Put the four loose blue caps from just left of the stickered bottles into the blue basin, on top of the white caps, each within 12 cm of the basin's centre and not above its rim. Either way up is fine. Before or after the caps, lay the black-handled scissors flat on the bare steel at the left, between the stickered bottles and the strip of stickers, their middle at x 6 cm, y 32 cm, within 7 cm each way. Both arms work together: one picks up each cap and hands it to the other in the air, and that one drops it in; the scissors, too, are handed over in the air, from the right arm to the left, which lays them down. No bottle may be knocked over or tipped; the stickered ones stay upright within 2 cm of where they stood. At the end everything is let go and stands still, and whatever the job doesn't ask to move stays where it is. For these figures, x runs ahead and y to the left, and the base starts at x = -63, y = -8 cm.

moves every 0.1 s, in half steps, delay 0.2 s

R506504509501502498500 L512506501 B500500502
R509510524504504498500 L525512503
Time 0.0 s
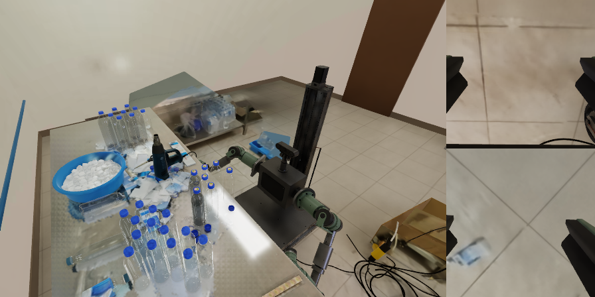C534 R443845563481597486404484524076e461827617 L575840378500600500441500580077e621817375 E500499

R518518543506508492500 L548526505e573502479
R526524559508510489500e503492564 L565534506e603500474
R532528568509510487500e504490580 L581540505
R531530572509510487500 L582542506
R532532571509512487500 L584542507e619504501
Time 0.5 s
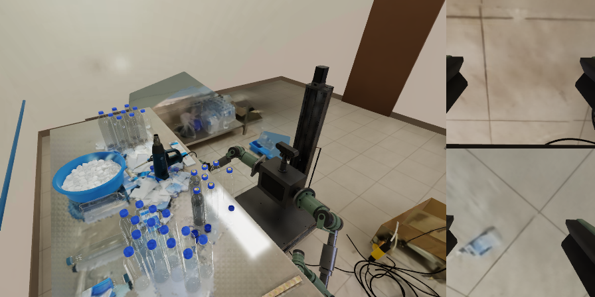C534 R447849572487599490405491529076e463827624 L586845378499600500440499580077e636818373 E500499

R532530571511512486500e519490579 L584542507e626496504
R528524560508510489500e510480577 L574536504
R521520553509506492500 L558530505500500497500
R513514532506504495500 L534518505
R505506516e494478535 L516510505
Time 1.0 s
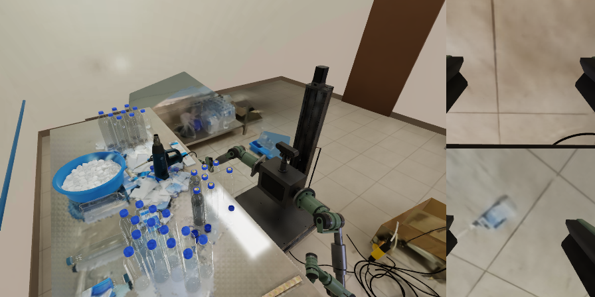C534 R455856587499600498408500538076e467826641 L605854380499600500440499580077e662820375 E500499

R504502508e490478530 L505504504
R501500508
R499500504
R499500504
R501500506
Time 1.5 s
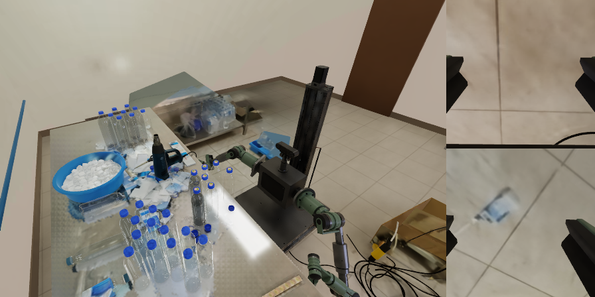C534 R456857590500600499408501540076e467823646 L608856380500600500440500580077e667820376 E500499

R499500504
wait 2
R502486501e502486501 L500486500e500486500
R500472500e502472501 L500472500e500472500
R498466499e508464503 L500466500e502464507
R500462500e510460503 L500462500e504460508
R500464500e506462502 L500464500e502462504
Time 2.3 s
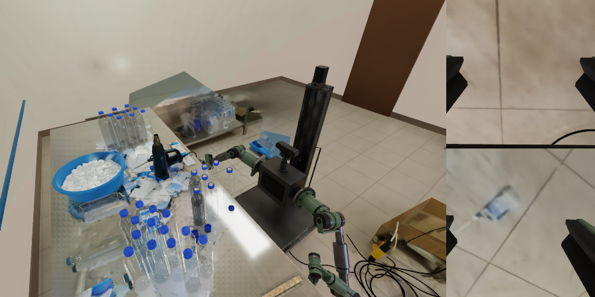C534 R456854590500600499408500540076e466820646 L608853380500600500440500580077e666817375 E500499

R498466499e510462503 L500466500e503464510
R499462502e512458504 L502462501e504460511
R500462500e508462503 L502462501e501462506
R500462500e502464501 L500464500e500462500
R500466500e508464503 L497466500e501464506
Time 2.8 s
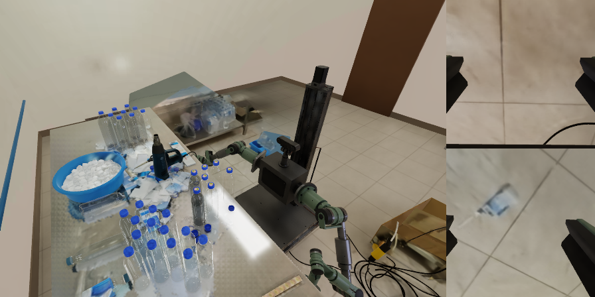C534 R457845590500600500408500540076e467811646 L609844380500600500440500580077e667808376 E500499

R500464500e509460504 L500462500e502460507
R500462500e503462502 L500462500e500462503
R497464500e509462502 L500464500e502464507
R499462502e510460503 L502462501e504460508
R500464500e506462502 L502464501e502462504
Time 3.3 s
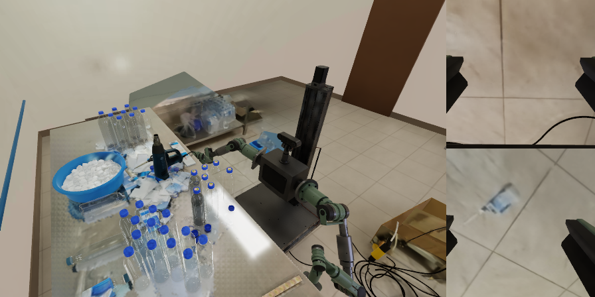C534 R456835591500600500408500540076e466802646 L608834379500600500440500580077e666799375 E500499

R500464500e499464502 L499464502e500464500
R498464499e506464502 L498466499e500464503
R500462500e506460502 L500462500e502462504
R499466502e512462504 L500464500e504462511
R499462502e514458505 L500462503e504460511
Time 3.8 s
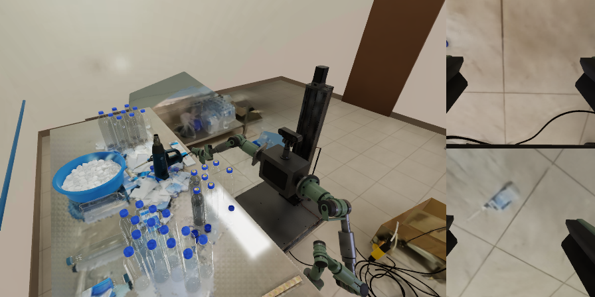C534 R457828590500600499408501540076e466794646 L608827380500600501440500580077e666791375 E500499

R500462500e508460503 L502464501e502462507
R500464500e503462502 L500464500e500462503
R500466500e510464503 L500464500e502464507
R500462500e510460503 L500462500e504460508
R500462500e506462502 L499464502e502462504
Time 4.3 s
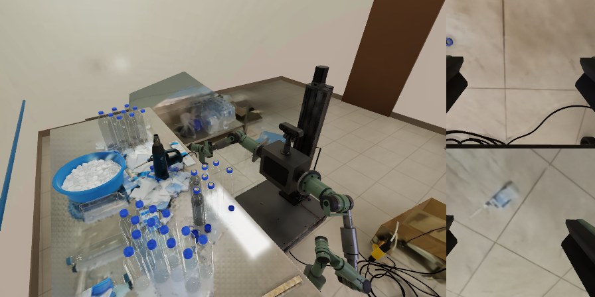C534 R456819590500600500408500540076e466785646 L608818380500600500440500580077e666783375 E500499

R497466500e510462503 L500466500e503462510
R500462500e512458504 L502462501e504460511
R500462500e506460502 L502462501e502462504
R500464500e502464501 L500462500e500462500
R500466500e508464503 L498466499e501464506
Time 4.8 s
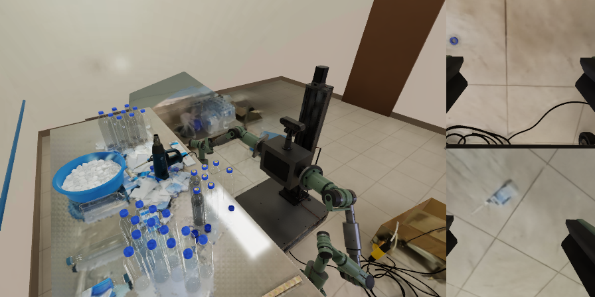C534 R457810590500600500408500540076e467776646 L609809380500600500440500580077e667773376 E500499

R500462500e508460503 L500464500e502460507
R497464500e514460505 L500464500e504462511
R499462502e515458503 L500462503e505460514
R500464500e510460503 L500464503e503460510
R500464500e506462502 L500464500e502462504
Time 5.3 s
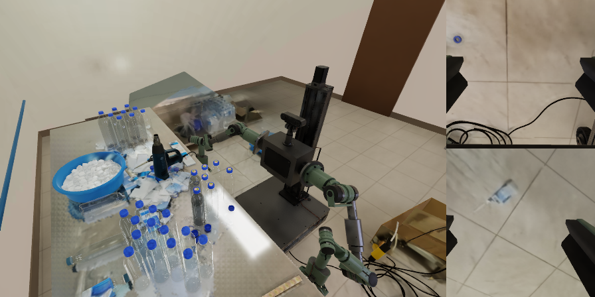C534 R456801590500600500408500540076e466768646 L608800379500600500440500580077e666765375 E500499

R500462500e500464500 L500462500e498464499
R500464500e504464501 L500464500e500464503
R500462500e506460502 L500462500e502460504
R500464500e502462501 L500464500e500462500
R497466500e508464503 L500466500e502464507
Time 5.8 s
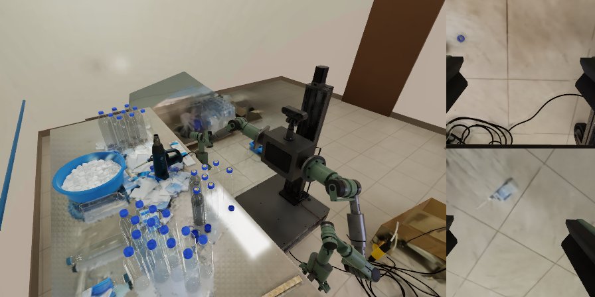C534 R457793590500600500408500540076e467759646 L608791380500600500440500580077e667756376 E500499

R499462502e508460503 L502462501e502460507
R500462500e503462502 L499462502e500462503
R500464500e509462502 L498464499e502464507
R500464500e510460503 L500462500e504460508
R500464500e506462502 L502464501e502462504
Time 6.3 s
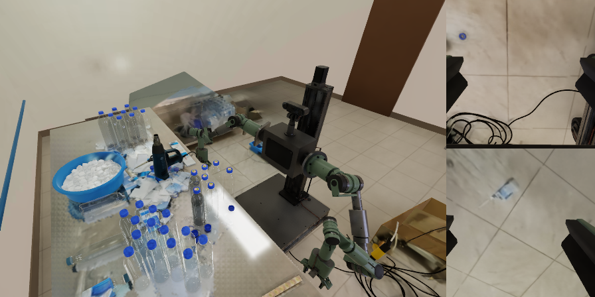C534 R457784590500600500408500540076e466750646 L608783380500600500440500580077e666748375 E500499

R498464499e510462503 L500466500e503464510
R500462500e512458504 L500462500e504460511
R500464500e508462503 L500462503e502462504
R497466500e512462504 L500464500e504462511
R499462502e514458505 L500464500e506460512
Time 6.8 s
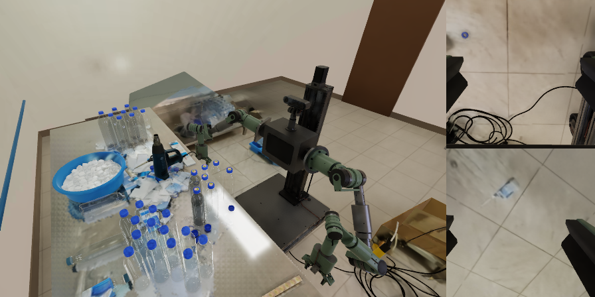C534 R457775590500600499408501540076e466742646 L608774380500600501440499580077e666739375 E500499

R502462501e509460502 L500464500e504462508
R500462500e503462502 L502462501e500462503
R498466499e509462502 L499464502e502464507
R500462500e510460503 L499462502e504460508
R502464501e506462502 L500464500e502462504
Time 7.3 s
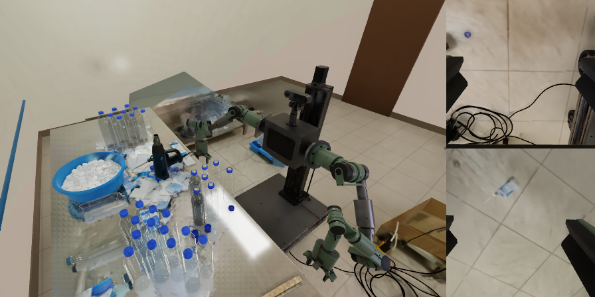C534 R457766590500600500408500540076e467733646 L608765380500600500441500580077e666730375 E500499

R498466499e510462503 L500466500e504464511
R500462500e510458503 L500462500e503460510
R500474500e506472502 L500474500e502474504
R500490500e502490501 L500488500e500488500
Re502500501 Le500498500
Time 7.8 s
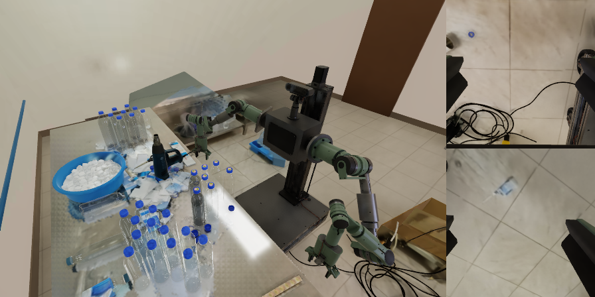C534 R456758590500600500408500540076e467724646 L608757379500600500440500580077e667721376 E500499

Re502498501 Le500500500
Re502498501 Le500500500
Re502498501 Le500500500
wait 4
R500484500e502484501 L500486500e500486500
R500470500e502470501 L500472500e500472500
R497464500e508462503 L500464500e502464507
R500462500e510460503 L502462501e504460508
R500464500e506462502 L500464500e502462504
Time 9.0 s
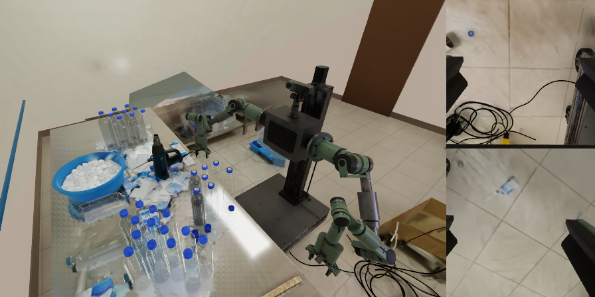C534 R457754590500600500408500539076e466720646 L608753380500600500440500580077e666718375 E500499

R500464500e502464501 L500464500e500464500
R500466500e506464502 L500464500e502464504
R502462501e506460502 L502462501e502460504
R500462500e502464501 L499464502e500462500
R498464499e506464502 L498466499e501464506
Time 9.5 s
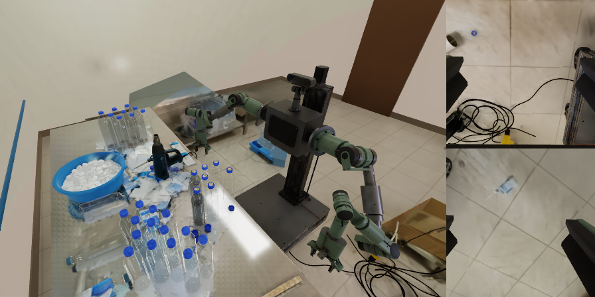C534 R457745591500600500408500540076e467711647 L608744380500600500440500580077e667708376 E500499

R500462500e509460502 L500462500e502462507
R500464500e504464501 L500462503e500462503
R500466500e509464502 L500466500e502464507
R500462500e510458503 L500464500e506460509
R501464498e503462502 L502464501e502462504
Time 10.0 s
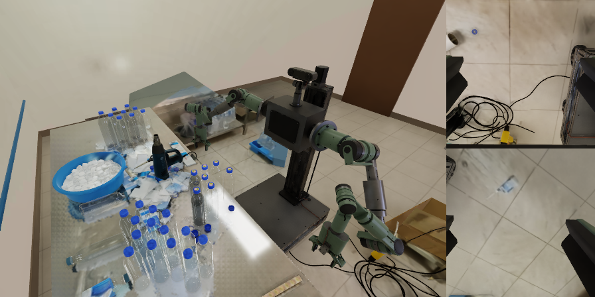C534 R456736591500600500408500539076e466703646 L608735380500600500440500580077e666700375 E500499

R498466499e510462503 L500464500e503462510
R500462500e512458504 L500462500e503460510
R502462501e506462502 L500462500e501462506
R498464499e513462502 L500464500e504462511
R500462500e513458502 L500462503e506460512
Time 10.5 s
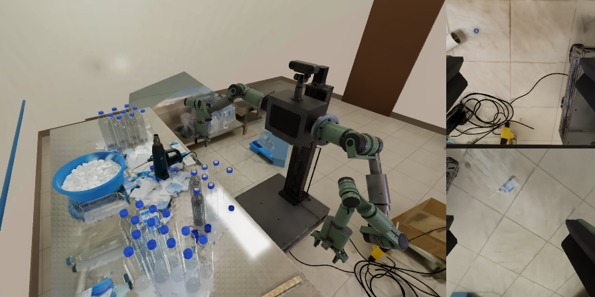C534 R457728590500600499408501540076e466694646 L608727380500600501440500580077e666691375 E500499

R500464500e509460504 L500464503e504462508
R500464500e503462502 L500464500e503462502
R500462500e500466500 L500464500e500464497
R500464500e504466501 L500466500e500466503
R500462500e506462502 L502462501e502462504
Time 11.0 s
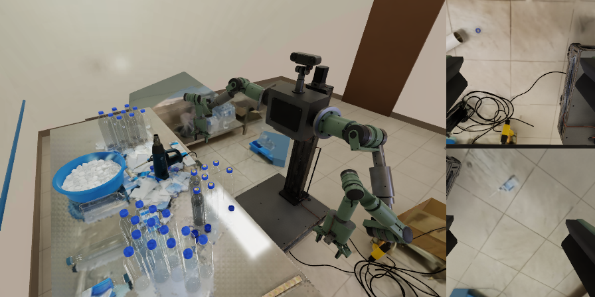C534 R457719590500600500408500540076e467685647 L608718380500600500440500580077e667682376 E500499

R500464500e500464503 L500462500e498464499
R500466500e506464502 L498464499e502464504
R500462500e508462503 L500462500e504460505
R500464500e502464501 L502464501e502464501
R498466499e508464503 L500466500e502464507
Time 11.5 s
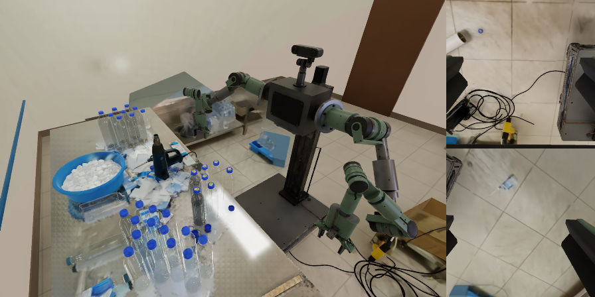C534 R457710591500600500408500540076e467676647 L608709380500600500440500580077e667673376 E500499

R500462500e508460503 L500462500e504462508
R500462500e503462502 L502464501e500462503
R500466500e509464502 L500466500e504464508
R500462500e510460503 L500462500e504460508
R501462498e504462501 L500462500e500462503
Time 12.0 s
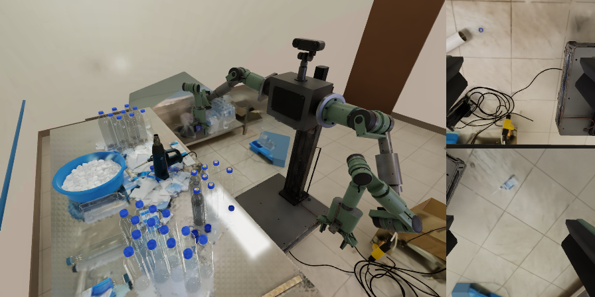C534 R456701590500600500408500540076e466668646 L608700380500600500441500580077e666665375 E500499

R500462500e500464500 L500462500e498464499
R500466500e506464502 L497466500e502464504
R500464500e508460503 L500464500e504460505
R498466499e512462504 L500464500e504462511
R500470500e513468502 L502470501e504468511
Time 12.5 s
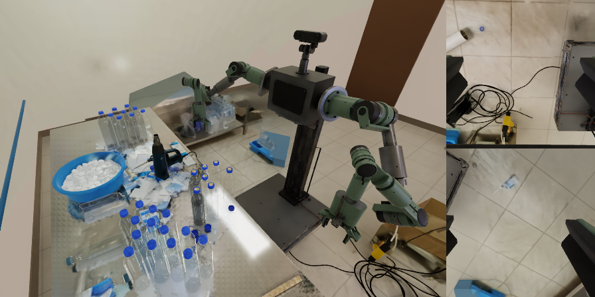C534 R457693590500600499408501540076e466659646 L608692380500600500440500580077e666657375 E500499

R502486501e509484502 L502486501e502484507
Re509494502 Le504496508
Re510496503 Le503498510
Re510496503 Le503496510
Re510496503 Le503496510
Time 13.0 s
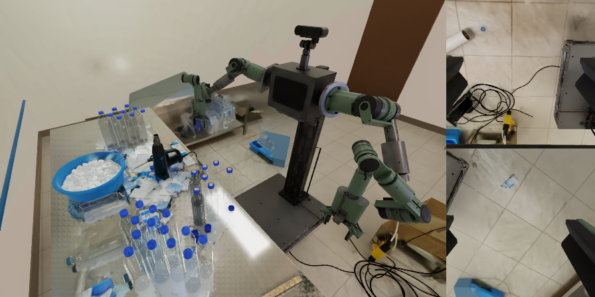C534 R456689591500600500408500540076e466655647 L608687380500600500441500580077e666652375 E499502

Re510496503
Re510496503
Re510496503
Re510496503
E460767
E460767
E483725
E499654
E500583
E500523
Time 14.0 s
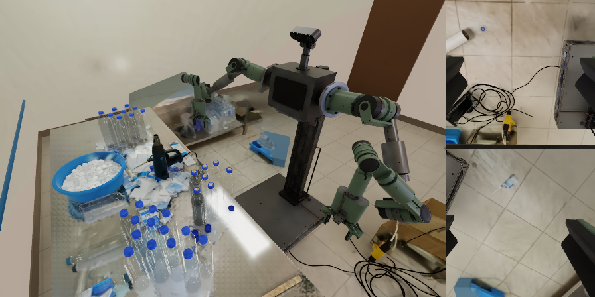C534 R456689591500600500408500540076e466655647 L608687380500600500441500580077e666652375 E492537

hold
hold
B503499506
B507497511
B510496517
B512495519
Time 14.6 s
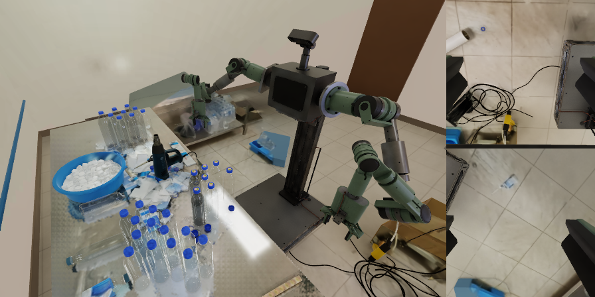C534 R456689590500600500408500540076e466655646 L608687380500600500440500580077e667652375 E492552

B513494521
B513494521
B513494521
B513494521
B513494522
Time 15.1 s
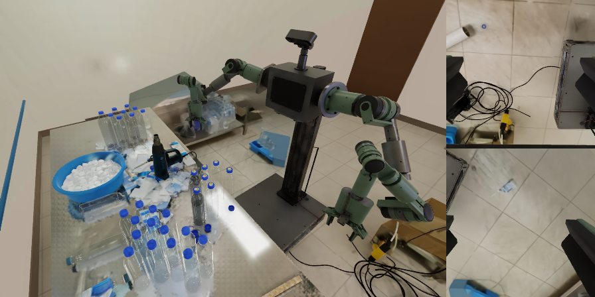C534 R451689583500600500407500536076e458655639 L612687379500600500437500578077e670652377 E492552

B513494522
B513494522
B513494522
B513494521
B513494521
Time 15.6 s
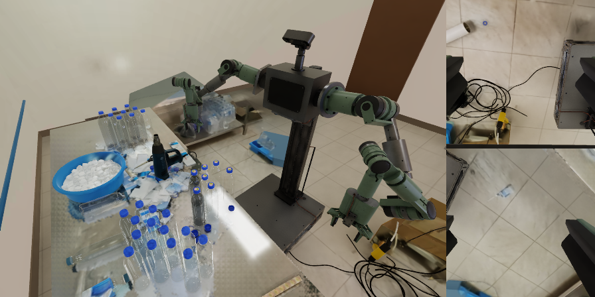C534 R445689574500600500405500531076e450655630 L616687378500600500433500574077e674652379 E492552

B513494521
B513493522
B513493522
B513493522
B510495516
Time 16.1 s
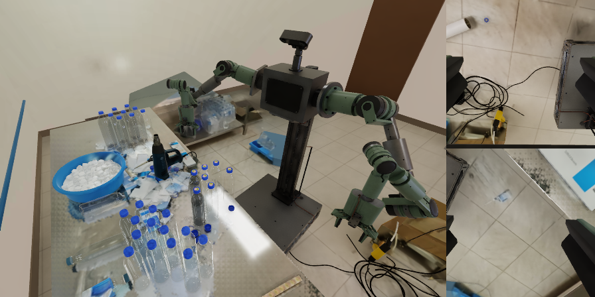C534 R439689564500600500403500526076e441655621 L619687377500600500430500571077e678652381 E492552

B506497510
B503498506
hold
hold
hold
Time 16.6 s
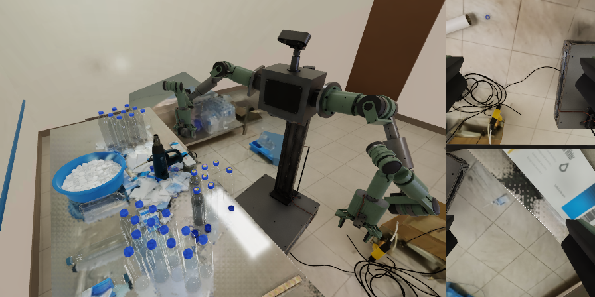C534 R436689558500600500403500523076e436655614 L623687377500600500427500568077e681652383 E492552

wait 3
L496500499500498500500e496500499
L481504498502496501500e485502496
L461506494506492502500e468504492
L442510492509488502500e450506488
L422510491510486503500e434506486
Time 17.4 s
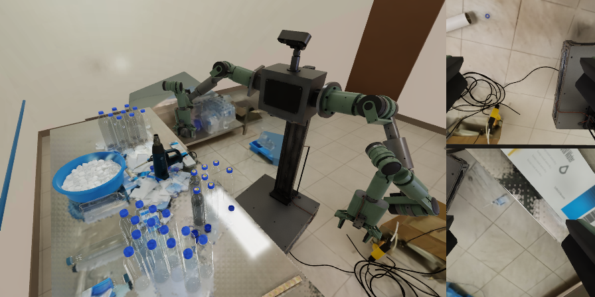C534 R436689557500600500403500522076e435655614 L621688377500600501425499566077e678652383 E492552

L405510490510484503500e420504481
L389508490512480502500e405500480
L377502490512478502500e393492480
L365496491512478502500e383484480
L359490494511478499500e374474481
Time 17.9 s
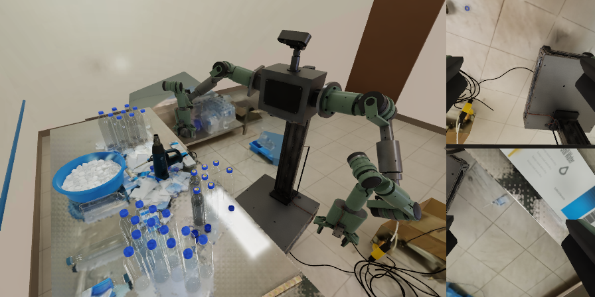C534 R436689557500600500403500522076e435655614 L598691374498599512415492553077e659653379 E492552

L353482497510478498500e367462483
L349470499507476495500e364448487
L351462500505476494500e361436493
L354452500502476494500e365424499
L361442501498474493500e370414505
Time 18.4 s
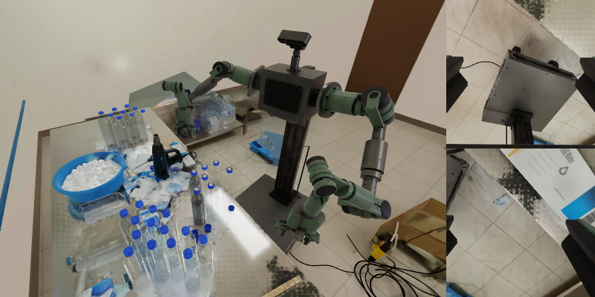C534 R436689557500600500403500522076e435655614 L561688373497598520405491531077e627644375 E492552

L371434501496474492500e376404513
L379428500493474492500e386398521
L392422497489472494500e397394525
L403416496488472496500e411394531
L417416495488472496500e420394536
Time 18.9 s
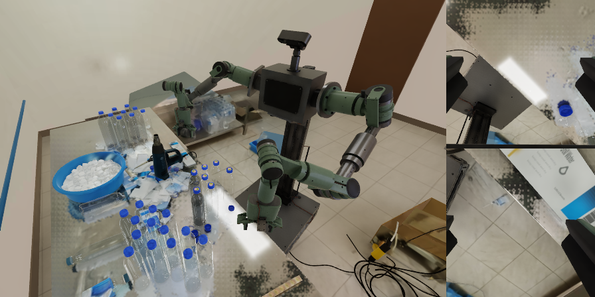C534 R436689557500600500403500522076e435655614 L528673373500598517400499506077e595622377 E492552

L427416495487472497500e432398540
L440418495486474499500e445406540
L452424492487478500500e456418539
L462432493489480501500e465428534
L471444495492482501500e475442528
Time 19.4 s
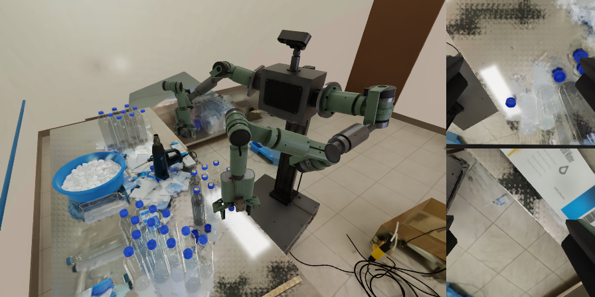C534 R436689557500600500403500522076e435655614 L509653371501600507402502480077e577597386 E492552

L481458495494488501500e482458522
L488474498496494502500e491478511
L496488499e499494502
hold
hold
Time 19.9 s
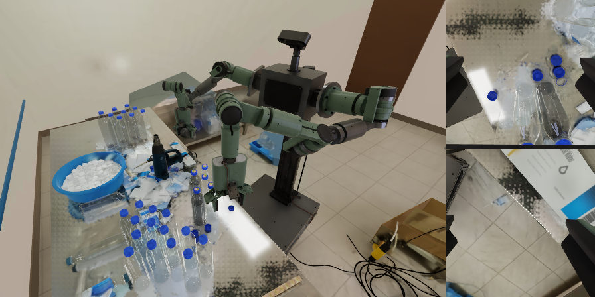C534 R436689557500600500403500522076e436655614 L503642370499600501405500469077e572586392 E492552

hold
hold
L504510514500500500468
L507520526500500500468
L519542549503498500475
L527556568504498501494
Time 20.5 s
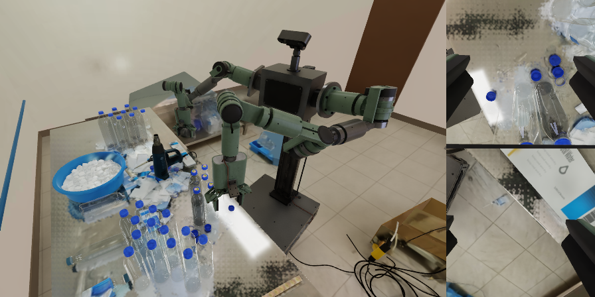C534 R436689557500600500403500522076e436655614 L503643372499600500405499469061e573589391 E492552

L534568579504500501506
L536568586504498501500
L535570587507498501500
L529570588507498501500
L519572588507498501500
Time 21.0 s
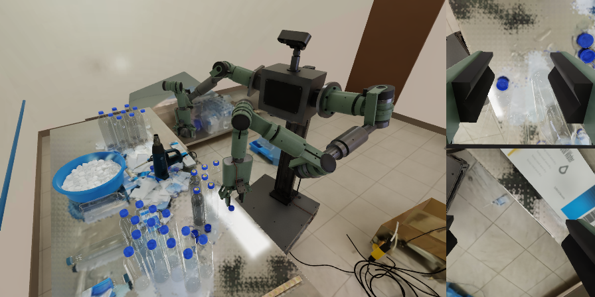C534 R436689557500600500403500522076e435655614 L511658391497600503406499466042e579611388 E492552

L512576587509498502500
L498580578507496503500
L488582575506496502500
L482572557506496502500
L480564543506498502500
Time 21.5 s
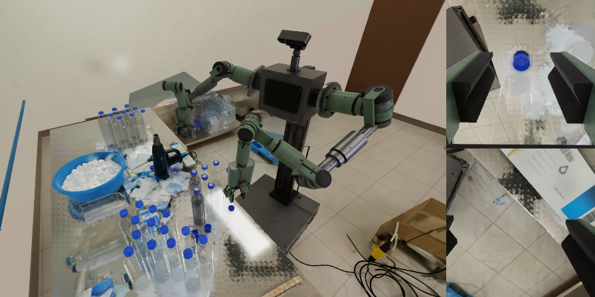C534 R436689557500600500403500522076e435655614 L513677413495599510407499463042e583630394 E492552

L487540523
L495520509
L499506502
L502502501e501494493
hold
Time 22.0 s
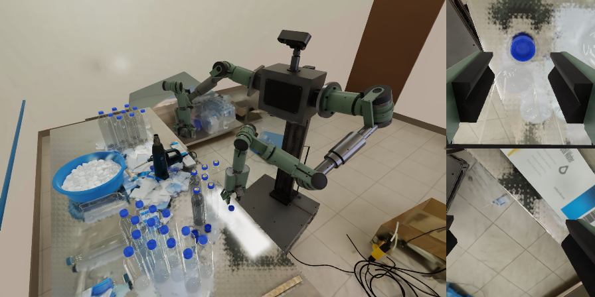C534 R436689557500600500403500522076e435655614 L510688420494599513408500461042e584637399 E492552

hold
hold
hold
L497510500
L496522502
L496540502
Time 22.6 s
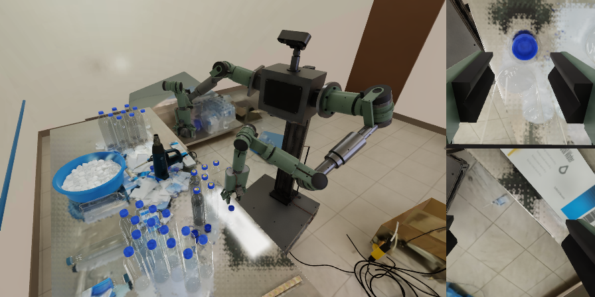C534 R436689557500600500403500522076e435655614 L510689421494599513408500462042e584637399 E492552

L495552503501498498500
L497550503
L496544505
L499530504
L500518503e503496493
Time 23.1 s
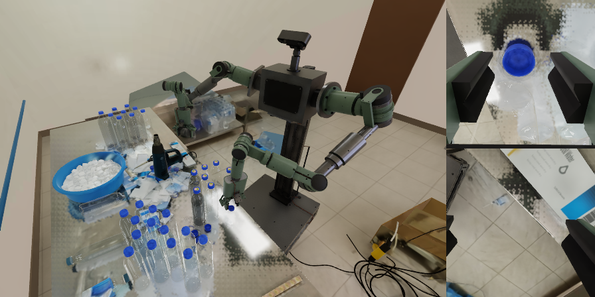C534 R436689557500600500403500522076e435655614 L509700421494599513408500460042e586640400 E492552

L499508502500500500476e502492488
L500502500500500500476
L500500500500500500482
L500500500500500500495
L500498500500500500495
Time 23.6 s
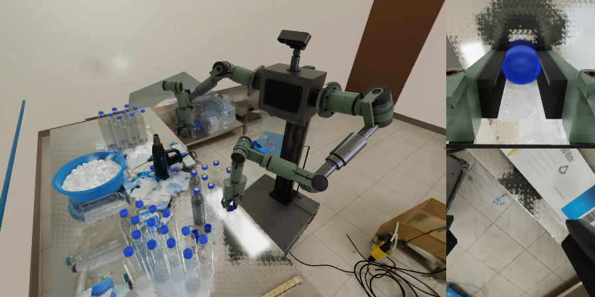C534 R436689557500600500403500522076e435655614 L509704422495599514408500461024e586641400 E492552

L500498500500500500495
R492484488496500499468 L501490498500500500505
R482472478494498498468 L501480496
R471444453487496494474e457460480 L501452493504506511500
R466420434479494491493e446448472 L502426491508510522500
R474404420472492490506 L503402487514516534500
R489400412466492488500 L501388486518520545500
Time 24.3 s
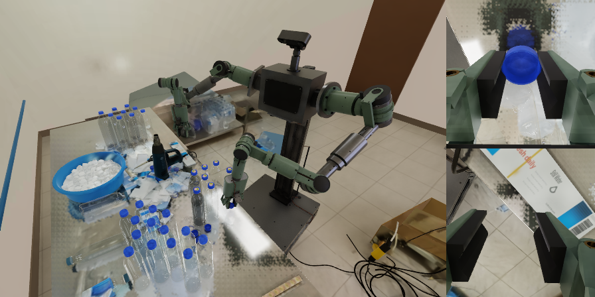C534 R432680551504600493402505520039e430651610 L508696422489598515407496464024e589640397 E492552

R501400406461490484500e471472459 L498380483518520548500
R509402405458488485500e479478465 L497378485519520546500
R516404403454488484500 L486376492519520546500
R523406401451488481500 L480376497520520549500
R527412399449486480500 L468378505521522550500
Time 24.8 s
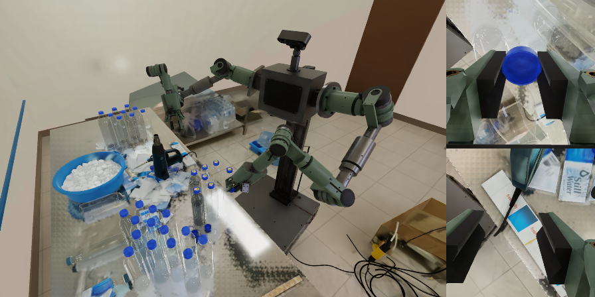C534 R431655527518590461403522507042e423644599 L507666418457583535410462478024e604643384 E492552

R530414396448484479500 L459384513521522550500
R534420394446484477500 L444392525521522550500
R535424392445486476500 L434400534523524552500
R541430389445486476500 L424412547523524552500
R542436387446484477500 L418422554521522550500
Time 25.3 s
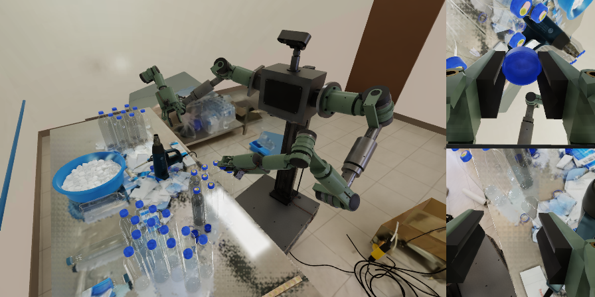C534 R438633499540557429409537479042e429652584 L496636421435548559433427486024e607646385 E492552

R548446387451486478500 L413436566520522545500
R553454386455488479500 L411444572520520539500
R557468394464490484500 L420458574515514530500
R557478404472492487500 L429470572511510522500
R542486431482494491500 L450482555506508512500
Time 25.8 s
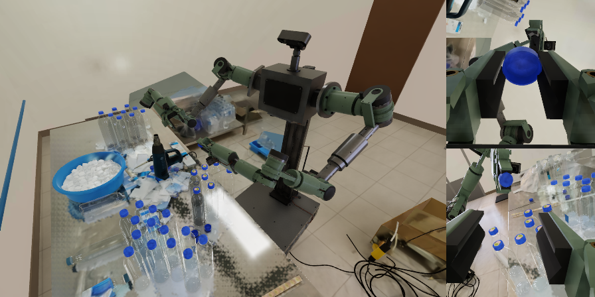C534 R449618470556512418421537451042e447664564 L474620436436509577465408482024e592647398 E492552

R530492457489496494500 L470488537503504505500
R516500480 L486492520e496492499
R504498495 L496498505e503496490
hold
hold
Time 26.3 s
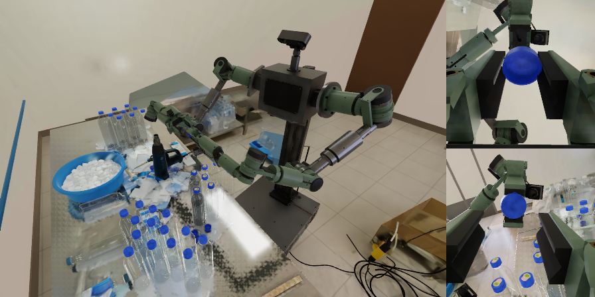C534 R458616457560499420425534444042e458666554 L465616447440500580472406479024e584643405 E492552

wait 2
R506500492
R511498483
R522496469
R531496461
R531498461
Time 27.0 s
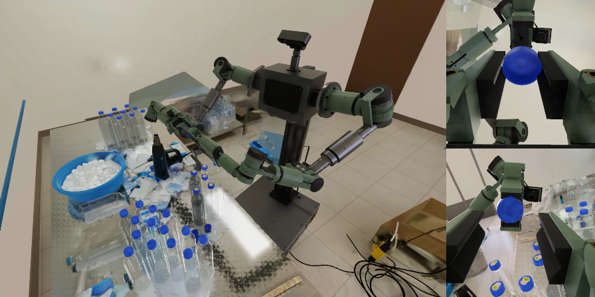C534 R459615454559499419424534444042e459666553 L465616447440500580472406479024e584643404 E492552

R526498464501500498500
R520496475
R513498484
R506500492500500500475
R501498498500500500475
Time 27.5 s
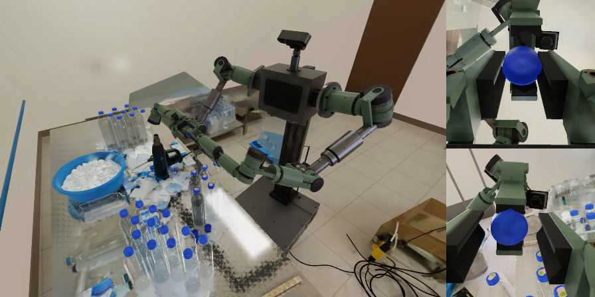C534 R465615446559499419425535444042e463666548 L465616447440500580472406479024e584643404 E492552

R500498500500500500482
R500500500500500500492
R500500500500500500492
R500498500500500500492
hold
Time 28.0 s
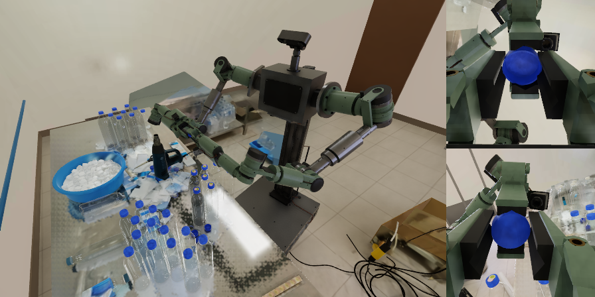C534 R466615446559499419425535444027e463666548 L465616447440500580472406479024e584643404 E492552

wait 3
L500498500500500500521
L500498500500500500521
L500500500500500500517
L500498500500500500505
hold
hold
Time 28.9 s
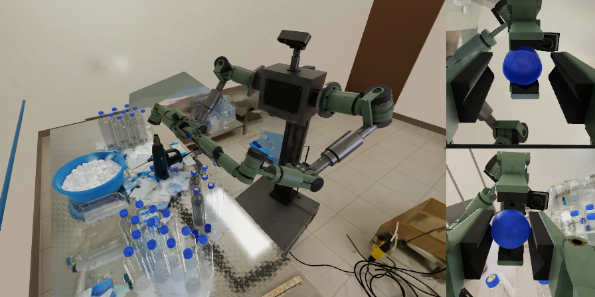C534 R466615446559499419425535444027e463666548 L465616447440500580472406479043e584643404 E492552

hold
R496500505 L504500495
R492500509 L508500491
R469502529504504501490 L521502471498496493500
R447502547509510502490 L533504452494492485500
R414508556515520504490 L542512431490486477500e550498438
R394514558521526506490 L551518421485484470500e558488428
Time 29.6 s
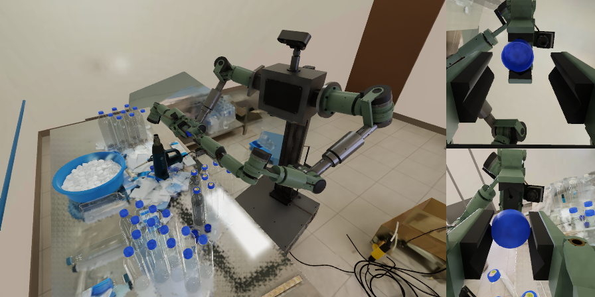C534 R461615451557502418423537448027e458665552 L469615441437504578468408479043e588643399 E492552

R376518549525532507490 L551530415482482468500
R372522538528534507490 L548534415484480466500
R369528528531536507490 L544542417485480465500
R369530523532538508490 L543548419483480463500
R368532517532538508490 L537556422482480462500
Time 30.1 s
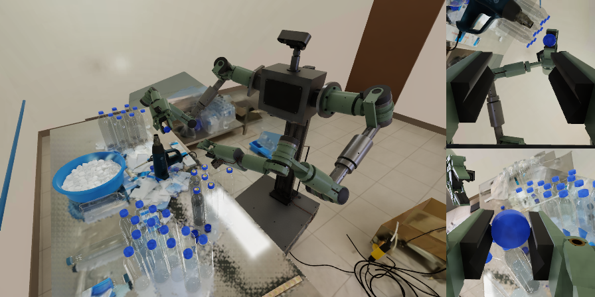C534 R433620461535522409412542477027e445661563 L480622423432531566446418482043e599639385 E492552

R368534514532538508490 L533560424482480462500
R369538510531538507490 L527568432482478462500
R370542508531538507490e463458491 L522572438481478459500
R373546505532538508490e468460482 L514578447483478458500
R374546504532538508490 L509578453481478459500
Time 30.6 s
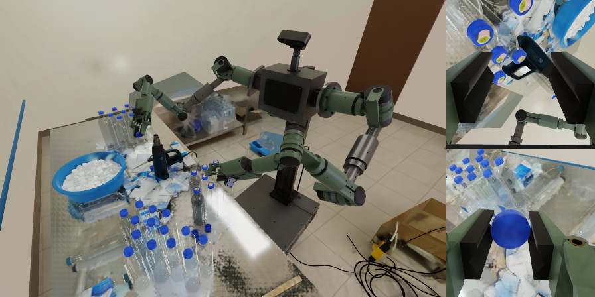C534 R398630465501550413409537521027e431651568 L489640404438564546423439480043e603630376 E492552

R377552503531536507490 L503584464481478459500
R379556500529536508490 L499588473481478459500
R384562497529536508490 L491592485483480461500
R389566495529534505490 L485592493485482465500
R397572494526530506490 L482590503488484470500
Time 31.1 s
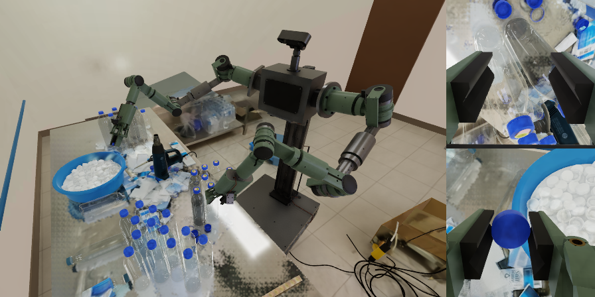C534 R366646466471571436421520559027e425641561 L491663393461589523410468470043e593622379 E492552

R408578490523528506490 L481586508490488474500
R432572489517520504490 L484570507493492484500
R453560488513514503490 L485552509495494491500
R475538493506508502490 L492532507498498493500
R490518497 L497514503
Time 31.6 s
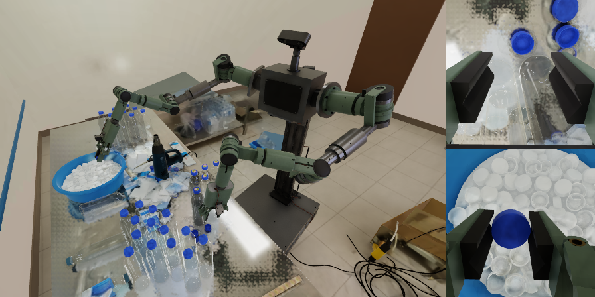C534 R342665464455581462438502579027e424633550 L487685394481598511409487461043e578618392 E492552

R496508499 L497504503
Re506498489
Re505498491
hold
hold
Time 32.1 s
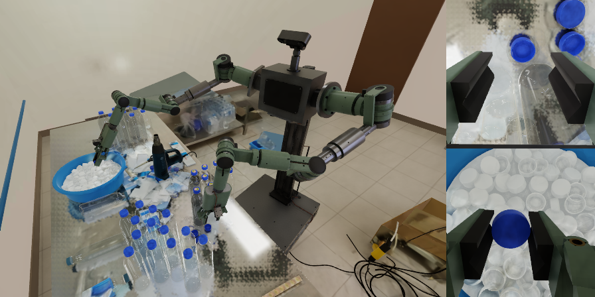C534 R340669463453581464440500580027e425633547 L486688394483598510409488460043e576618395 E492552

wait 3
R498504499 L497510500
R498510499 L496522502
R495524496 L492540504
R494534495 L489552504
R494538495501502498490 L491552505
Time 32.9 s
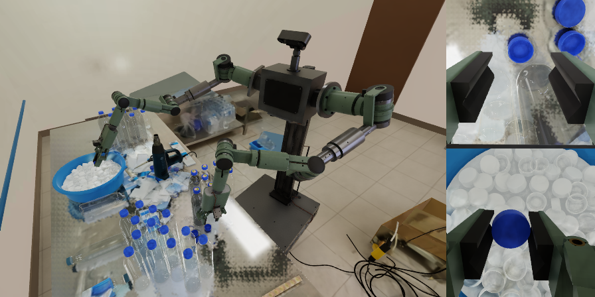C534 R339671463453581464440501580027e425633547 L485691394482598510409488460043e575618396 E492552

R494540495 L492546507
R494530495 L493532505
R495522496 L497520503
R498512499500500500518 L499508502499498502475e503502497
R500504500500500500518 L500502500499498502475
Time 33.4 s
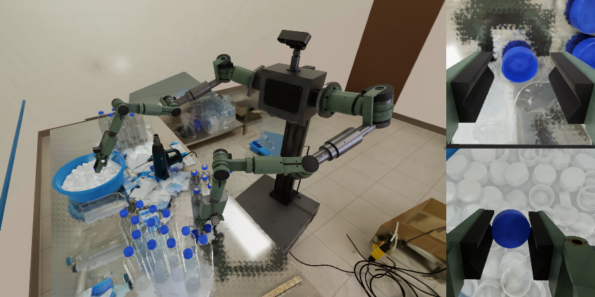C534 R338679461453581465441501581027e427634546 L483702395483598510409488460043e573621401 E492552

R500500500500500500515 L500500500500500500482
R500500500500500500505 L501500498500500500493
L500500500500500500493
L500500500500500500493
hold
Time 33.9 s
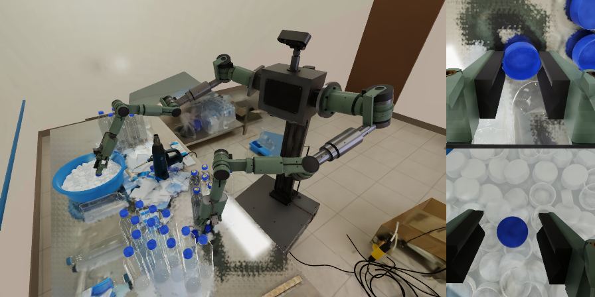C534 R338681461453581465441501581042e427635547 L482703396481598509409487460026e574622401 E492552

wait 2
R509482502498496499500 L501490498
R516464505497494500500 L504480498
R535432510490490500500 L509454495502502504490
R551408516487484497500 L512430492505506509490
R569400517483478496500 L520406485508510519504
R582402513480476496500 L523390485510512526500
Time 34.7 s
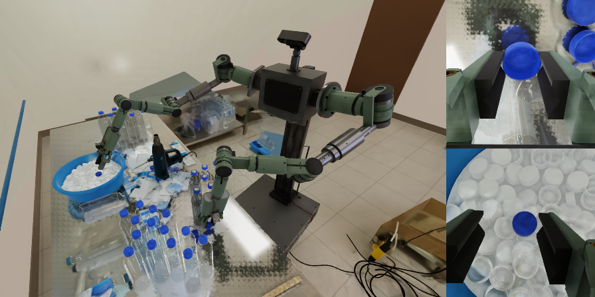C534 R344671462456580458435505576042e426637550 L483696395480597510409485462026e577622396 E492552

R594412511478472495500 L525386484512516530490
R601416509475470496500 L523384490515520535490
R607424507474470494500 L519384502517522542504
R613432504474468494500 L516386513518522545500
R617438502472466493500 L506390528519524546500
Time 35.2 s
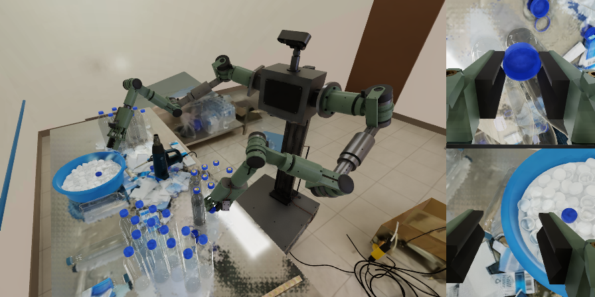C534 R368646465473570434419521555042e426643561 L489667393457587526411464473025e595624379 E492552

R620442501471464495500 L497394542521526548500
R624448500471464495500 L486402558522526549500
R627454499471464492500 L480408569522526549500
R629458496469462493500 L472418580519524546500
R630460495469462493500e553542479 L464424586519524543500
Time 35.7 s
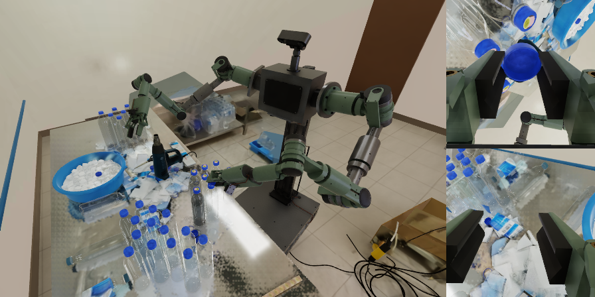C534 R399630465501550413409536520042e432651565 L488639403434555552430431484025e607633375 E492552

R632466493469462493500e561542472 L457434594519522541500
R633468492468462492500 L452442598518520538500
R632474486468460492500 L448454599516520534500
R632476480468460492500 L444460598516518531500
R614482474471464492500 L447470588511514524500
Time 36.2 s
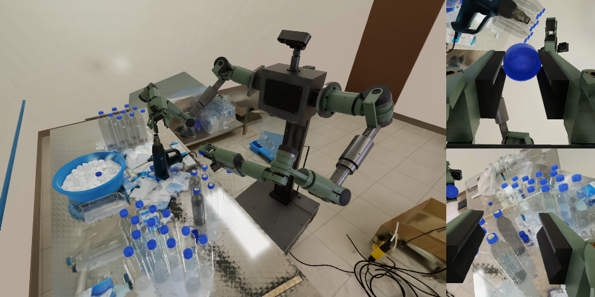C534 R433620463535522409411540476042e446661560 L478622427433519572457411484025e599642387 E492552

R599488470475468493500 L452478579511512519500
R566492476484480495500 L466486555506508512500
R537494483490488497500 L480492535505504507500
R518498491496494499500 L490494512
R505498497 L497496500
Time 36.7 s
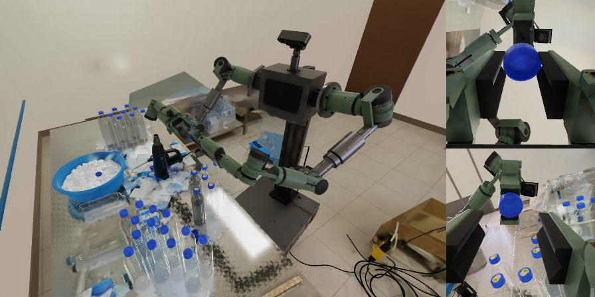C534 R457617457559501419424535445042e459666552 L466617446439501580472406480025e586643400 E492552

R500500500
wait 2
R505498491
R511498483
R519496469
R527498460
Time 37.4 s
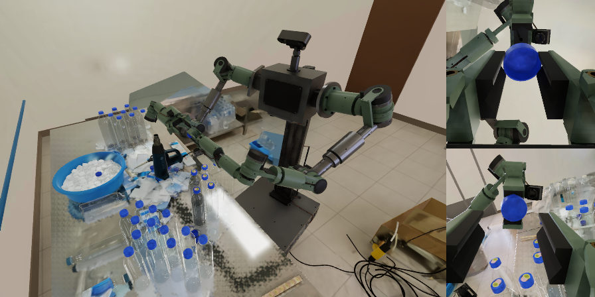C534 R458616456559500420425535444042e460666550 L465616447439500580473406479025e586643401 E492552

R529498461
R525498466
R517498475500500500475
R511500486500500500475
R505500494500500500482
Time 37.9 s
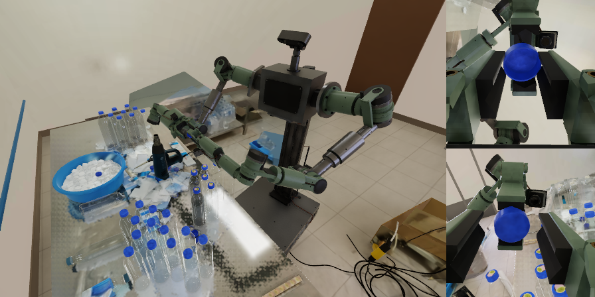C534 R465616447559500420425535444039e464665546 L465616447439500580473406479025e586643401 E492552

R501500498500500500491
R500500500500500500491
R501500498500500500491
L500500500500500500520
L500500500500500500520
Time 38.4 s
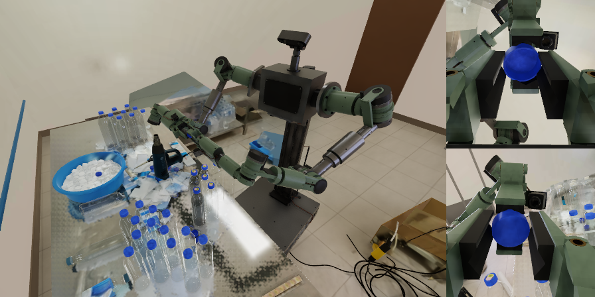C534 R465616446559499419424535444028e465665545 L465616446439500579473406479025e586643401 E492552

L500500500500500500517
L500500500500500500505
hold
hold
hold
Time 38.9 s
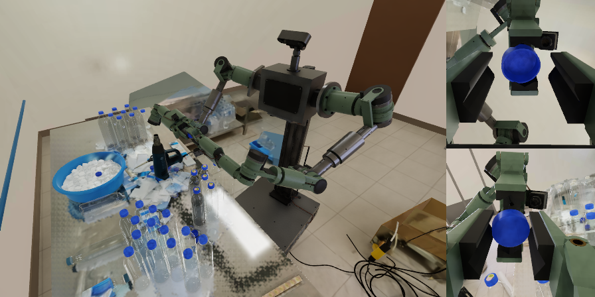C534 R465616445559499419425535444028e465665545 L465616446439499579473406479043e586643401 E492552

R495498506 L504498495
R491500511 L508498491
R469502529507506501490 L519502469495496493500
R448502548512514502490 L530504453491492485500
R415504560517524504490 L538510430485486477500
R394510564523530506490 L541514417481482472500
R378512559527534509490 L536522408478480470500
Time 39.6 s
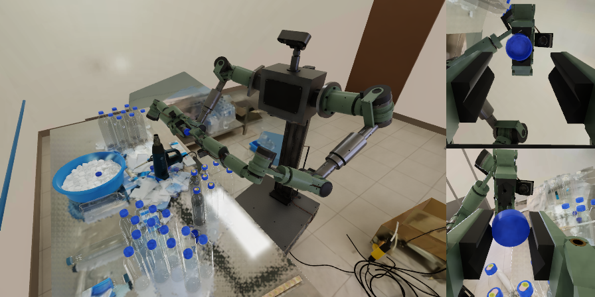C534 R458616452554505416421538451028e460665550 L470615440437507577467408481043e590642395 E492552

R375516550529536508490 L532528410478480467500
R372518541531536507490 L524534409476480466500
R369522535531536507490 L520538411476480466500
R368524530529536508490 L515544414476478466500
R368524527529538508490 L511548419475478464500
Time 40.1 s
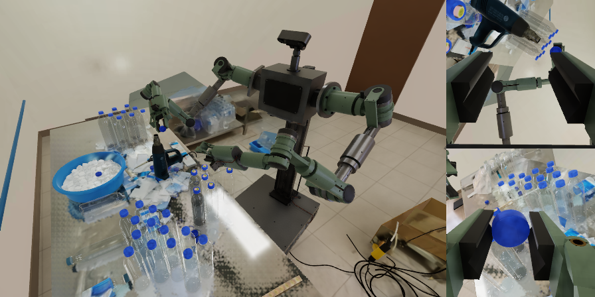C534 R426621466525531408410541489028e442659562 L478624418432541561442419489043e598632380 E492552

R369528525529536505490 L508554427476478463500
R369532523529536505490 L504558431478478464500
R370536521528536507490 L501566439476478463500
R370536518528534507490 L500570443476478463500
R372542515529534505490e471458485 L498574455478480464500
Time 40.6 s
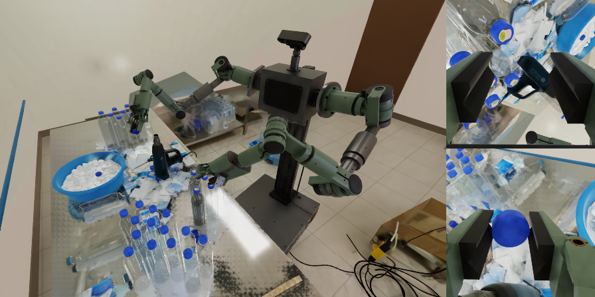C534 R389631473490557419411532533028e428647567 L481641395444576532418444489043e594617376 E492552

R375544512528534507490 L499580460479480465500
R380552509526532506490 L496586466480482468500
R380556509525530504490 L494588472481482469500
R385566505523528506490 L492590481484484472500
R392572503522528505490 L491590485486488476500
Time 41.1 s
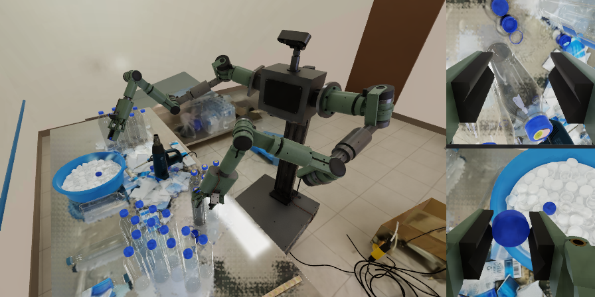C534 R359643475468573440423517562028e422638563 L480661386465593510407467482043e582609384 E492552

R410580497517524504490 L490584490487490482500
R424582492516520503490 L491578492490492484500
R449570493512512502490 L493560497495494491500
R468550492506506502490 L492540501497496495500
R484528495 L493520502
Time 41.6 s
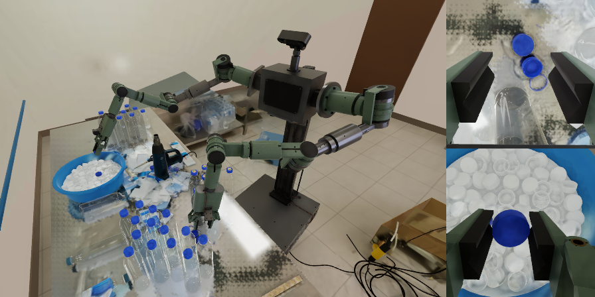C534 R335664476455581462438502579028e421633556 L479684382483598497405483475043e568607401 E492552

R495510496 L497506500
R498502499
hold
hold
hold
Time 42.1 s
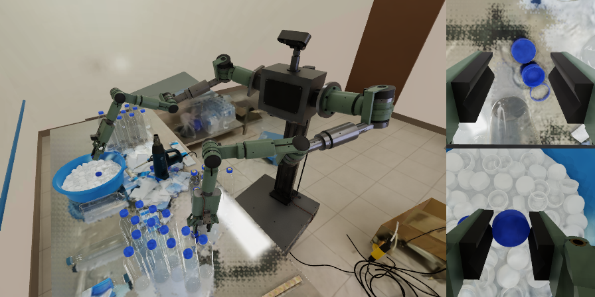C534 R332669475453581464440501580028e422632554 L478688381485599495405484474043e564606409 E492552

R498504499 L497510500
R498510499 L494520501
R495524496 L489538504
R494534495 L486552504
R492542494 L487556503
R491544495 L490550500
R494534495 L493536499
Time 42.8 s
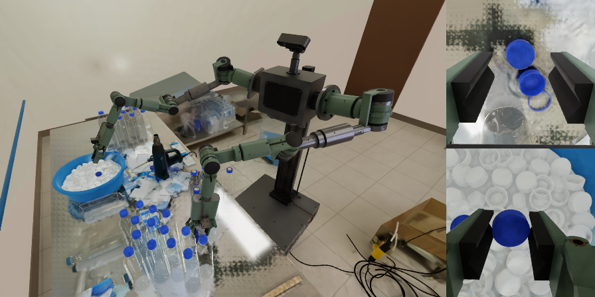C534 R331674474454581464440501580028e422636553 L476697382484599495405483474043e561607416 E492552

R495526496 L494524501
R497516497500502500517 L496512499501500496475
R497508500500502500517 L496506499500500497475
R498502499500500500515 L496502499501500498482
R500502500500500500505 L497502500501500498495
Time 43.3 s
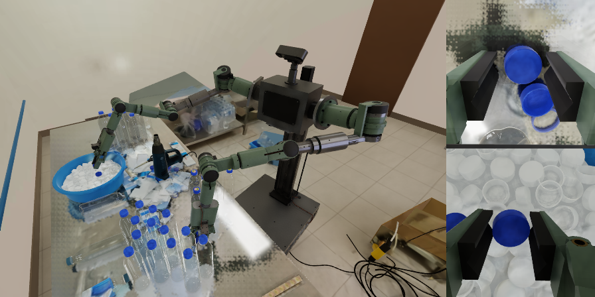C534 R330681472454581464440501580034e421644551 L475703381484599494405483474030e559615417 E492552

L499502502501500498495e498496499
Re508496499 L500502500501500498494
Re507492498 L500496500501500498504
R500496500 L499496502
hold
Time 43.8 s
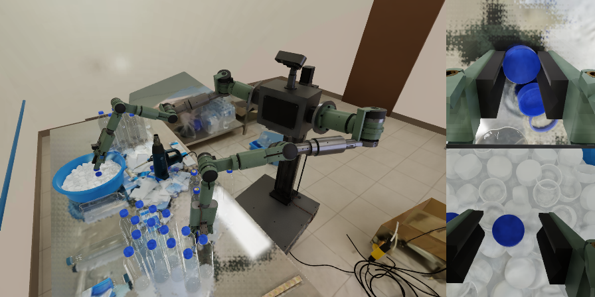C534 R329681473453581465440500580042e420647549 L474703381484599495405483474024e558617417 E492552

hold
hold
hold
hold
hold
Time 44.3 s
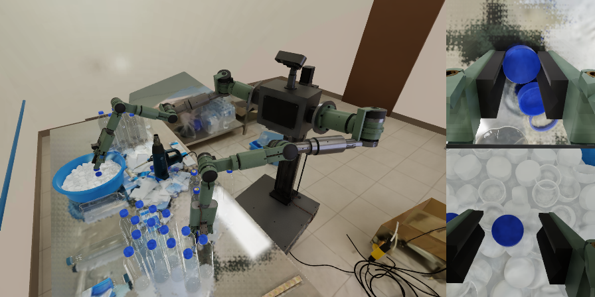C534 R329681473453581465440501580042e420647549 L474703381484599495405483474024e558616417 E492552

hold
hold
hold
hold
hold
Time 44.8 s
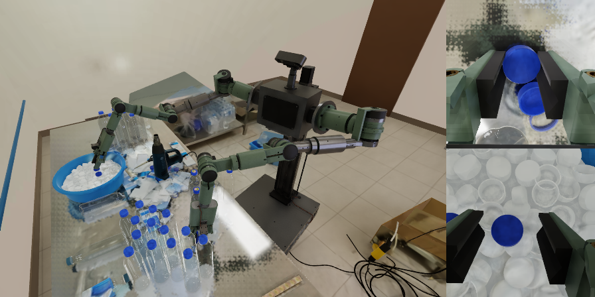C534 R329681473453581465440500580042e420647549 L474703381484599495405484474024e558616417 E492552

hold
hold
hold
hold
hold
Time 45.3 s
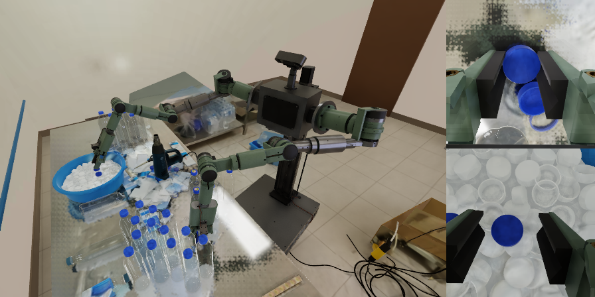C534 R329681473453581465440500580042e420647549 L474703382485599495405484474024e558616417 E492552

hold
R509484502497496500500 L501492498
R517466504493490499500 L503482500
R542436503484482497500 L507454503504504508500
R558414508478476495500 L509430505507508516500e551628428
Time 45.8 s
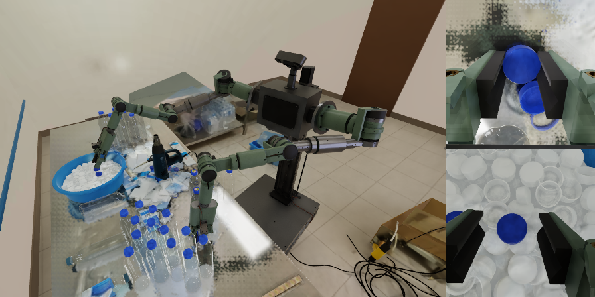C534 R331679472454581463438501579042e419647550 L474703382485599495405484474024e558615418 E492552

R577402506475472495500e492514532 L512396502512510530500e582706379
R590410500475470495500 L500364513519520546500e610752326
R599420498475470496500 L487308510524524563500e637760274
R603422496475470496500e511508522 L472266516528530577500e657756229
R609428492475470496500e518504522 L466242529529538588500e676750195
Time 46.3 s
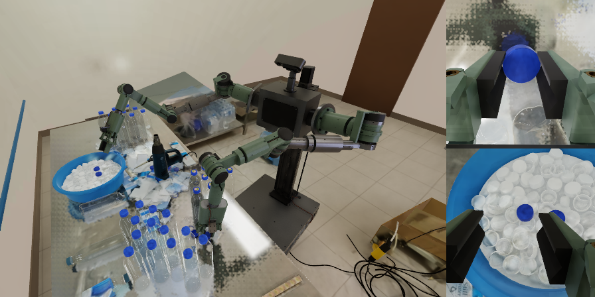C534 R350656473470572438422518560042e417652557 L483697384482598507404484478024e556610428 E492552

R612430492475470496500e532504515 L473236543529546592500e688734177
R617438491474468494500e545506508 L483238566527554594500e697714181
R620442491473468496500e556506507 L501250585524560591500e700688196
R623446491474468494500e561506500 L512292594525554581500e699684221
R624448489474466494500e560508492 L510372574527532555500e695702244
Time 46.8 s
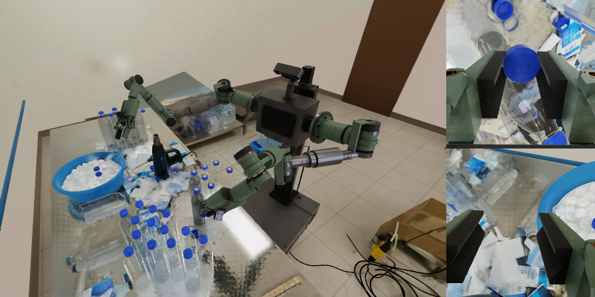C534 R382635472495553415410534526042e417659557 L481652393439567542424436489024e557623425 E492552

R628454487474466494500e561516485 L497412580529524541500e691740259
R628462488473466496500e568524483 L491422585527524540500e688778269
R629468486471466495500e583524480 L483436594524524537500e683804280
R632470486471466495500e598520481 L478442598521520535500e675824292
R633476481471464495500e615516485 L467454602517516529500e665836302
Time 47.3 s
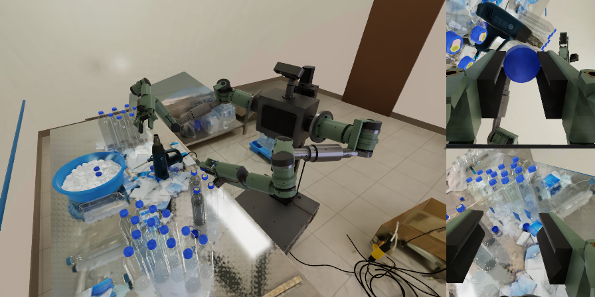C534 R412624469522533408409540492042e423667550 L481628411432529567451414488024e557615427 E492552

R633480479471464495500e630510489 L461464602515516523500e655846304
R626486471474468494500e643502497 L457476599512512517500e648848301
R620490463477470494500e653492508 L453484593508508512500e639846299
R594496463483476496500e645476530 L460492575505506507500e635840285
R569498466487484497500e635462552 L466498558503502505500e630830278
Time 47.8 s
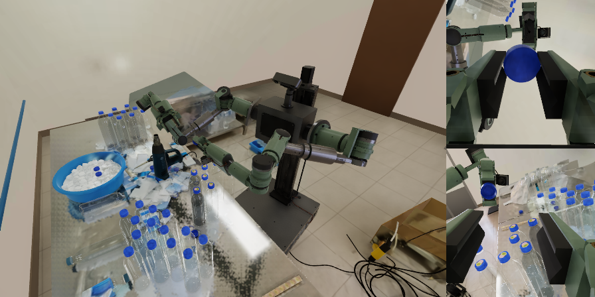C534 R446618462551508414419537455042e435679533 L471617437438504579470407481024e557615438 E492552

R538500479491492498500e616450576 L481502533e630822268
R518502491e603442596 L493506518e631812261
R505502497e596436611 L499506507e628800259
Re595432621 L500506503e626790255
Re598432627 L502506501e623780252
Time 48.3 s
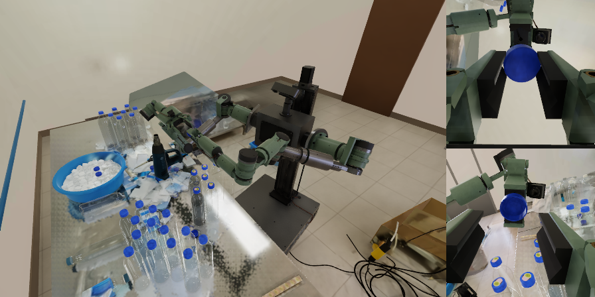C534 R459616456560500420425534444042e443685521 L465616448441501581472406480024e558621441 E492552

R500500500500500500500 L500500500
R500500500 L500500500 B500500500
R491502508
R492502507
hold
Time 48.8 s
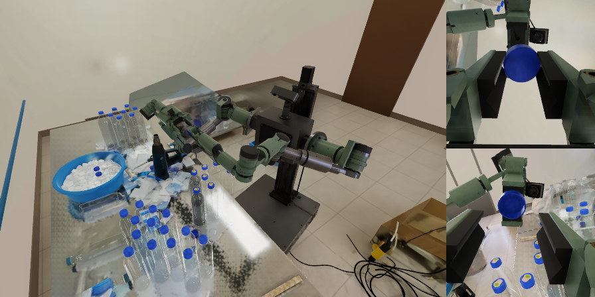C534 R459616457559499420424533444042e442684520 L465614448440500580472406480024e558622442 E492552

hold
hold
R499488502e499488502 L500488500e500488500
R499472502e499474502 L500474500e500474500
R500464500e500464500 L500464500e500464500
R501464498e501464498 L500464500e500462500
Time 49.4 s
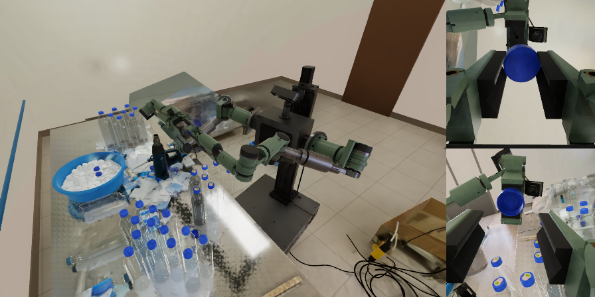C534 R458615458560500420424533444042e442683520 L465612448440500580472406480024e558621442 E492552

R500464500e500464500 L500464500e500464500
R500462500e500464500 L500464500e500464500
R500464500e500464500 L500464500e500464500
R500464500e500464500 L500464500e500464500
R500464500e500464500 L500464500e500464500
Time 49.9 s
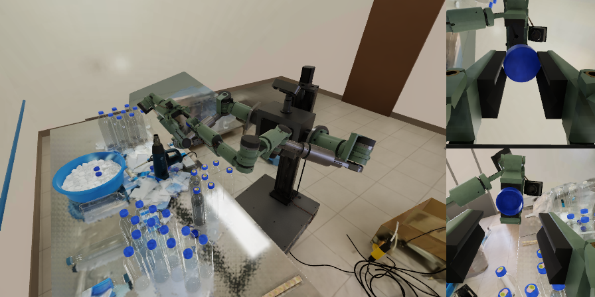C534 R458606458560499420424533444042e442674520 L465604449440500580472406479024e558612442 E492552

R500462500e501464498 L500464500e500464500
R500462500e500464500 L500464500e500464500
R501464498e500464500 L500464500e500464500
R500464500e501464498 L500464500e500464500
R500464500e501464498 L500464500e500464500
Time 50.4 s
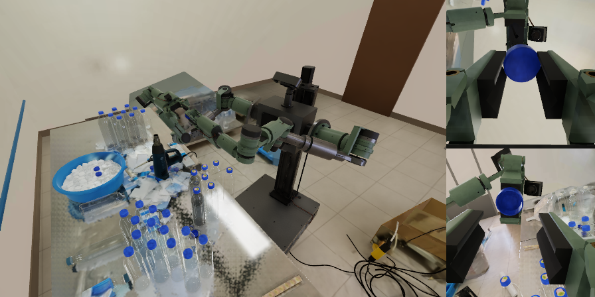C534 R458596458560499420424533444042e442665520 L465594449440500580472406479024e558602442 E492552

R500464500e500464500 L500464500e500464500
R500464500e500464500 L500464500e500464500
R500462500e500464500 L500464500e500464500
R500462500e500464500 L500464500e500464500
R500464500e500464500 L500464500e500464500
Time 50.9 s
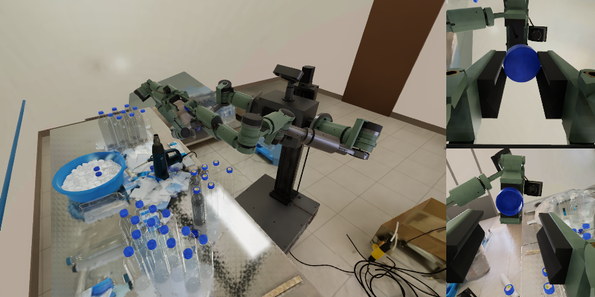C534 R458588458560499420424533444042e442657520 L465586449440500580472406479024e558594442 E492552

R500464500e500464500 L500464500e500464500
R500464500e500464500 L500462500e500464500
R500464500e500464500 L500462500e500464500
R500464500e500464500 L500464500e500464500
R500464500e500464500 L500464500e500464500
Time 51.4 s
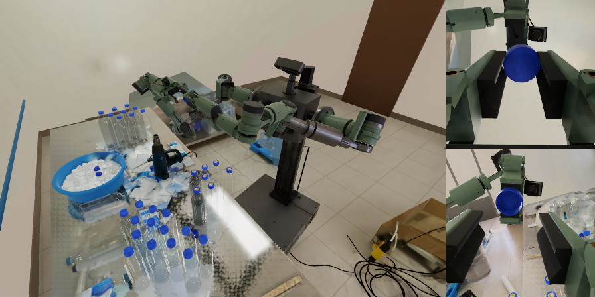C534 R458580458560499420424533444042e442648520 L465577449440500580472406479024e558586442 E492552

R501464498e500464500 L500464500e500464500
R500464500e500464500 L500464500e500464500
R500462500e500462500 L500464500e500462500
R500462500e500462500 L500464500e500462500
R500464500e500464500 L500462500e500464500
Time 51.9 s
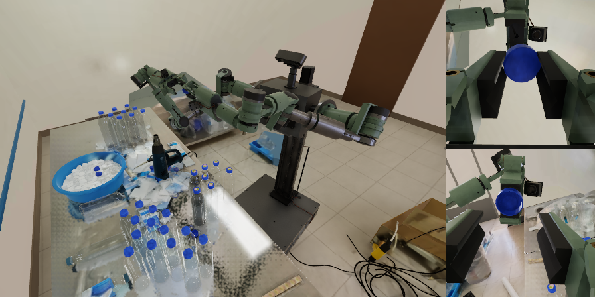C534 R458571458560499420424533444042e442640520 L465569448440500580472406479024e558577442 E492552

R500464500e500464500 L500464500e500464500
R500464500e500464500 L500464500e500464500
R500464500e500464500 L500464500e500464500
R500464500e500464500 L500464500e500464500
R500462500e500462500 L500464500e500464500
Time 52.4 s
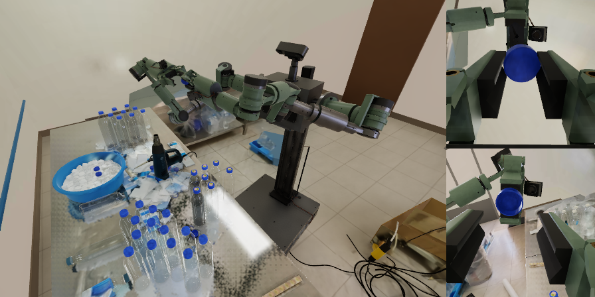C534 R458562458560499420424533444042e442631520 L465560449441500580472406479024e558568442 E492552

R500462500e500462500 L500464500e500464500
R500464500e500464500 L500462500e500464500
R500464500e500464500 L500462500e500464500
R500476500e500476500 L500476500e500476500
R500490500e500490500 L500490500e500490500
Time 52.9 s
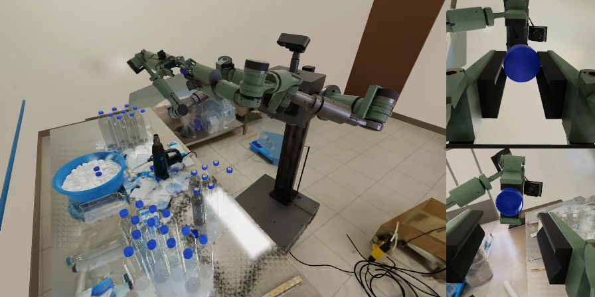C534 R458553458560499420424533444042e442622520 L465551448441500580472406479024e558560442 E492552

Re501498498 Le500498500
Re501498498 Le500498500
Re501498498 Le500498500
Re501498498 Le500500500
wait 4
B505499495
B509498490
B514497485
B517496485
B518495482
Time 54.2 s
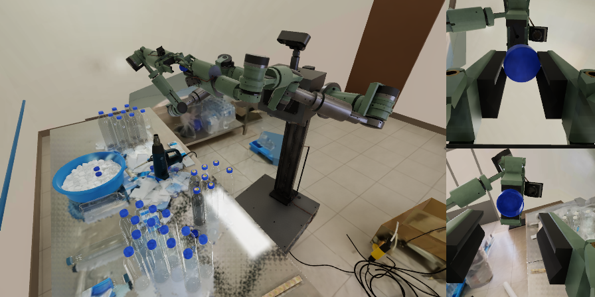C534 R457551458559499419424533444042e441620520 L464549448441500581472406480024e557557442 E492552

B518495481
B518495481
B518494481
B518494481
B518494481
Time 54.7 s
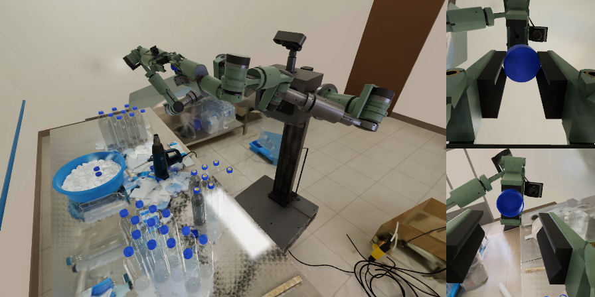C534 R449551460556499417422533447042e435620523 L455549451444500583471406481024e549557440 E492552

B518494481
B518495480
B518495480
B518495480
B513496486
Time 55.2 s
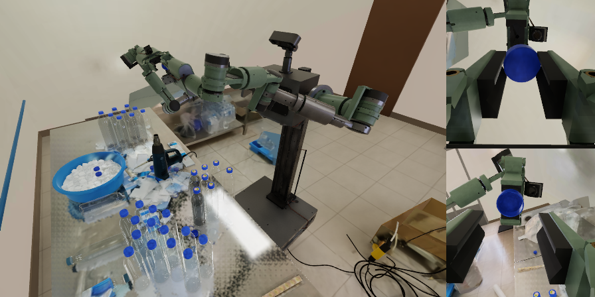C534 R440551464552499415420533451042e430620527 L447549454448500585471406482024e540557439 E492552

B508497491
B504498495
hold
hold
hold
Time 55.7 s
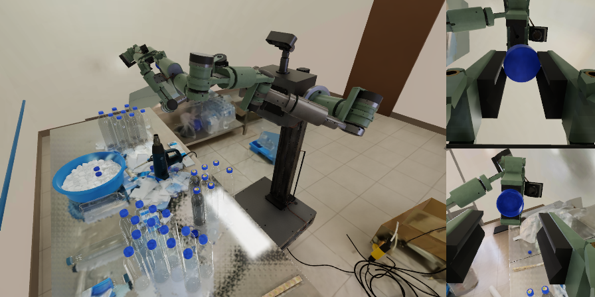C534 R435551467549499413418533453042e427620531 L441549457451500587470406483024e533558439 E492552

hold
L497504501e499500497
L493518503500502496500e497506493
L490538505502504489500e495512485
L486558508502506485500e492520479
L484574514502508482500e492528471
L484590518504510479500e490534466
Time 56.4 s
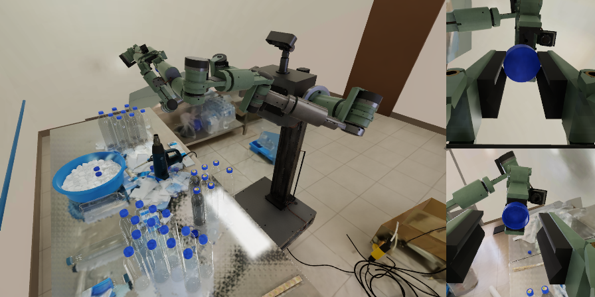C534 R435551467549499413418533453042e426620531 L439554458453502588465408483024e532560437 E492552

L486602522503512476500e490542459
L490608524503514476500e490548452
L497614528503516476500e492556448
L504616531502516478500e494562449
L511614532501516479500e497566449
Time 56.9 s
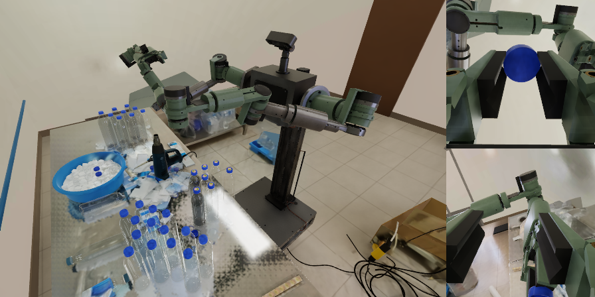C534 R435551467549499413418533453042e426620531 L436579464464508593446417486023e530570428 E492552

L515608533502514482500e499572448
L521600531501514487500e505576449
L525592532501514491500e510582445
L526580523500510496500e515584448
L526574519501508498500e519584450
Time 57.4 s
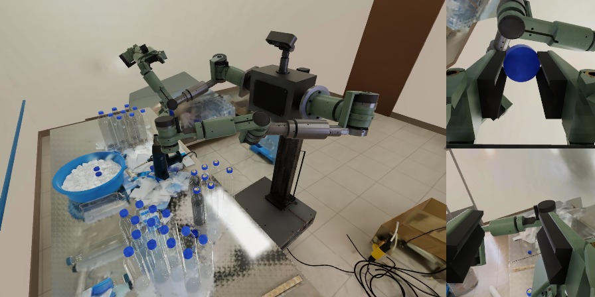C534 R435551467549499413418533453042e426620531 L440607474479512597432427495023e530588414 E492552

L523560509501504503500e525590447
L518544502502500508500e533596450
L514532490502496513500e539592456
L510524480499492513500e544588459
L507514469499488516500e549586459
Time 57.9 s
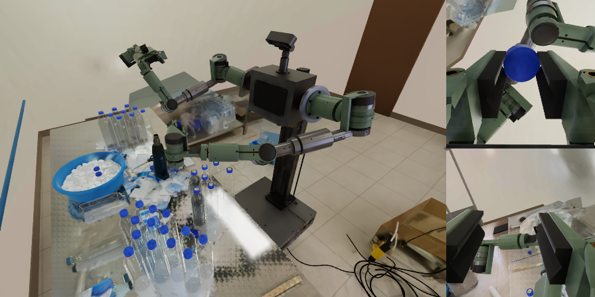C534 R435551467549499413418533453042e426620531 L446622477483511598434425497023e537611401 E492552

L505506458500484519500e554584463
L503500450500480519500e555580468
L502492443500478519500e556574474
L502488436498478518500e554566477
L501484433498476518500e552558480
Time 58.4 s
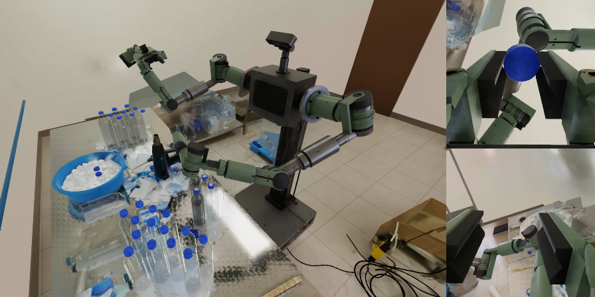C534 R435551467549499413418533453042e426620531 L447623468468508595448415490023e549632393 E492552

L504480432498476518500e553554483
L507482431499478516500e548546487
L508482437499480513500e541538490
L508484446498482511500e537532493
L508484456498486511500e529524495
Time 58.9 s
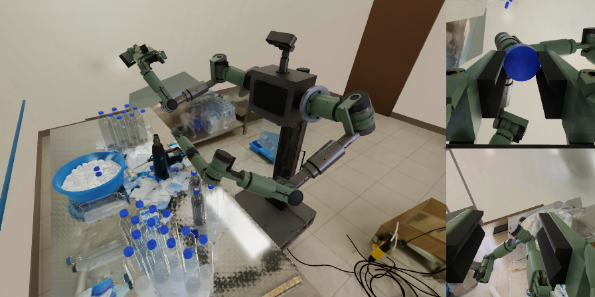C534 R435551467549499413418533453042e426620531 L448618451449502586465408482023e561646388 E492552

L507488466500490507500e524518496
L504494479500494504500e514510497
L502498492e506504499
hold
hold
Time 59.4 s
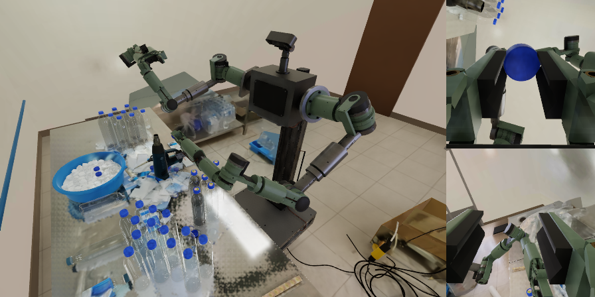C534 R435551467549499413418533453042e426620531 L450616442441499581473406479023e567651387 E492552

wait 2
R502516497
R502534492
R504568486500496500500
R505594480500494500500e517582537
R507610476501492498500e522590544
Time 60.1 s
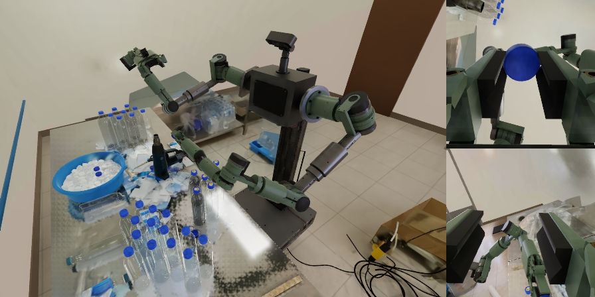C534 R435556466549499413418533453042e428625532 L450615442441499581473406480023e567651387 E492552

R506616475503494499500
R509618475501494498500
R509616475501492498500
R510610476502492497500
R512602477502494497500
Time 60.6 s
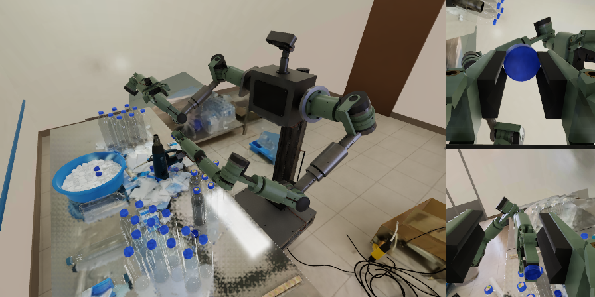C534 R436585460554499416421532448042e436645540 L450615442441499581473406480023e568651387 E492552

R516590474
R519580474501496498500
R518566478
R514558481
R510536487
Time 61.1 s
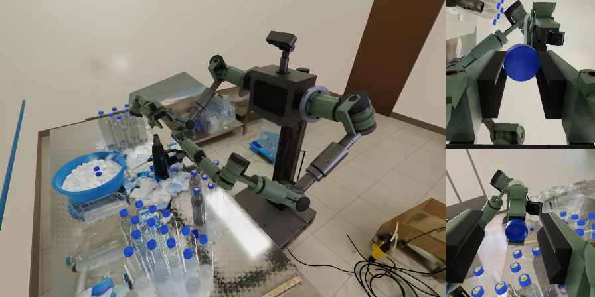C534 R440609453558499419424534445042e446657544 L450615442441499581473406480023e568651387 E492552

R506518494
R502506497
hold
hold
hold
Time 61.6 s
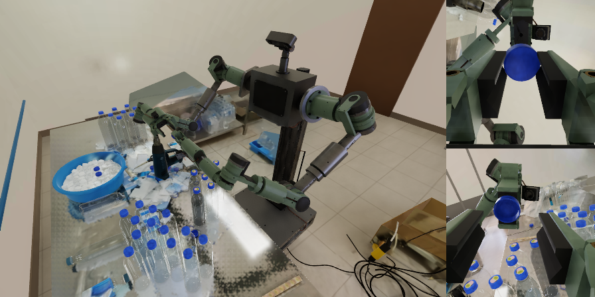C534 R442616451558499419424534445042e450660545 L450615442441499581473406480023e568651387 E492552

R507500493
R515500488
R527500475500498500500
R535498465
R535498463
R530498467
R520498475
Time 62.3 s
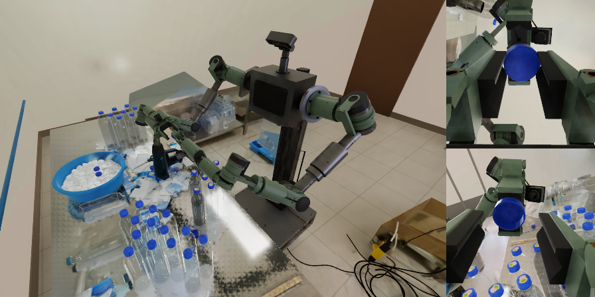C534 R447616445559499419424535444042e454660542 L450615442441499581473406480023e567651387 E492552

R512500484
R507498493500498500475
R504500498500498500475
R500498500500500500482
R500498500500500500494
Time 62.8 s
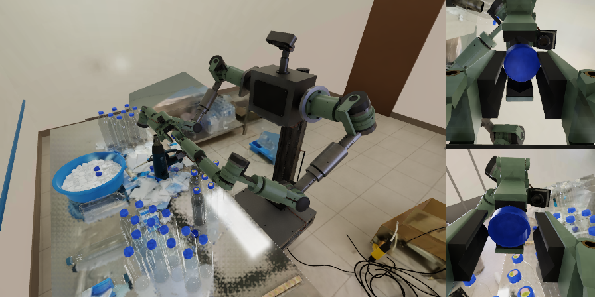C534 R451616440559499420425535444025e456660540 L450615442441499581473406480023e567651387 E492552

R500498500500500500494
R500500500500500500494
L500500500501500498522
L500500500500500500522
L500498500500500500518
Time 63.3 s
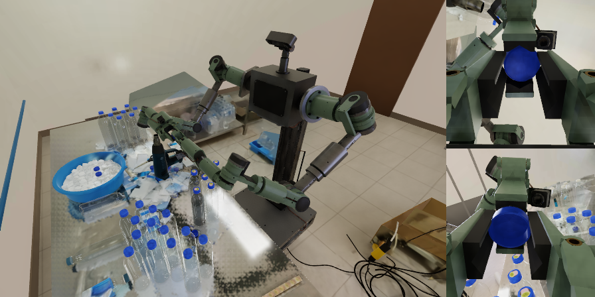C534 R451616440559499420425535444025e456660540 L450615442441499581473406479025e568651387 E492552

L500498500500500500505
hold
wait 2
R497498505 L503500495
R492498509 L506500490
R469504530506508501490 L523502467495494490500
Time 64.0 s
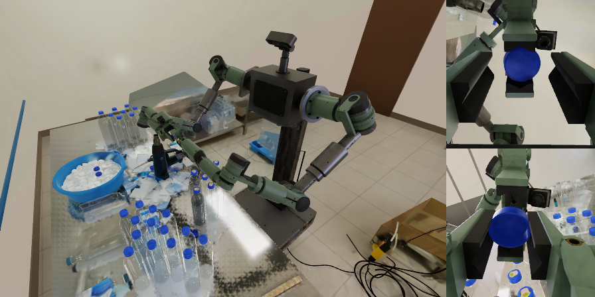C534 R451616440560499420425535444025e456660540 L450615441441499580473406479043e568651386 E492552

R448506550512514503490 L538504446490490482500
R417516562520524505504 L550512418482484472500
R398524566525532506500 L560522403478480463500
R385534561531538507500 L558532395473478460500
R381540551535542508500 L555538395471476459500
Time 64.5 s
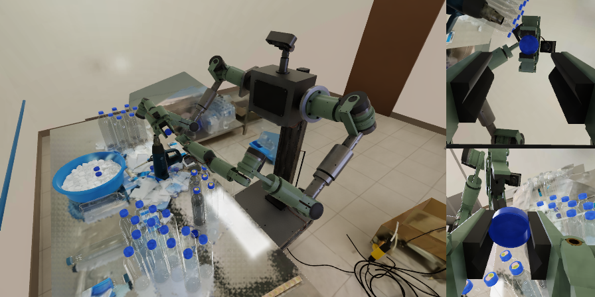C534 R439618451549510413418539458025e450661547 L459617428435516574458411483043e576647375 E492552

R378544542534544509500 L549548398471476456500
R375550536534544509500 L544558402472476454500
R375554531537544509500 L534568415470474453494
R374552528537544509500 L526574424470474453494
R378554523537544509500 L516584439470476453495
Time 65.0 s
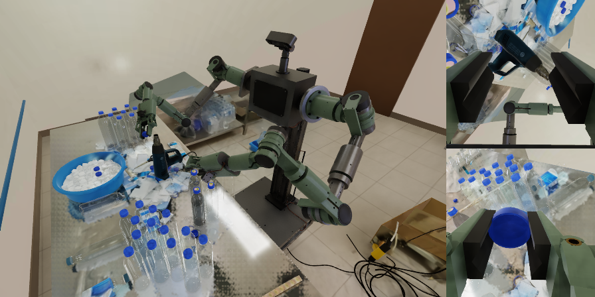C534 R407630463512540409408540505024e437658559 L472631402438560550427432490043e583630358 E492552

R379558521537546509500 L510594450473476453500
R381560518537544509500 L502604466473478455500
R382562516535542508500 L495610478474478458500
R386568514534542507500 L491614492478482463500
R392572511532540508500 L488614497482484468500
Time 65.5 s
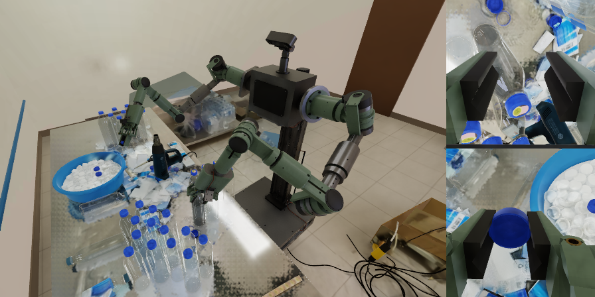C534 R375647468475568431418523553024e428651559 L475657389463591519407466483037e572619359 E492552

R410572505528532508500 L487604502487488475500
R426572501523526505500 L488594504488492481500
R454554498515518502500 L492566502493494489500
R477532495508510502500 L495542504497496493500
R490514496 L498520503
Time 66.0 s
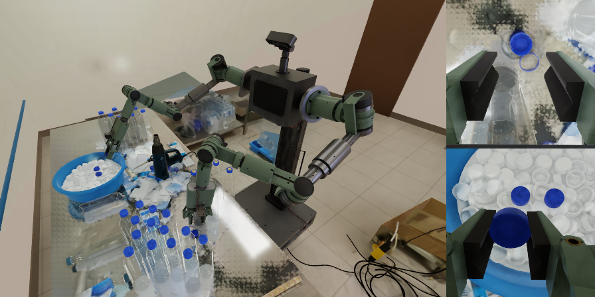C534 R351666471454580462438502579024e426645553 L472684388485599503404486475037e559620372 E492552

R497504501 L501504498
hold
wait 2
R498504499 L498510499
R498512496 L496522500
R496524495 L494540501
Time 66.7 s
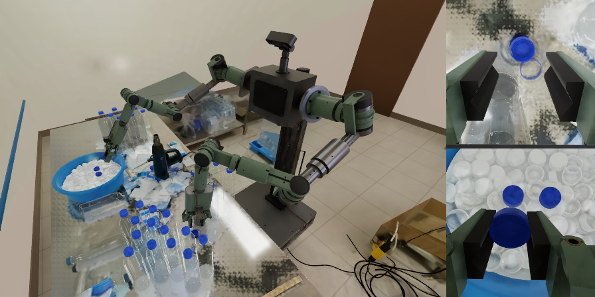C534 R349669470453581465440500580024e426645552 L472688388487599502404487474037e557622374 E492552

R495534497 L493554500502502501500
R493538496 L494554501
R494540494 L496546500
R496534495 L497532501
R497526498499500497500 L497522501
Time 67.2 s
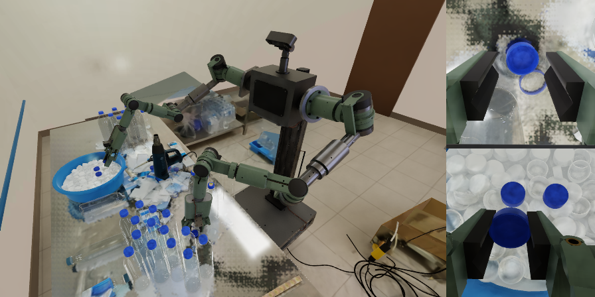C534 R347676469452580465440500580024e427647552 L470699388486599503404487474037e558626376 E492552

R498512499499500497520 L499510502500500500482
R500504500500500500520 L500502500500500500482
R500500500500500500517 L500500500500500500487
R500500500500500500505 L500500500500500500495
L500500500500500500495
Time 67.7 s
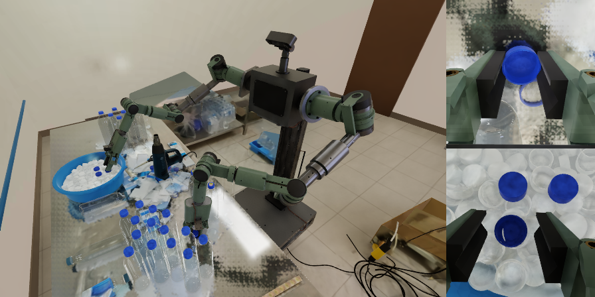C534 R347681469453581465441500580040e428648553 L470703388486599503404487474024e557628378 E492552

L500500500500500500495
L500498500500500500505
R506482501497496501500 L502490501
R514466504494492499500 L503480499
R532438508488486497500 L507450497503504507500
R549416512483480497500 L509422496508508514500
R566410508477472495500 L515396491514512523500
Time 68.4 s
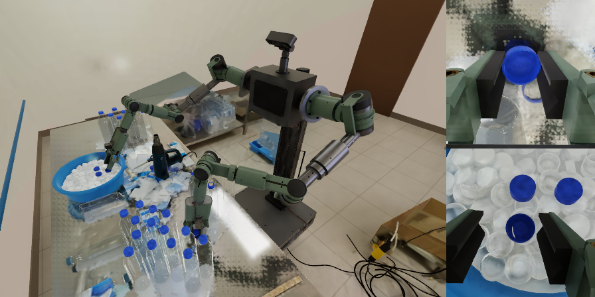C534 R350676468456580460437504577042e428649555 L470701389486599503404487475024e559628376 E492552

R577410505473468495500 L518378490519516530500
R586416501471466494500 L521370489520518536500
R593422498468464494500 L520370494521518539500
R597428494468462494500 L515370507523520542500
R601432492468460494500 L510370518526522546500
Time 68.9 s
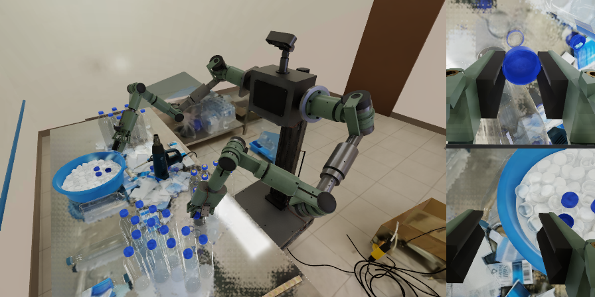C534 R370653469474569432419523554042e427652563 L474671388462590521408465486024e574626361 E492552

R606434488466458493500 L499376537529524548500
R607438486466458491500 L491382549530526551500
R608442484466460491500 L477396568530526551500
R610444481466460493500 L466406585531526549500
R612448478466458493500 L457422600529524544500
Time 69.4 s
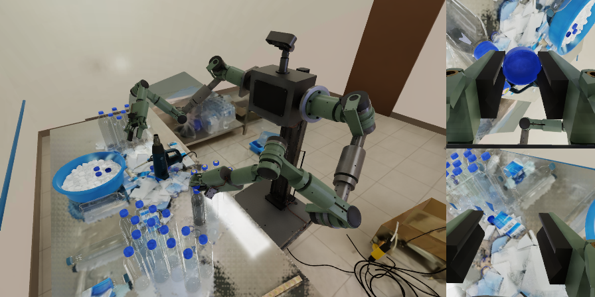C534 R396634467507544411408537511042e432657565 L473637396436558551430429492024e589633356 E492552

R612450475466458491500 L450434603526522542500
R611452470468460492500 L442450610523520538500
R611456465469462493500 L438458612522518533500
R600464461473466495500 L440470604518516528500
R588472456475472494500 L441478595515512521500
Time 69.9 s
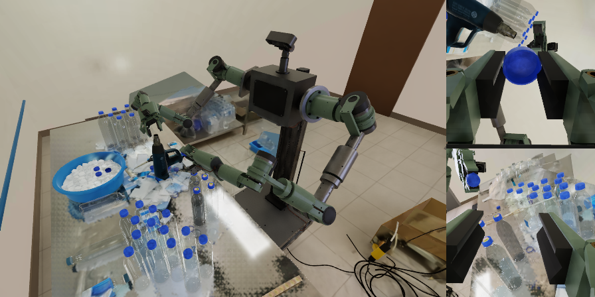C534 R425622460543515411415539465042e441661557 L461620422435517574460409486025e580646371 E492552

R560482464484482495500 L457488570510508514500
R537490474492488497500 L472492546505506508500
R517496487497494498500 L486496519
R505498496 L496496507
hold
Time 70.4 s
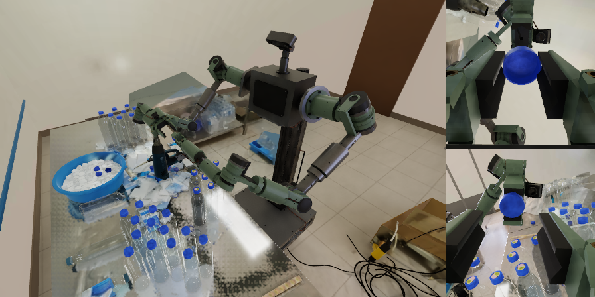C534 R442617451560500420425534444042e448660547 L450617441440501580472406480025e569650385 E492552

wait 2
R505498491
R512498484
R521498470502502501500
R527496460
R529496461
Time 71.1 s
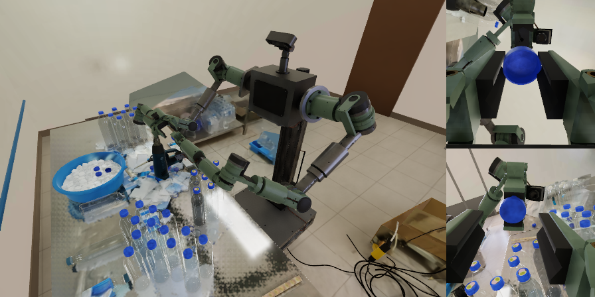C534 R443616449559499420425535444042e450660546 L449617441440501580472406480025e568650385 E492552

R527498465
R517498476500500500475
R511500486500500500475
R506500494500500500482
R501498498500500500492
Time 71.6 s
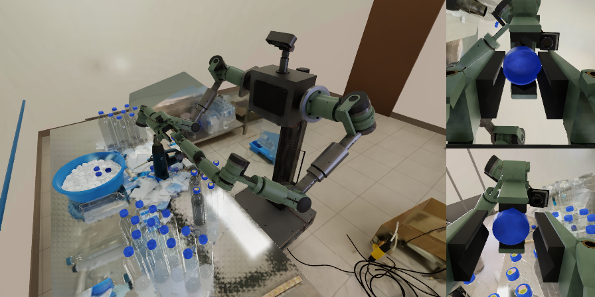C534 R449616441559500419424535445031e453660541 L449616441440501580472406480024e568650385 E492552

R501500498500500500492
R501500498500500500492
hold
L500498500500500500521
L500498500500500500521
L500500500500500500517
L500500500500500500505
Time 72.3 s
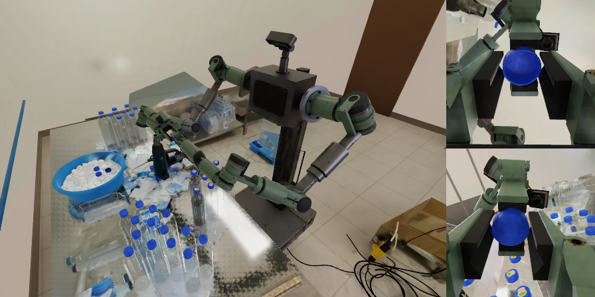C534 R450616440559500419424535445026e454660541 L449616441440501580472406480040e568650385 E492552

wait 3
R497500505 L503498495
R491500511 L505500491
R468502532503504502490 L511500483497496498500
R450504551508510503490 L515500476491492495500
R422514565514520504490 L512502472485486493500
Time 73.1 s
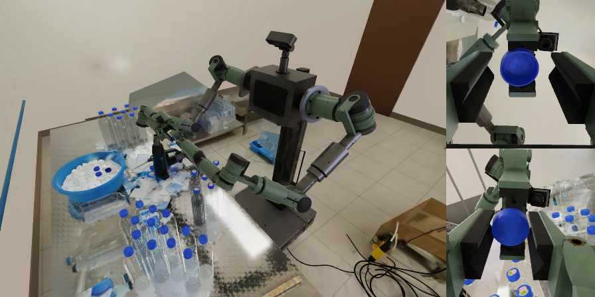C534 R449616441559500419424535445026e453660542 L450616440440501580472406480043e569650384 E492552

R402522571520526505490 L506504471481482493500
R388532567527532505490 L502506471477482491500
R383538559529536506490 L497506470479482489500
R381544551531538507490 L493506470477482491500
R380548546532540508490 L490504470477482491500
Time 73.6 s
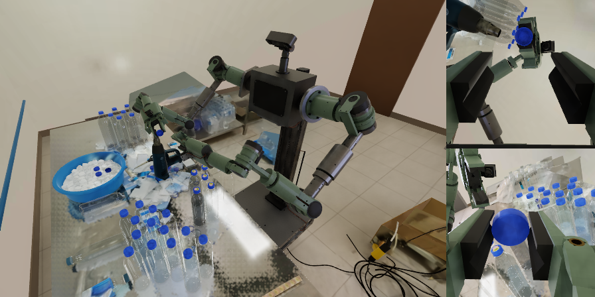C534 R426622457540517410414540469026e442660555 L452617433430517570466407489043e574647377 E492552

R378552542532542508490 L490504470477482491500
R379554540534542507490 L488504469477482491500
R379556536534540507490 L486504470477482491500
R380558534532540508490 L485504472477482491500
R382560531532540508490 L486504473479482489500
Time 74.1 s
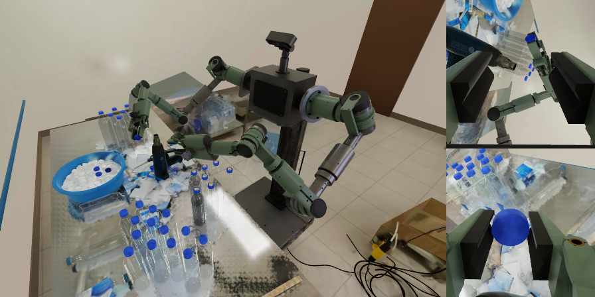C534 R394636469505546411409538515027e431657566 L449619426423536552458409500043e572639371 E492552

R385564530534540507490 L485504474479482489500
R387568527534538507490 L484504473477482491500
R388570525531538507490 L483504475477482491500
R395576522529536506490 L483504478479482489500
R401582519529534506490 L484504481479482489500
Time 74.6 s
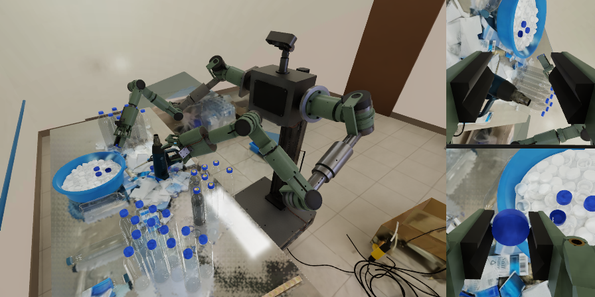C534 R364653476472570434420522556027e425652568 L445621418420552530448415509043e565629370 E492552

R417584512525528506490 L484504483477482491500
R430582506520524505490 L483504485477482491500
R455568500512516503490 L485504491482484491500
R473550498508510503490 L487504494485486493500
R487528499504504500518 L494502499490492496500
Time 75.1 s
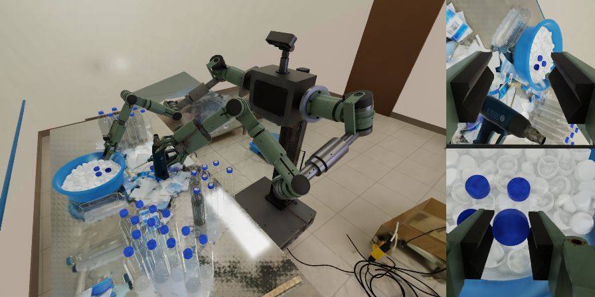C534 R341675481454580461438503578026e424649562 L441623414423563505438423515043e556619374 E492552

R494512499503502499518 L497498501495498497500
R498504499500500500516
R500500500500500500505
hold
hold
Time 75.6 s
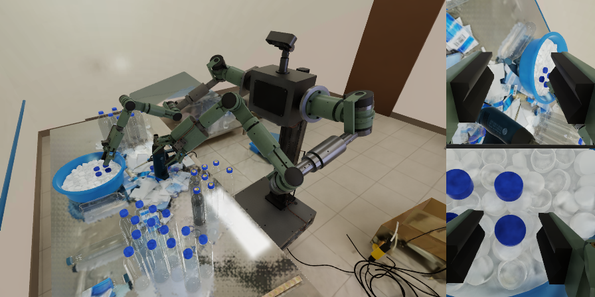C534 R339681480453581465440500580042e424648561 L440623413425566497435426516043e551615377 E492552

hold
R509484508501498498533
R519470514504498498533
R547454534507496493525
R569442552510492487508
R587456565515490483500
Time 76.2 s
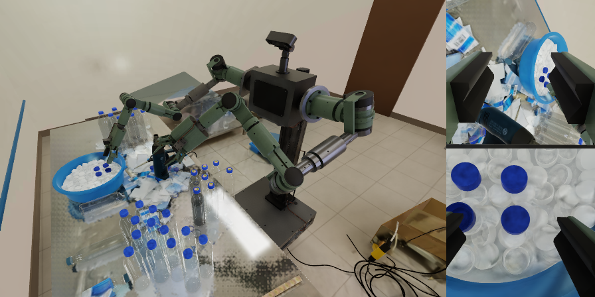C534 R343677482455583466439500579070e424648561 L440623413425566497435426516043e551615377 E492552

R597474574518490483500
R602498578518488483500
R605516577517488480500
R600536574517488480500
R595548571519488481500
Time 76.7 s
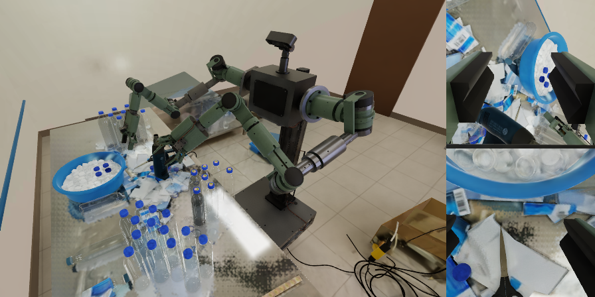C534 R368670500472593475432499573074e421647566 L440623413425566497435426516043e552615377 E492552

R577556557517490484500
R561556542513492487500
R536542525508496491500
R517524511503498495500
R505510503
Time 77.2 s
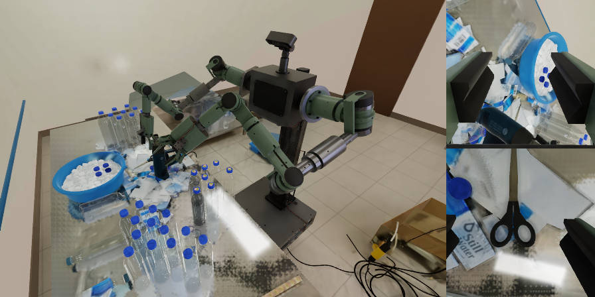C534 R387682515487598486426500567074e425654573 L440623413425566497435426517043e552615377 E492552

hold
hold
hold
R495510497500500500463
R493520493500498500463
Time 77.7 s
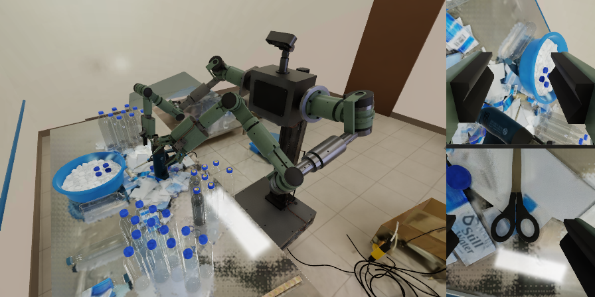C534 R389684516488598487425500567074e426655574 L440623413425566497435426517043e551615377 E492552

R486540489500498500470
R480556483500498500489
R483558485500500500505
R489554488
R493544493
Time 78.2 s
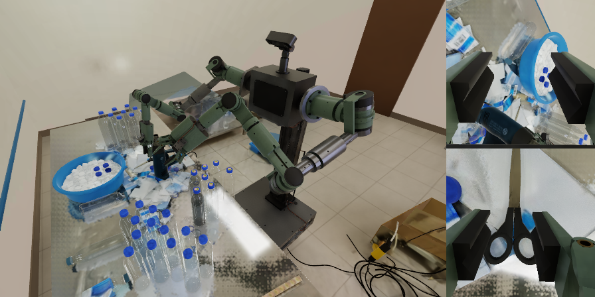C534 R385694513489598486424501566034e428657575 L440623413425566497435426517043e551615377 E492552

R495534497
R497522498
R498512499
R500504500500500500465
R500502500500498500465
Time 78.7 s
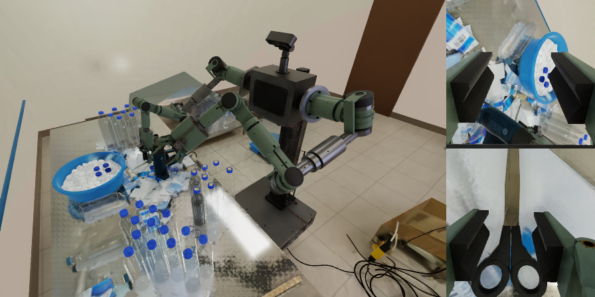C534 R383703511489598486425501566035e430660576 L440623413425566497435426517043e551615377 E492552

R500500500500498500475
R500500500500500500482
R500500500500500500482
R500500500500500500482
R500492500
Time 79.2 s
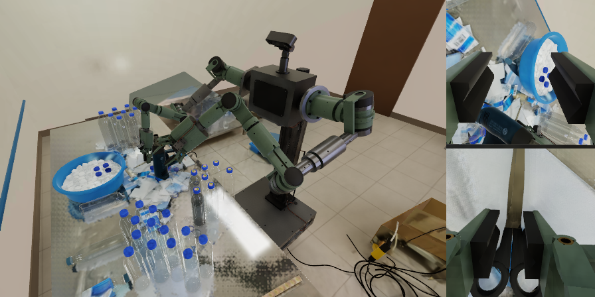C534 R383703511488598486424500565018e430660576 L440623413425566497435426517043e551615377 E492552

R500484500
R499454497501498503490
R499428494500498504490
R494400482496494510490
R492382474496492514490
R490374459497490517490
R490376447496488518490
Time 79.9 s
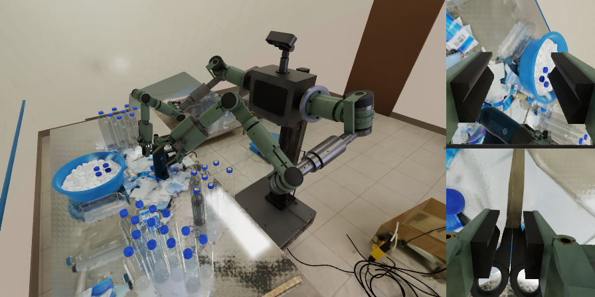C534 R384687509485598485422497563018e426654571 L440623413425566497435426517043e551615377 E492552

R493382432494484522490
R494390421494484525490
R503400408492482528490
R511410399491480530490
R522424392493478531490
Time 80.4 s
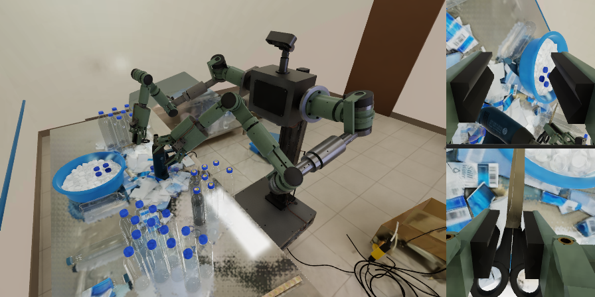C534 R381657493468592478417484553018e420640557 L440623413425566498435426517043e551615377 E492552

R530434387492476532490e532488433
R545448385490476536490e545506438
R557460385490476536490
R569474388491474537490
R576482392491474537490
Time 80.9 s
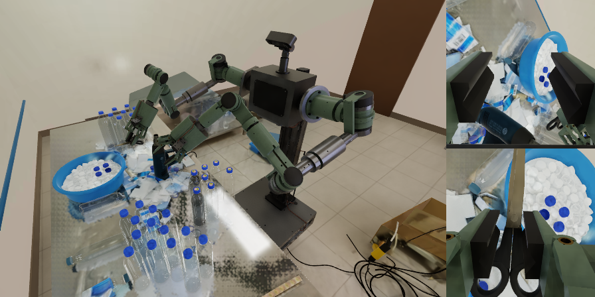C534 R389640464449577462415462537018e426637542 L440623413425566498435426517043e551615377 E492552

R588494399492474535490e568546469
R595502403491476534490e575554473
R602506410490478531490
R600506418493478531490
R583500434495484523490
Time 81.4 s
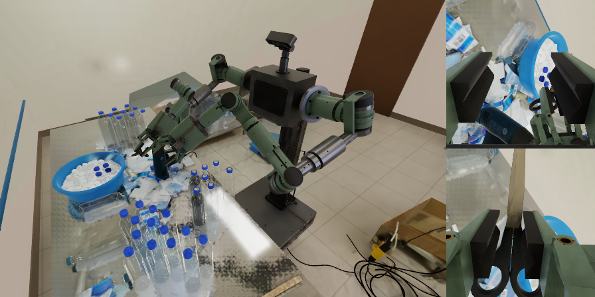C534 R411637437437554444425437523018e440645534 L440623413425566498435426517043e551615377 E492552

R569496446495488516490e563524478
R542496467496494510490e559524485
R524500484
R509498494
R502496497
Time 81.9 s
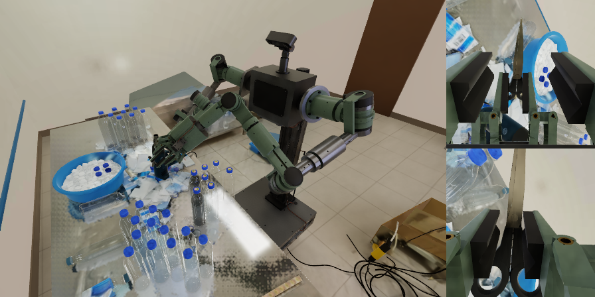C534 R429638423437541434434427517018e453652530 L440623413425566497435426517043e551615377 E492552

hold
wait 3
L494506499
L487514499
L473526498
L464534497
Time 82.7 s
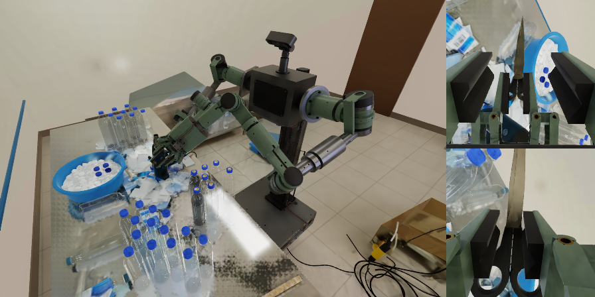C534 R429637423436541435434427517018e453651530 L439624413425566497435426517043e551615378 E492552

L465532500
L469528500
L478518501499500502460
L487512499499500502460
L493506500500500500468
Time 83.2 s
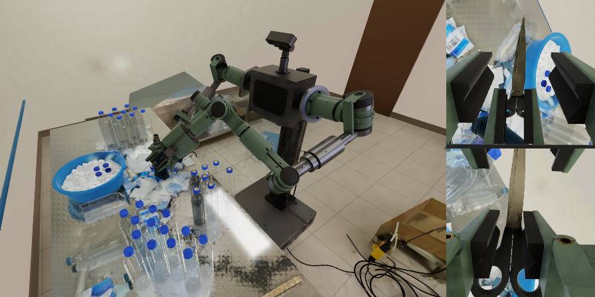C534 R429637423436541435434427517018e453651530 L431631413425566497435426517038e550617380 E492552

L500502500501500498487
L500498500500500500491
L498498499500500500491
L500500500500500500491
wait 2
R500498500500498500533
R500500500500498500533
R500498500500500500530
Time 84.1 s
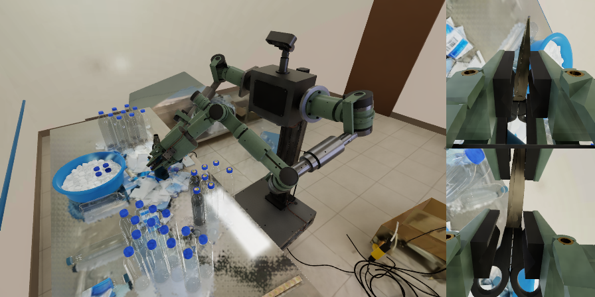C534 R428637423436541435434427517019e453651530 L430633413425566498435426517010e550618381 E492552

R499500502500500500512
hold
hold
hold
hold
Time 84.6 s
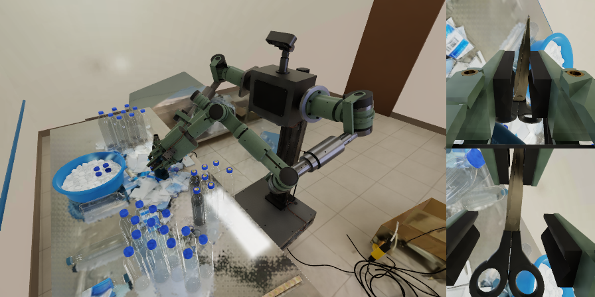C534 R429637422437541434434426517049e453651530 L430633413425566497435426517010e550618381 E492552

R504498505
R507494507
R512490519 L511496483
R513484532e523512500 L520492468
R495488539e517518510 L541486434501500498491
R480496544 L558482409502500497491
R466498545 L571486396503498495491
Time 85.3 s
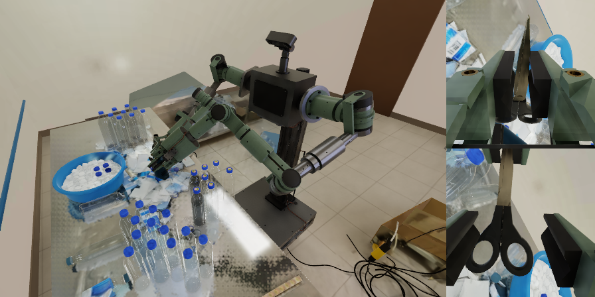C534 R431634427437541434435426517049e454653531 L433632409425566498435426518010e553618377 E492552

R459498540 L578490396503498495491
R468500530e496514521 L586498398505498491491
R479502520e507512511 L591506401506498490491
R492502509 L596514409507496488491
L600522414508496486491
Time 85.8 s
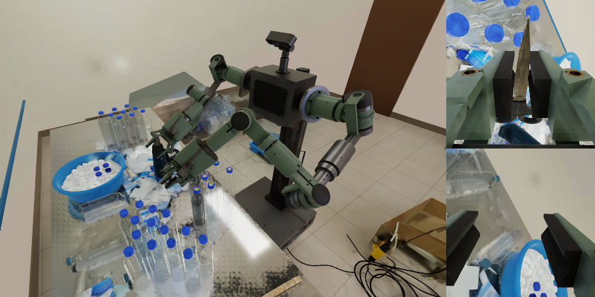C534 R422634437437541434435426518049e451657537 L452629383429570499431430515010e569618362 E492552

L605532424510498483491
L610538431513496480491
Re518504494 L613546442515496476491
Re520506494 L613554450517496473491
L612564463517496468491
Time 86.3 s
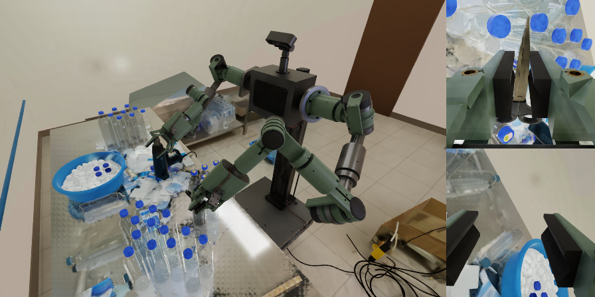C534 R422634438437541434435426517049e452658538 L479637363440580505420440507010e587619350 E492552

L609570471519496465491
L603580481520494463491
L598586490521494461491
Re518504494 L587600500522496464491
Re518504494 L576608502521496466491
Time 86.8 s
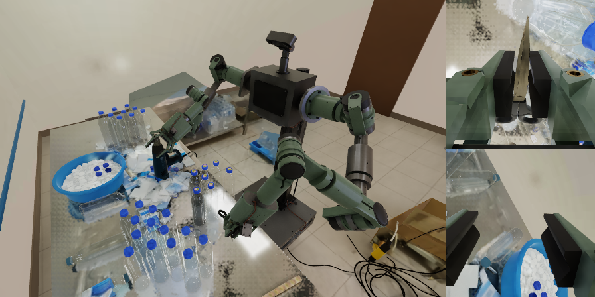C534 R422634438437541434434426517049e454659538 L508656354467593518406467495010e599620347 E492552

L560616506516496470491
L544618508513496475491
L528614508510498483491
L517604506507498488491
L509580505504498493491
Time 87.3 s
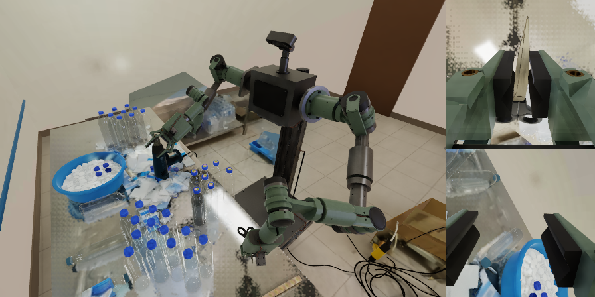C534 R422634438437541434434426517049e456659538 L524685355491594532401495489010e601628349 E492552

L505558503
L502534501
L502520501
L500510500
hold
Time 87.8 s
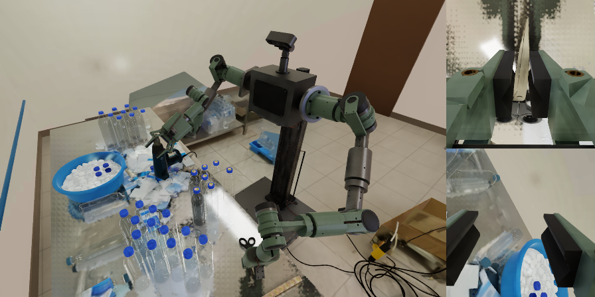C534 R422634438437541434434426517049e456659538 L526701355495594534401499487010e601634352 E492552

hold
Re508500495
Re509500496
hold
hold
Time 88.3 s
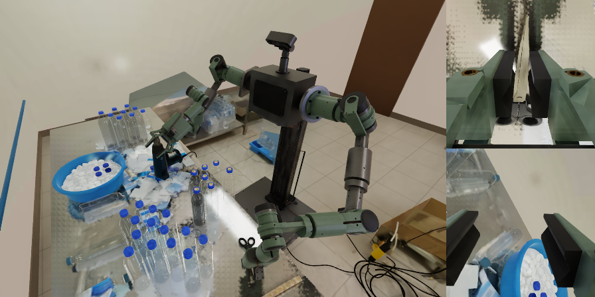C534 R422634438437541434435426517049e457660538 L526702355495594534401499487010e601634352 E492552

hold
L500500500500500500528
L499500502500500500528
L500500500500500500525
L500498500500500500508
hold
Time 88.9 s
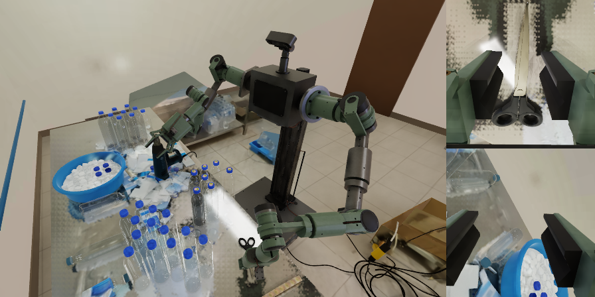C534 R422634438437541434434426517049e457660538 L526702355495594534401499488036e601634352 E492552

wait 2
L500496500
L501494498
L501478491
L501462487
L502434478
L503414469
L501404463
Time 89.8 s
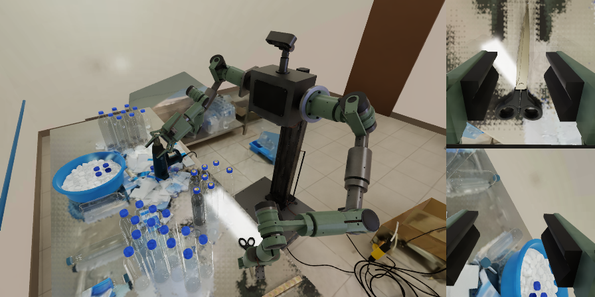C534 R422634438437541434434426517049e457660538 L526697354496594534401500488036e600631351 E492552

L503402464
L501428475
L501454484
L500478493
L498492499
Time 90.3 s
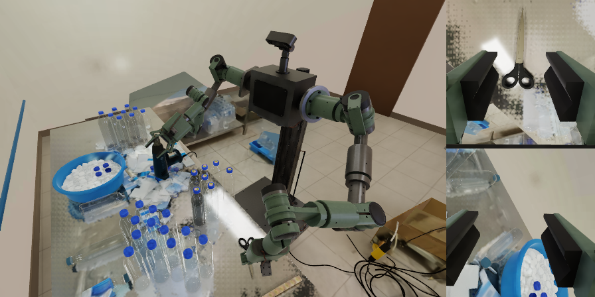C534 R422634438437541434434426517049e457660538 L527677346495594534401499488036e598620347 E492552

hold
hold
hold
hold
hold
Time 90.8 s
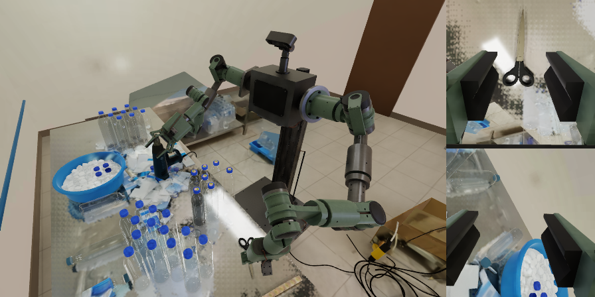C534 R422634438437541434434426517049e457660538 L527675346495594534401499488036e597619347 E492552

hold
hold
hold
hold
hold
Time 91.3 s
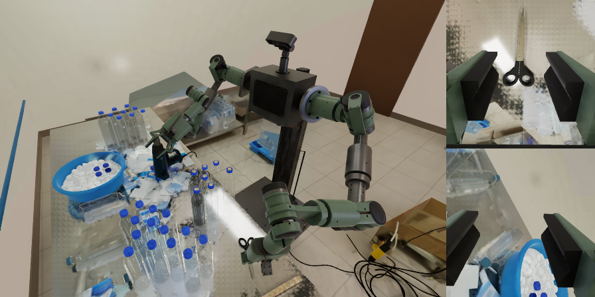C534 R422634438437541434434426517049e457660538 L527675346495594534401499488036e597619347 E492552

hold
hold
hold
hold
hold
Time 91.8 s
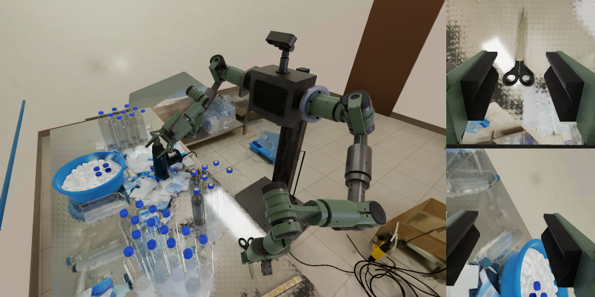C534 R422634438437541434434426517049e457660538 L527675346495594534401499488036e597619347 E492552

done
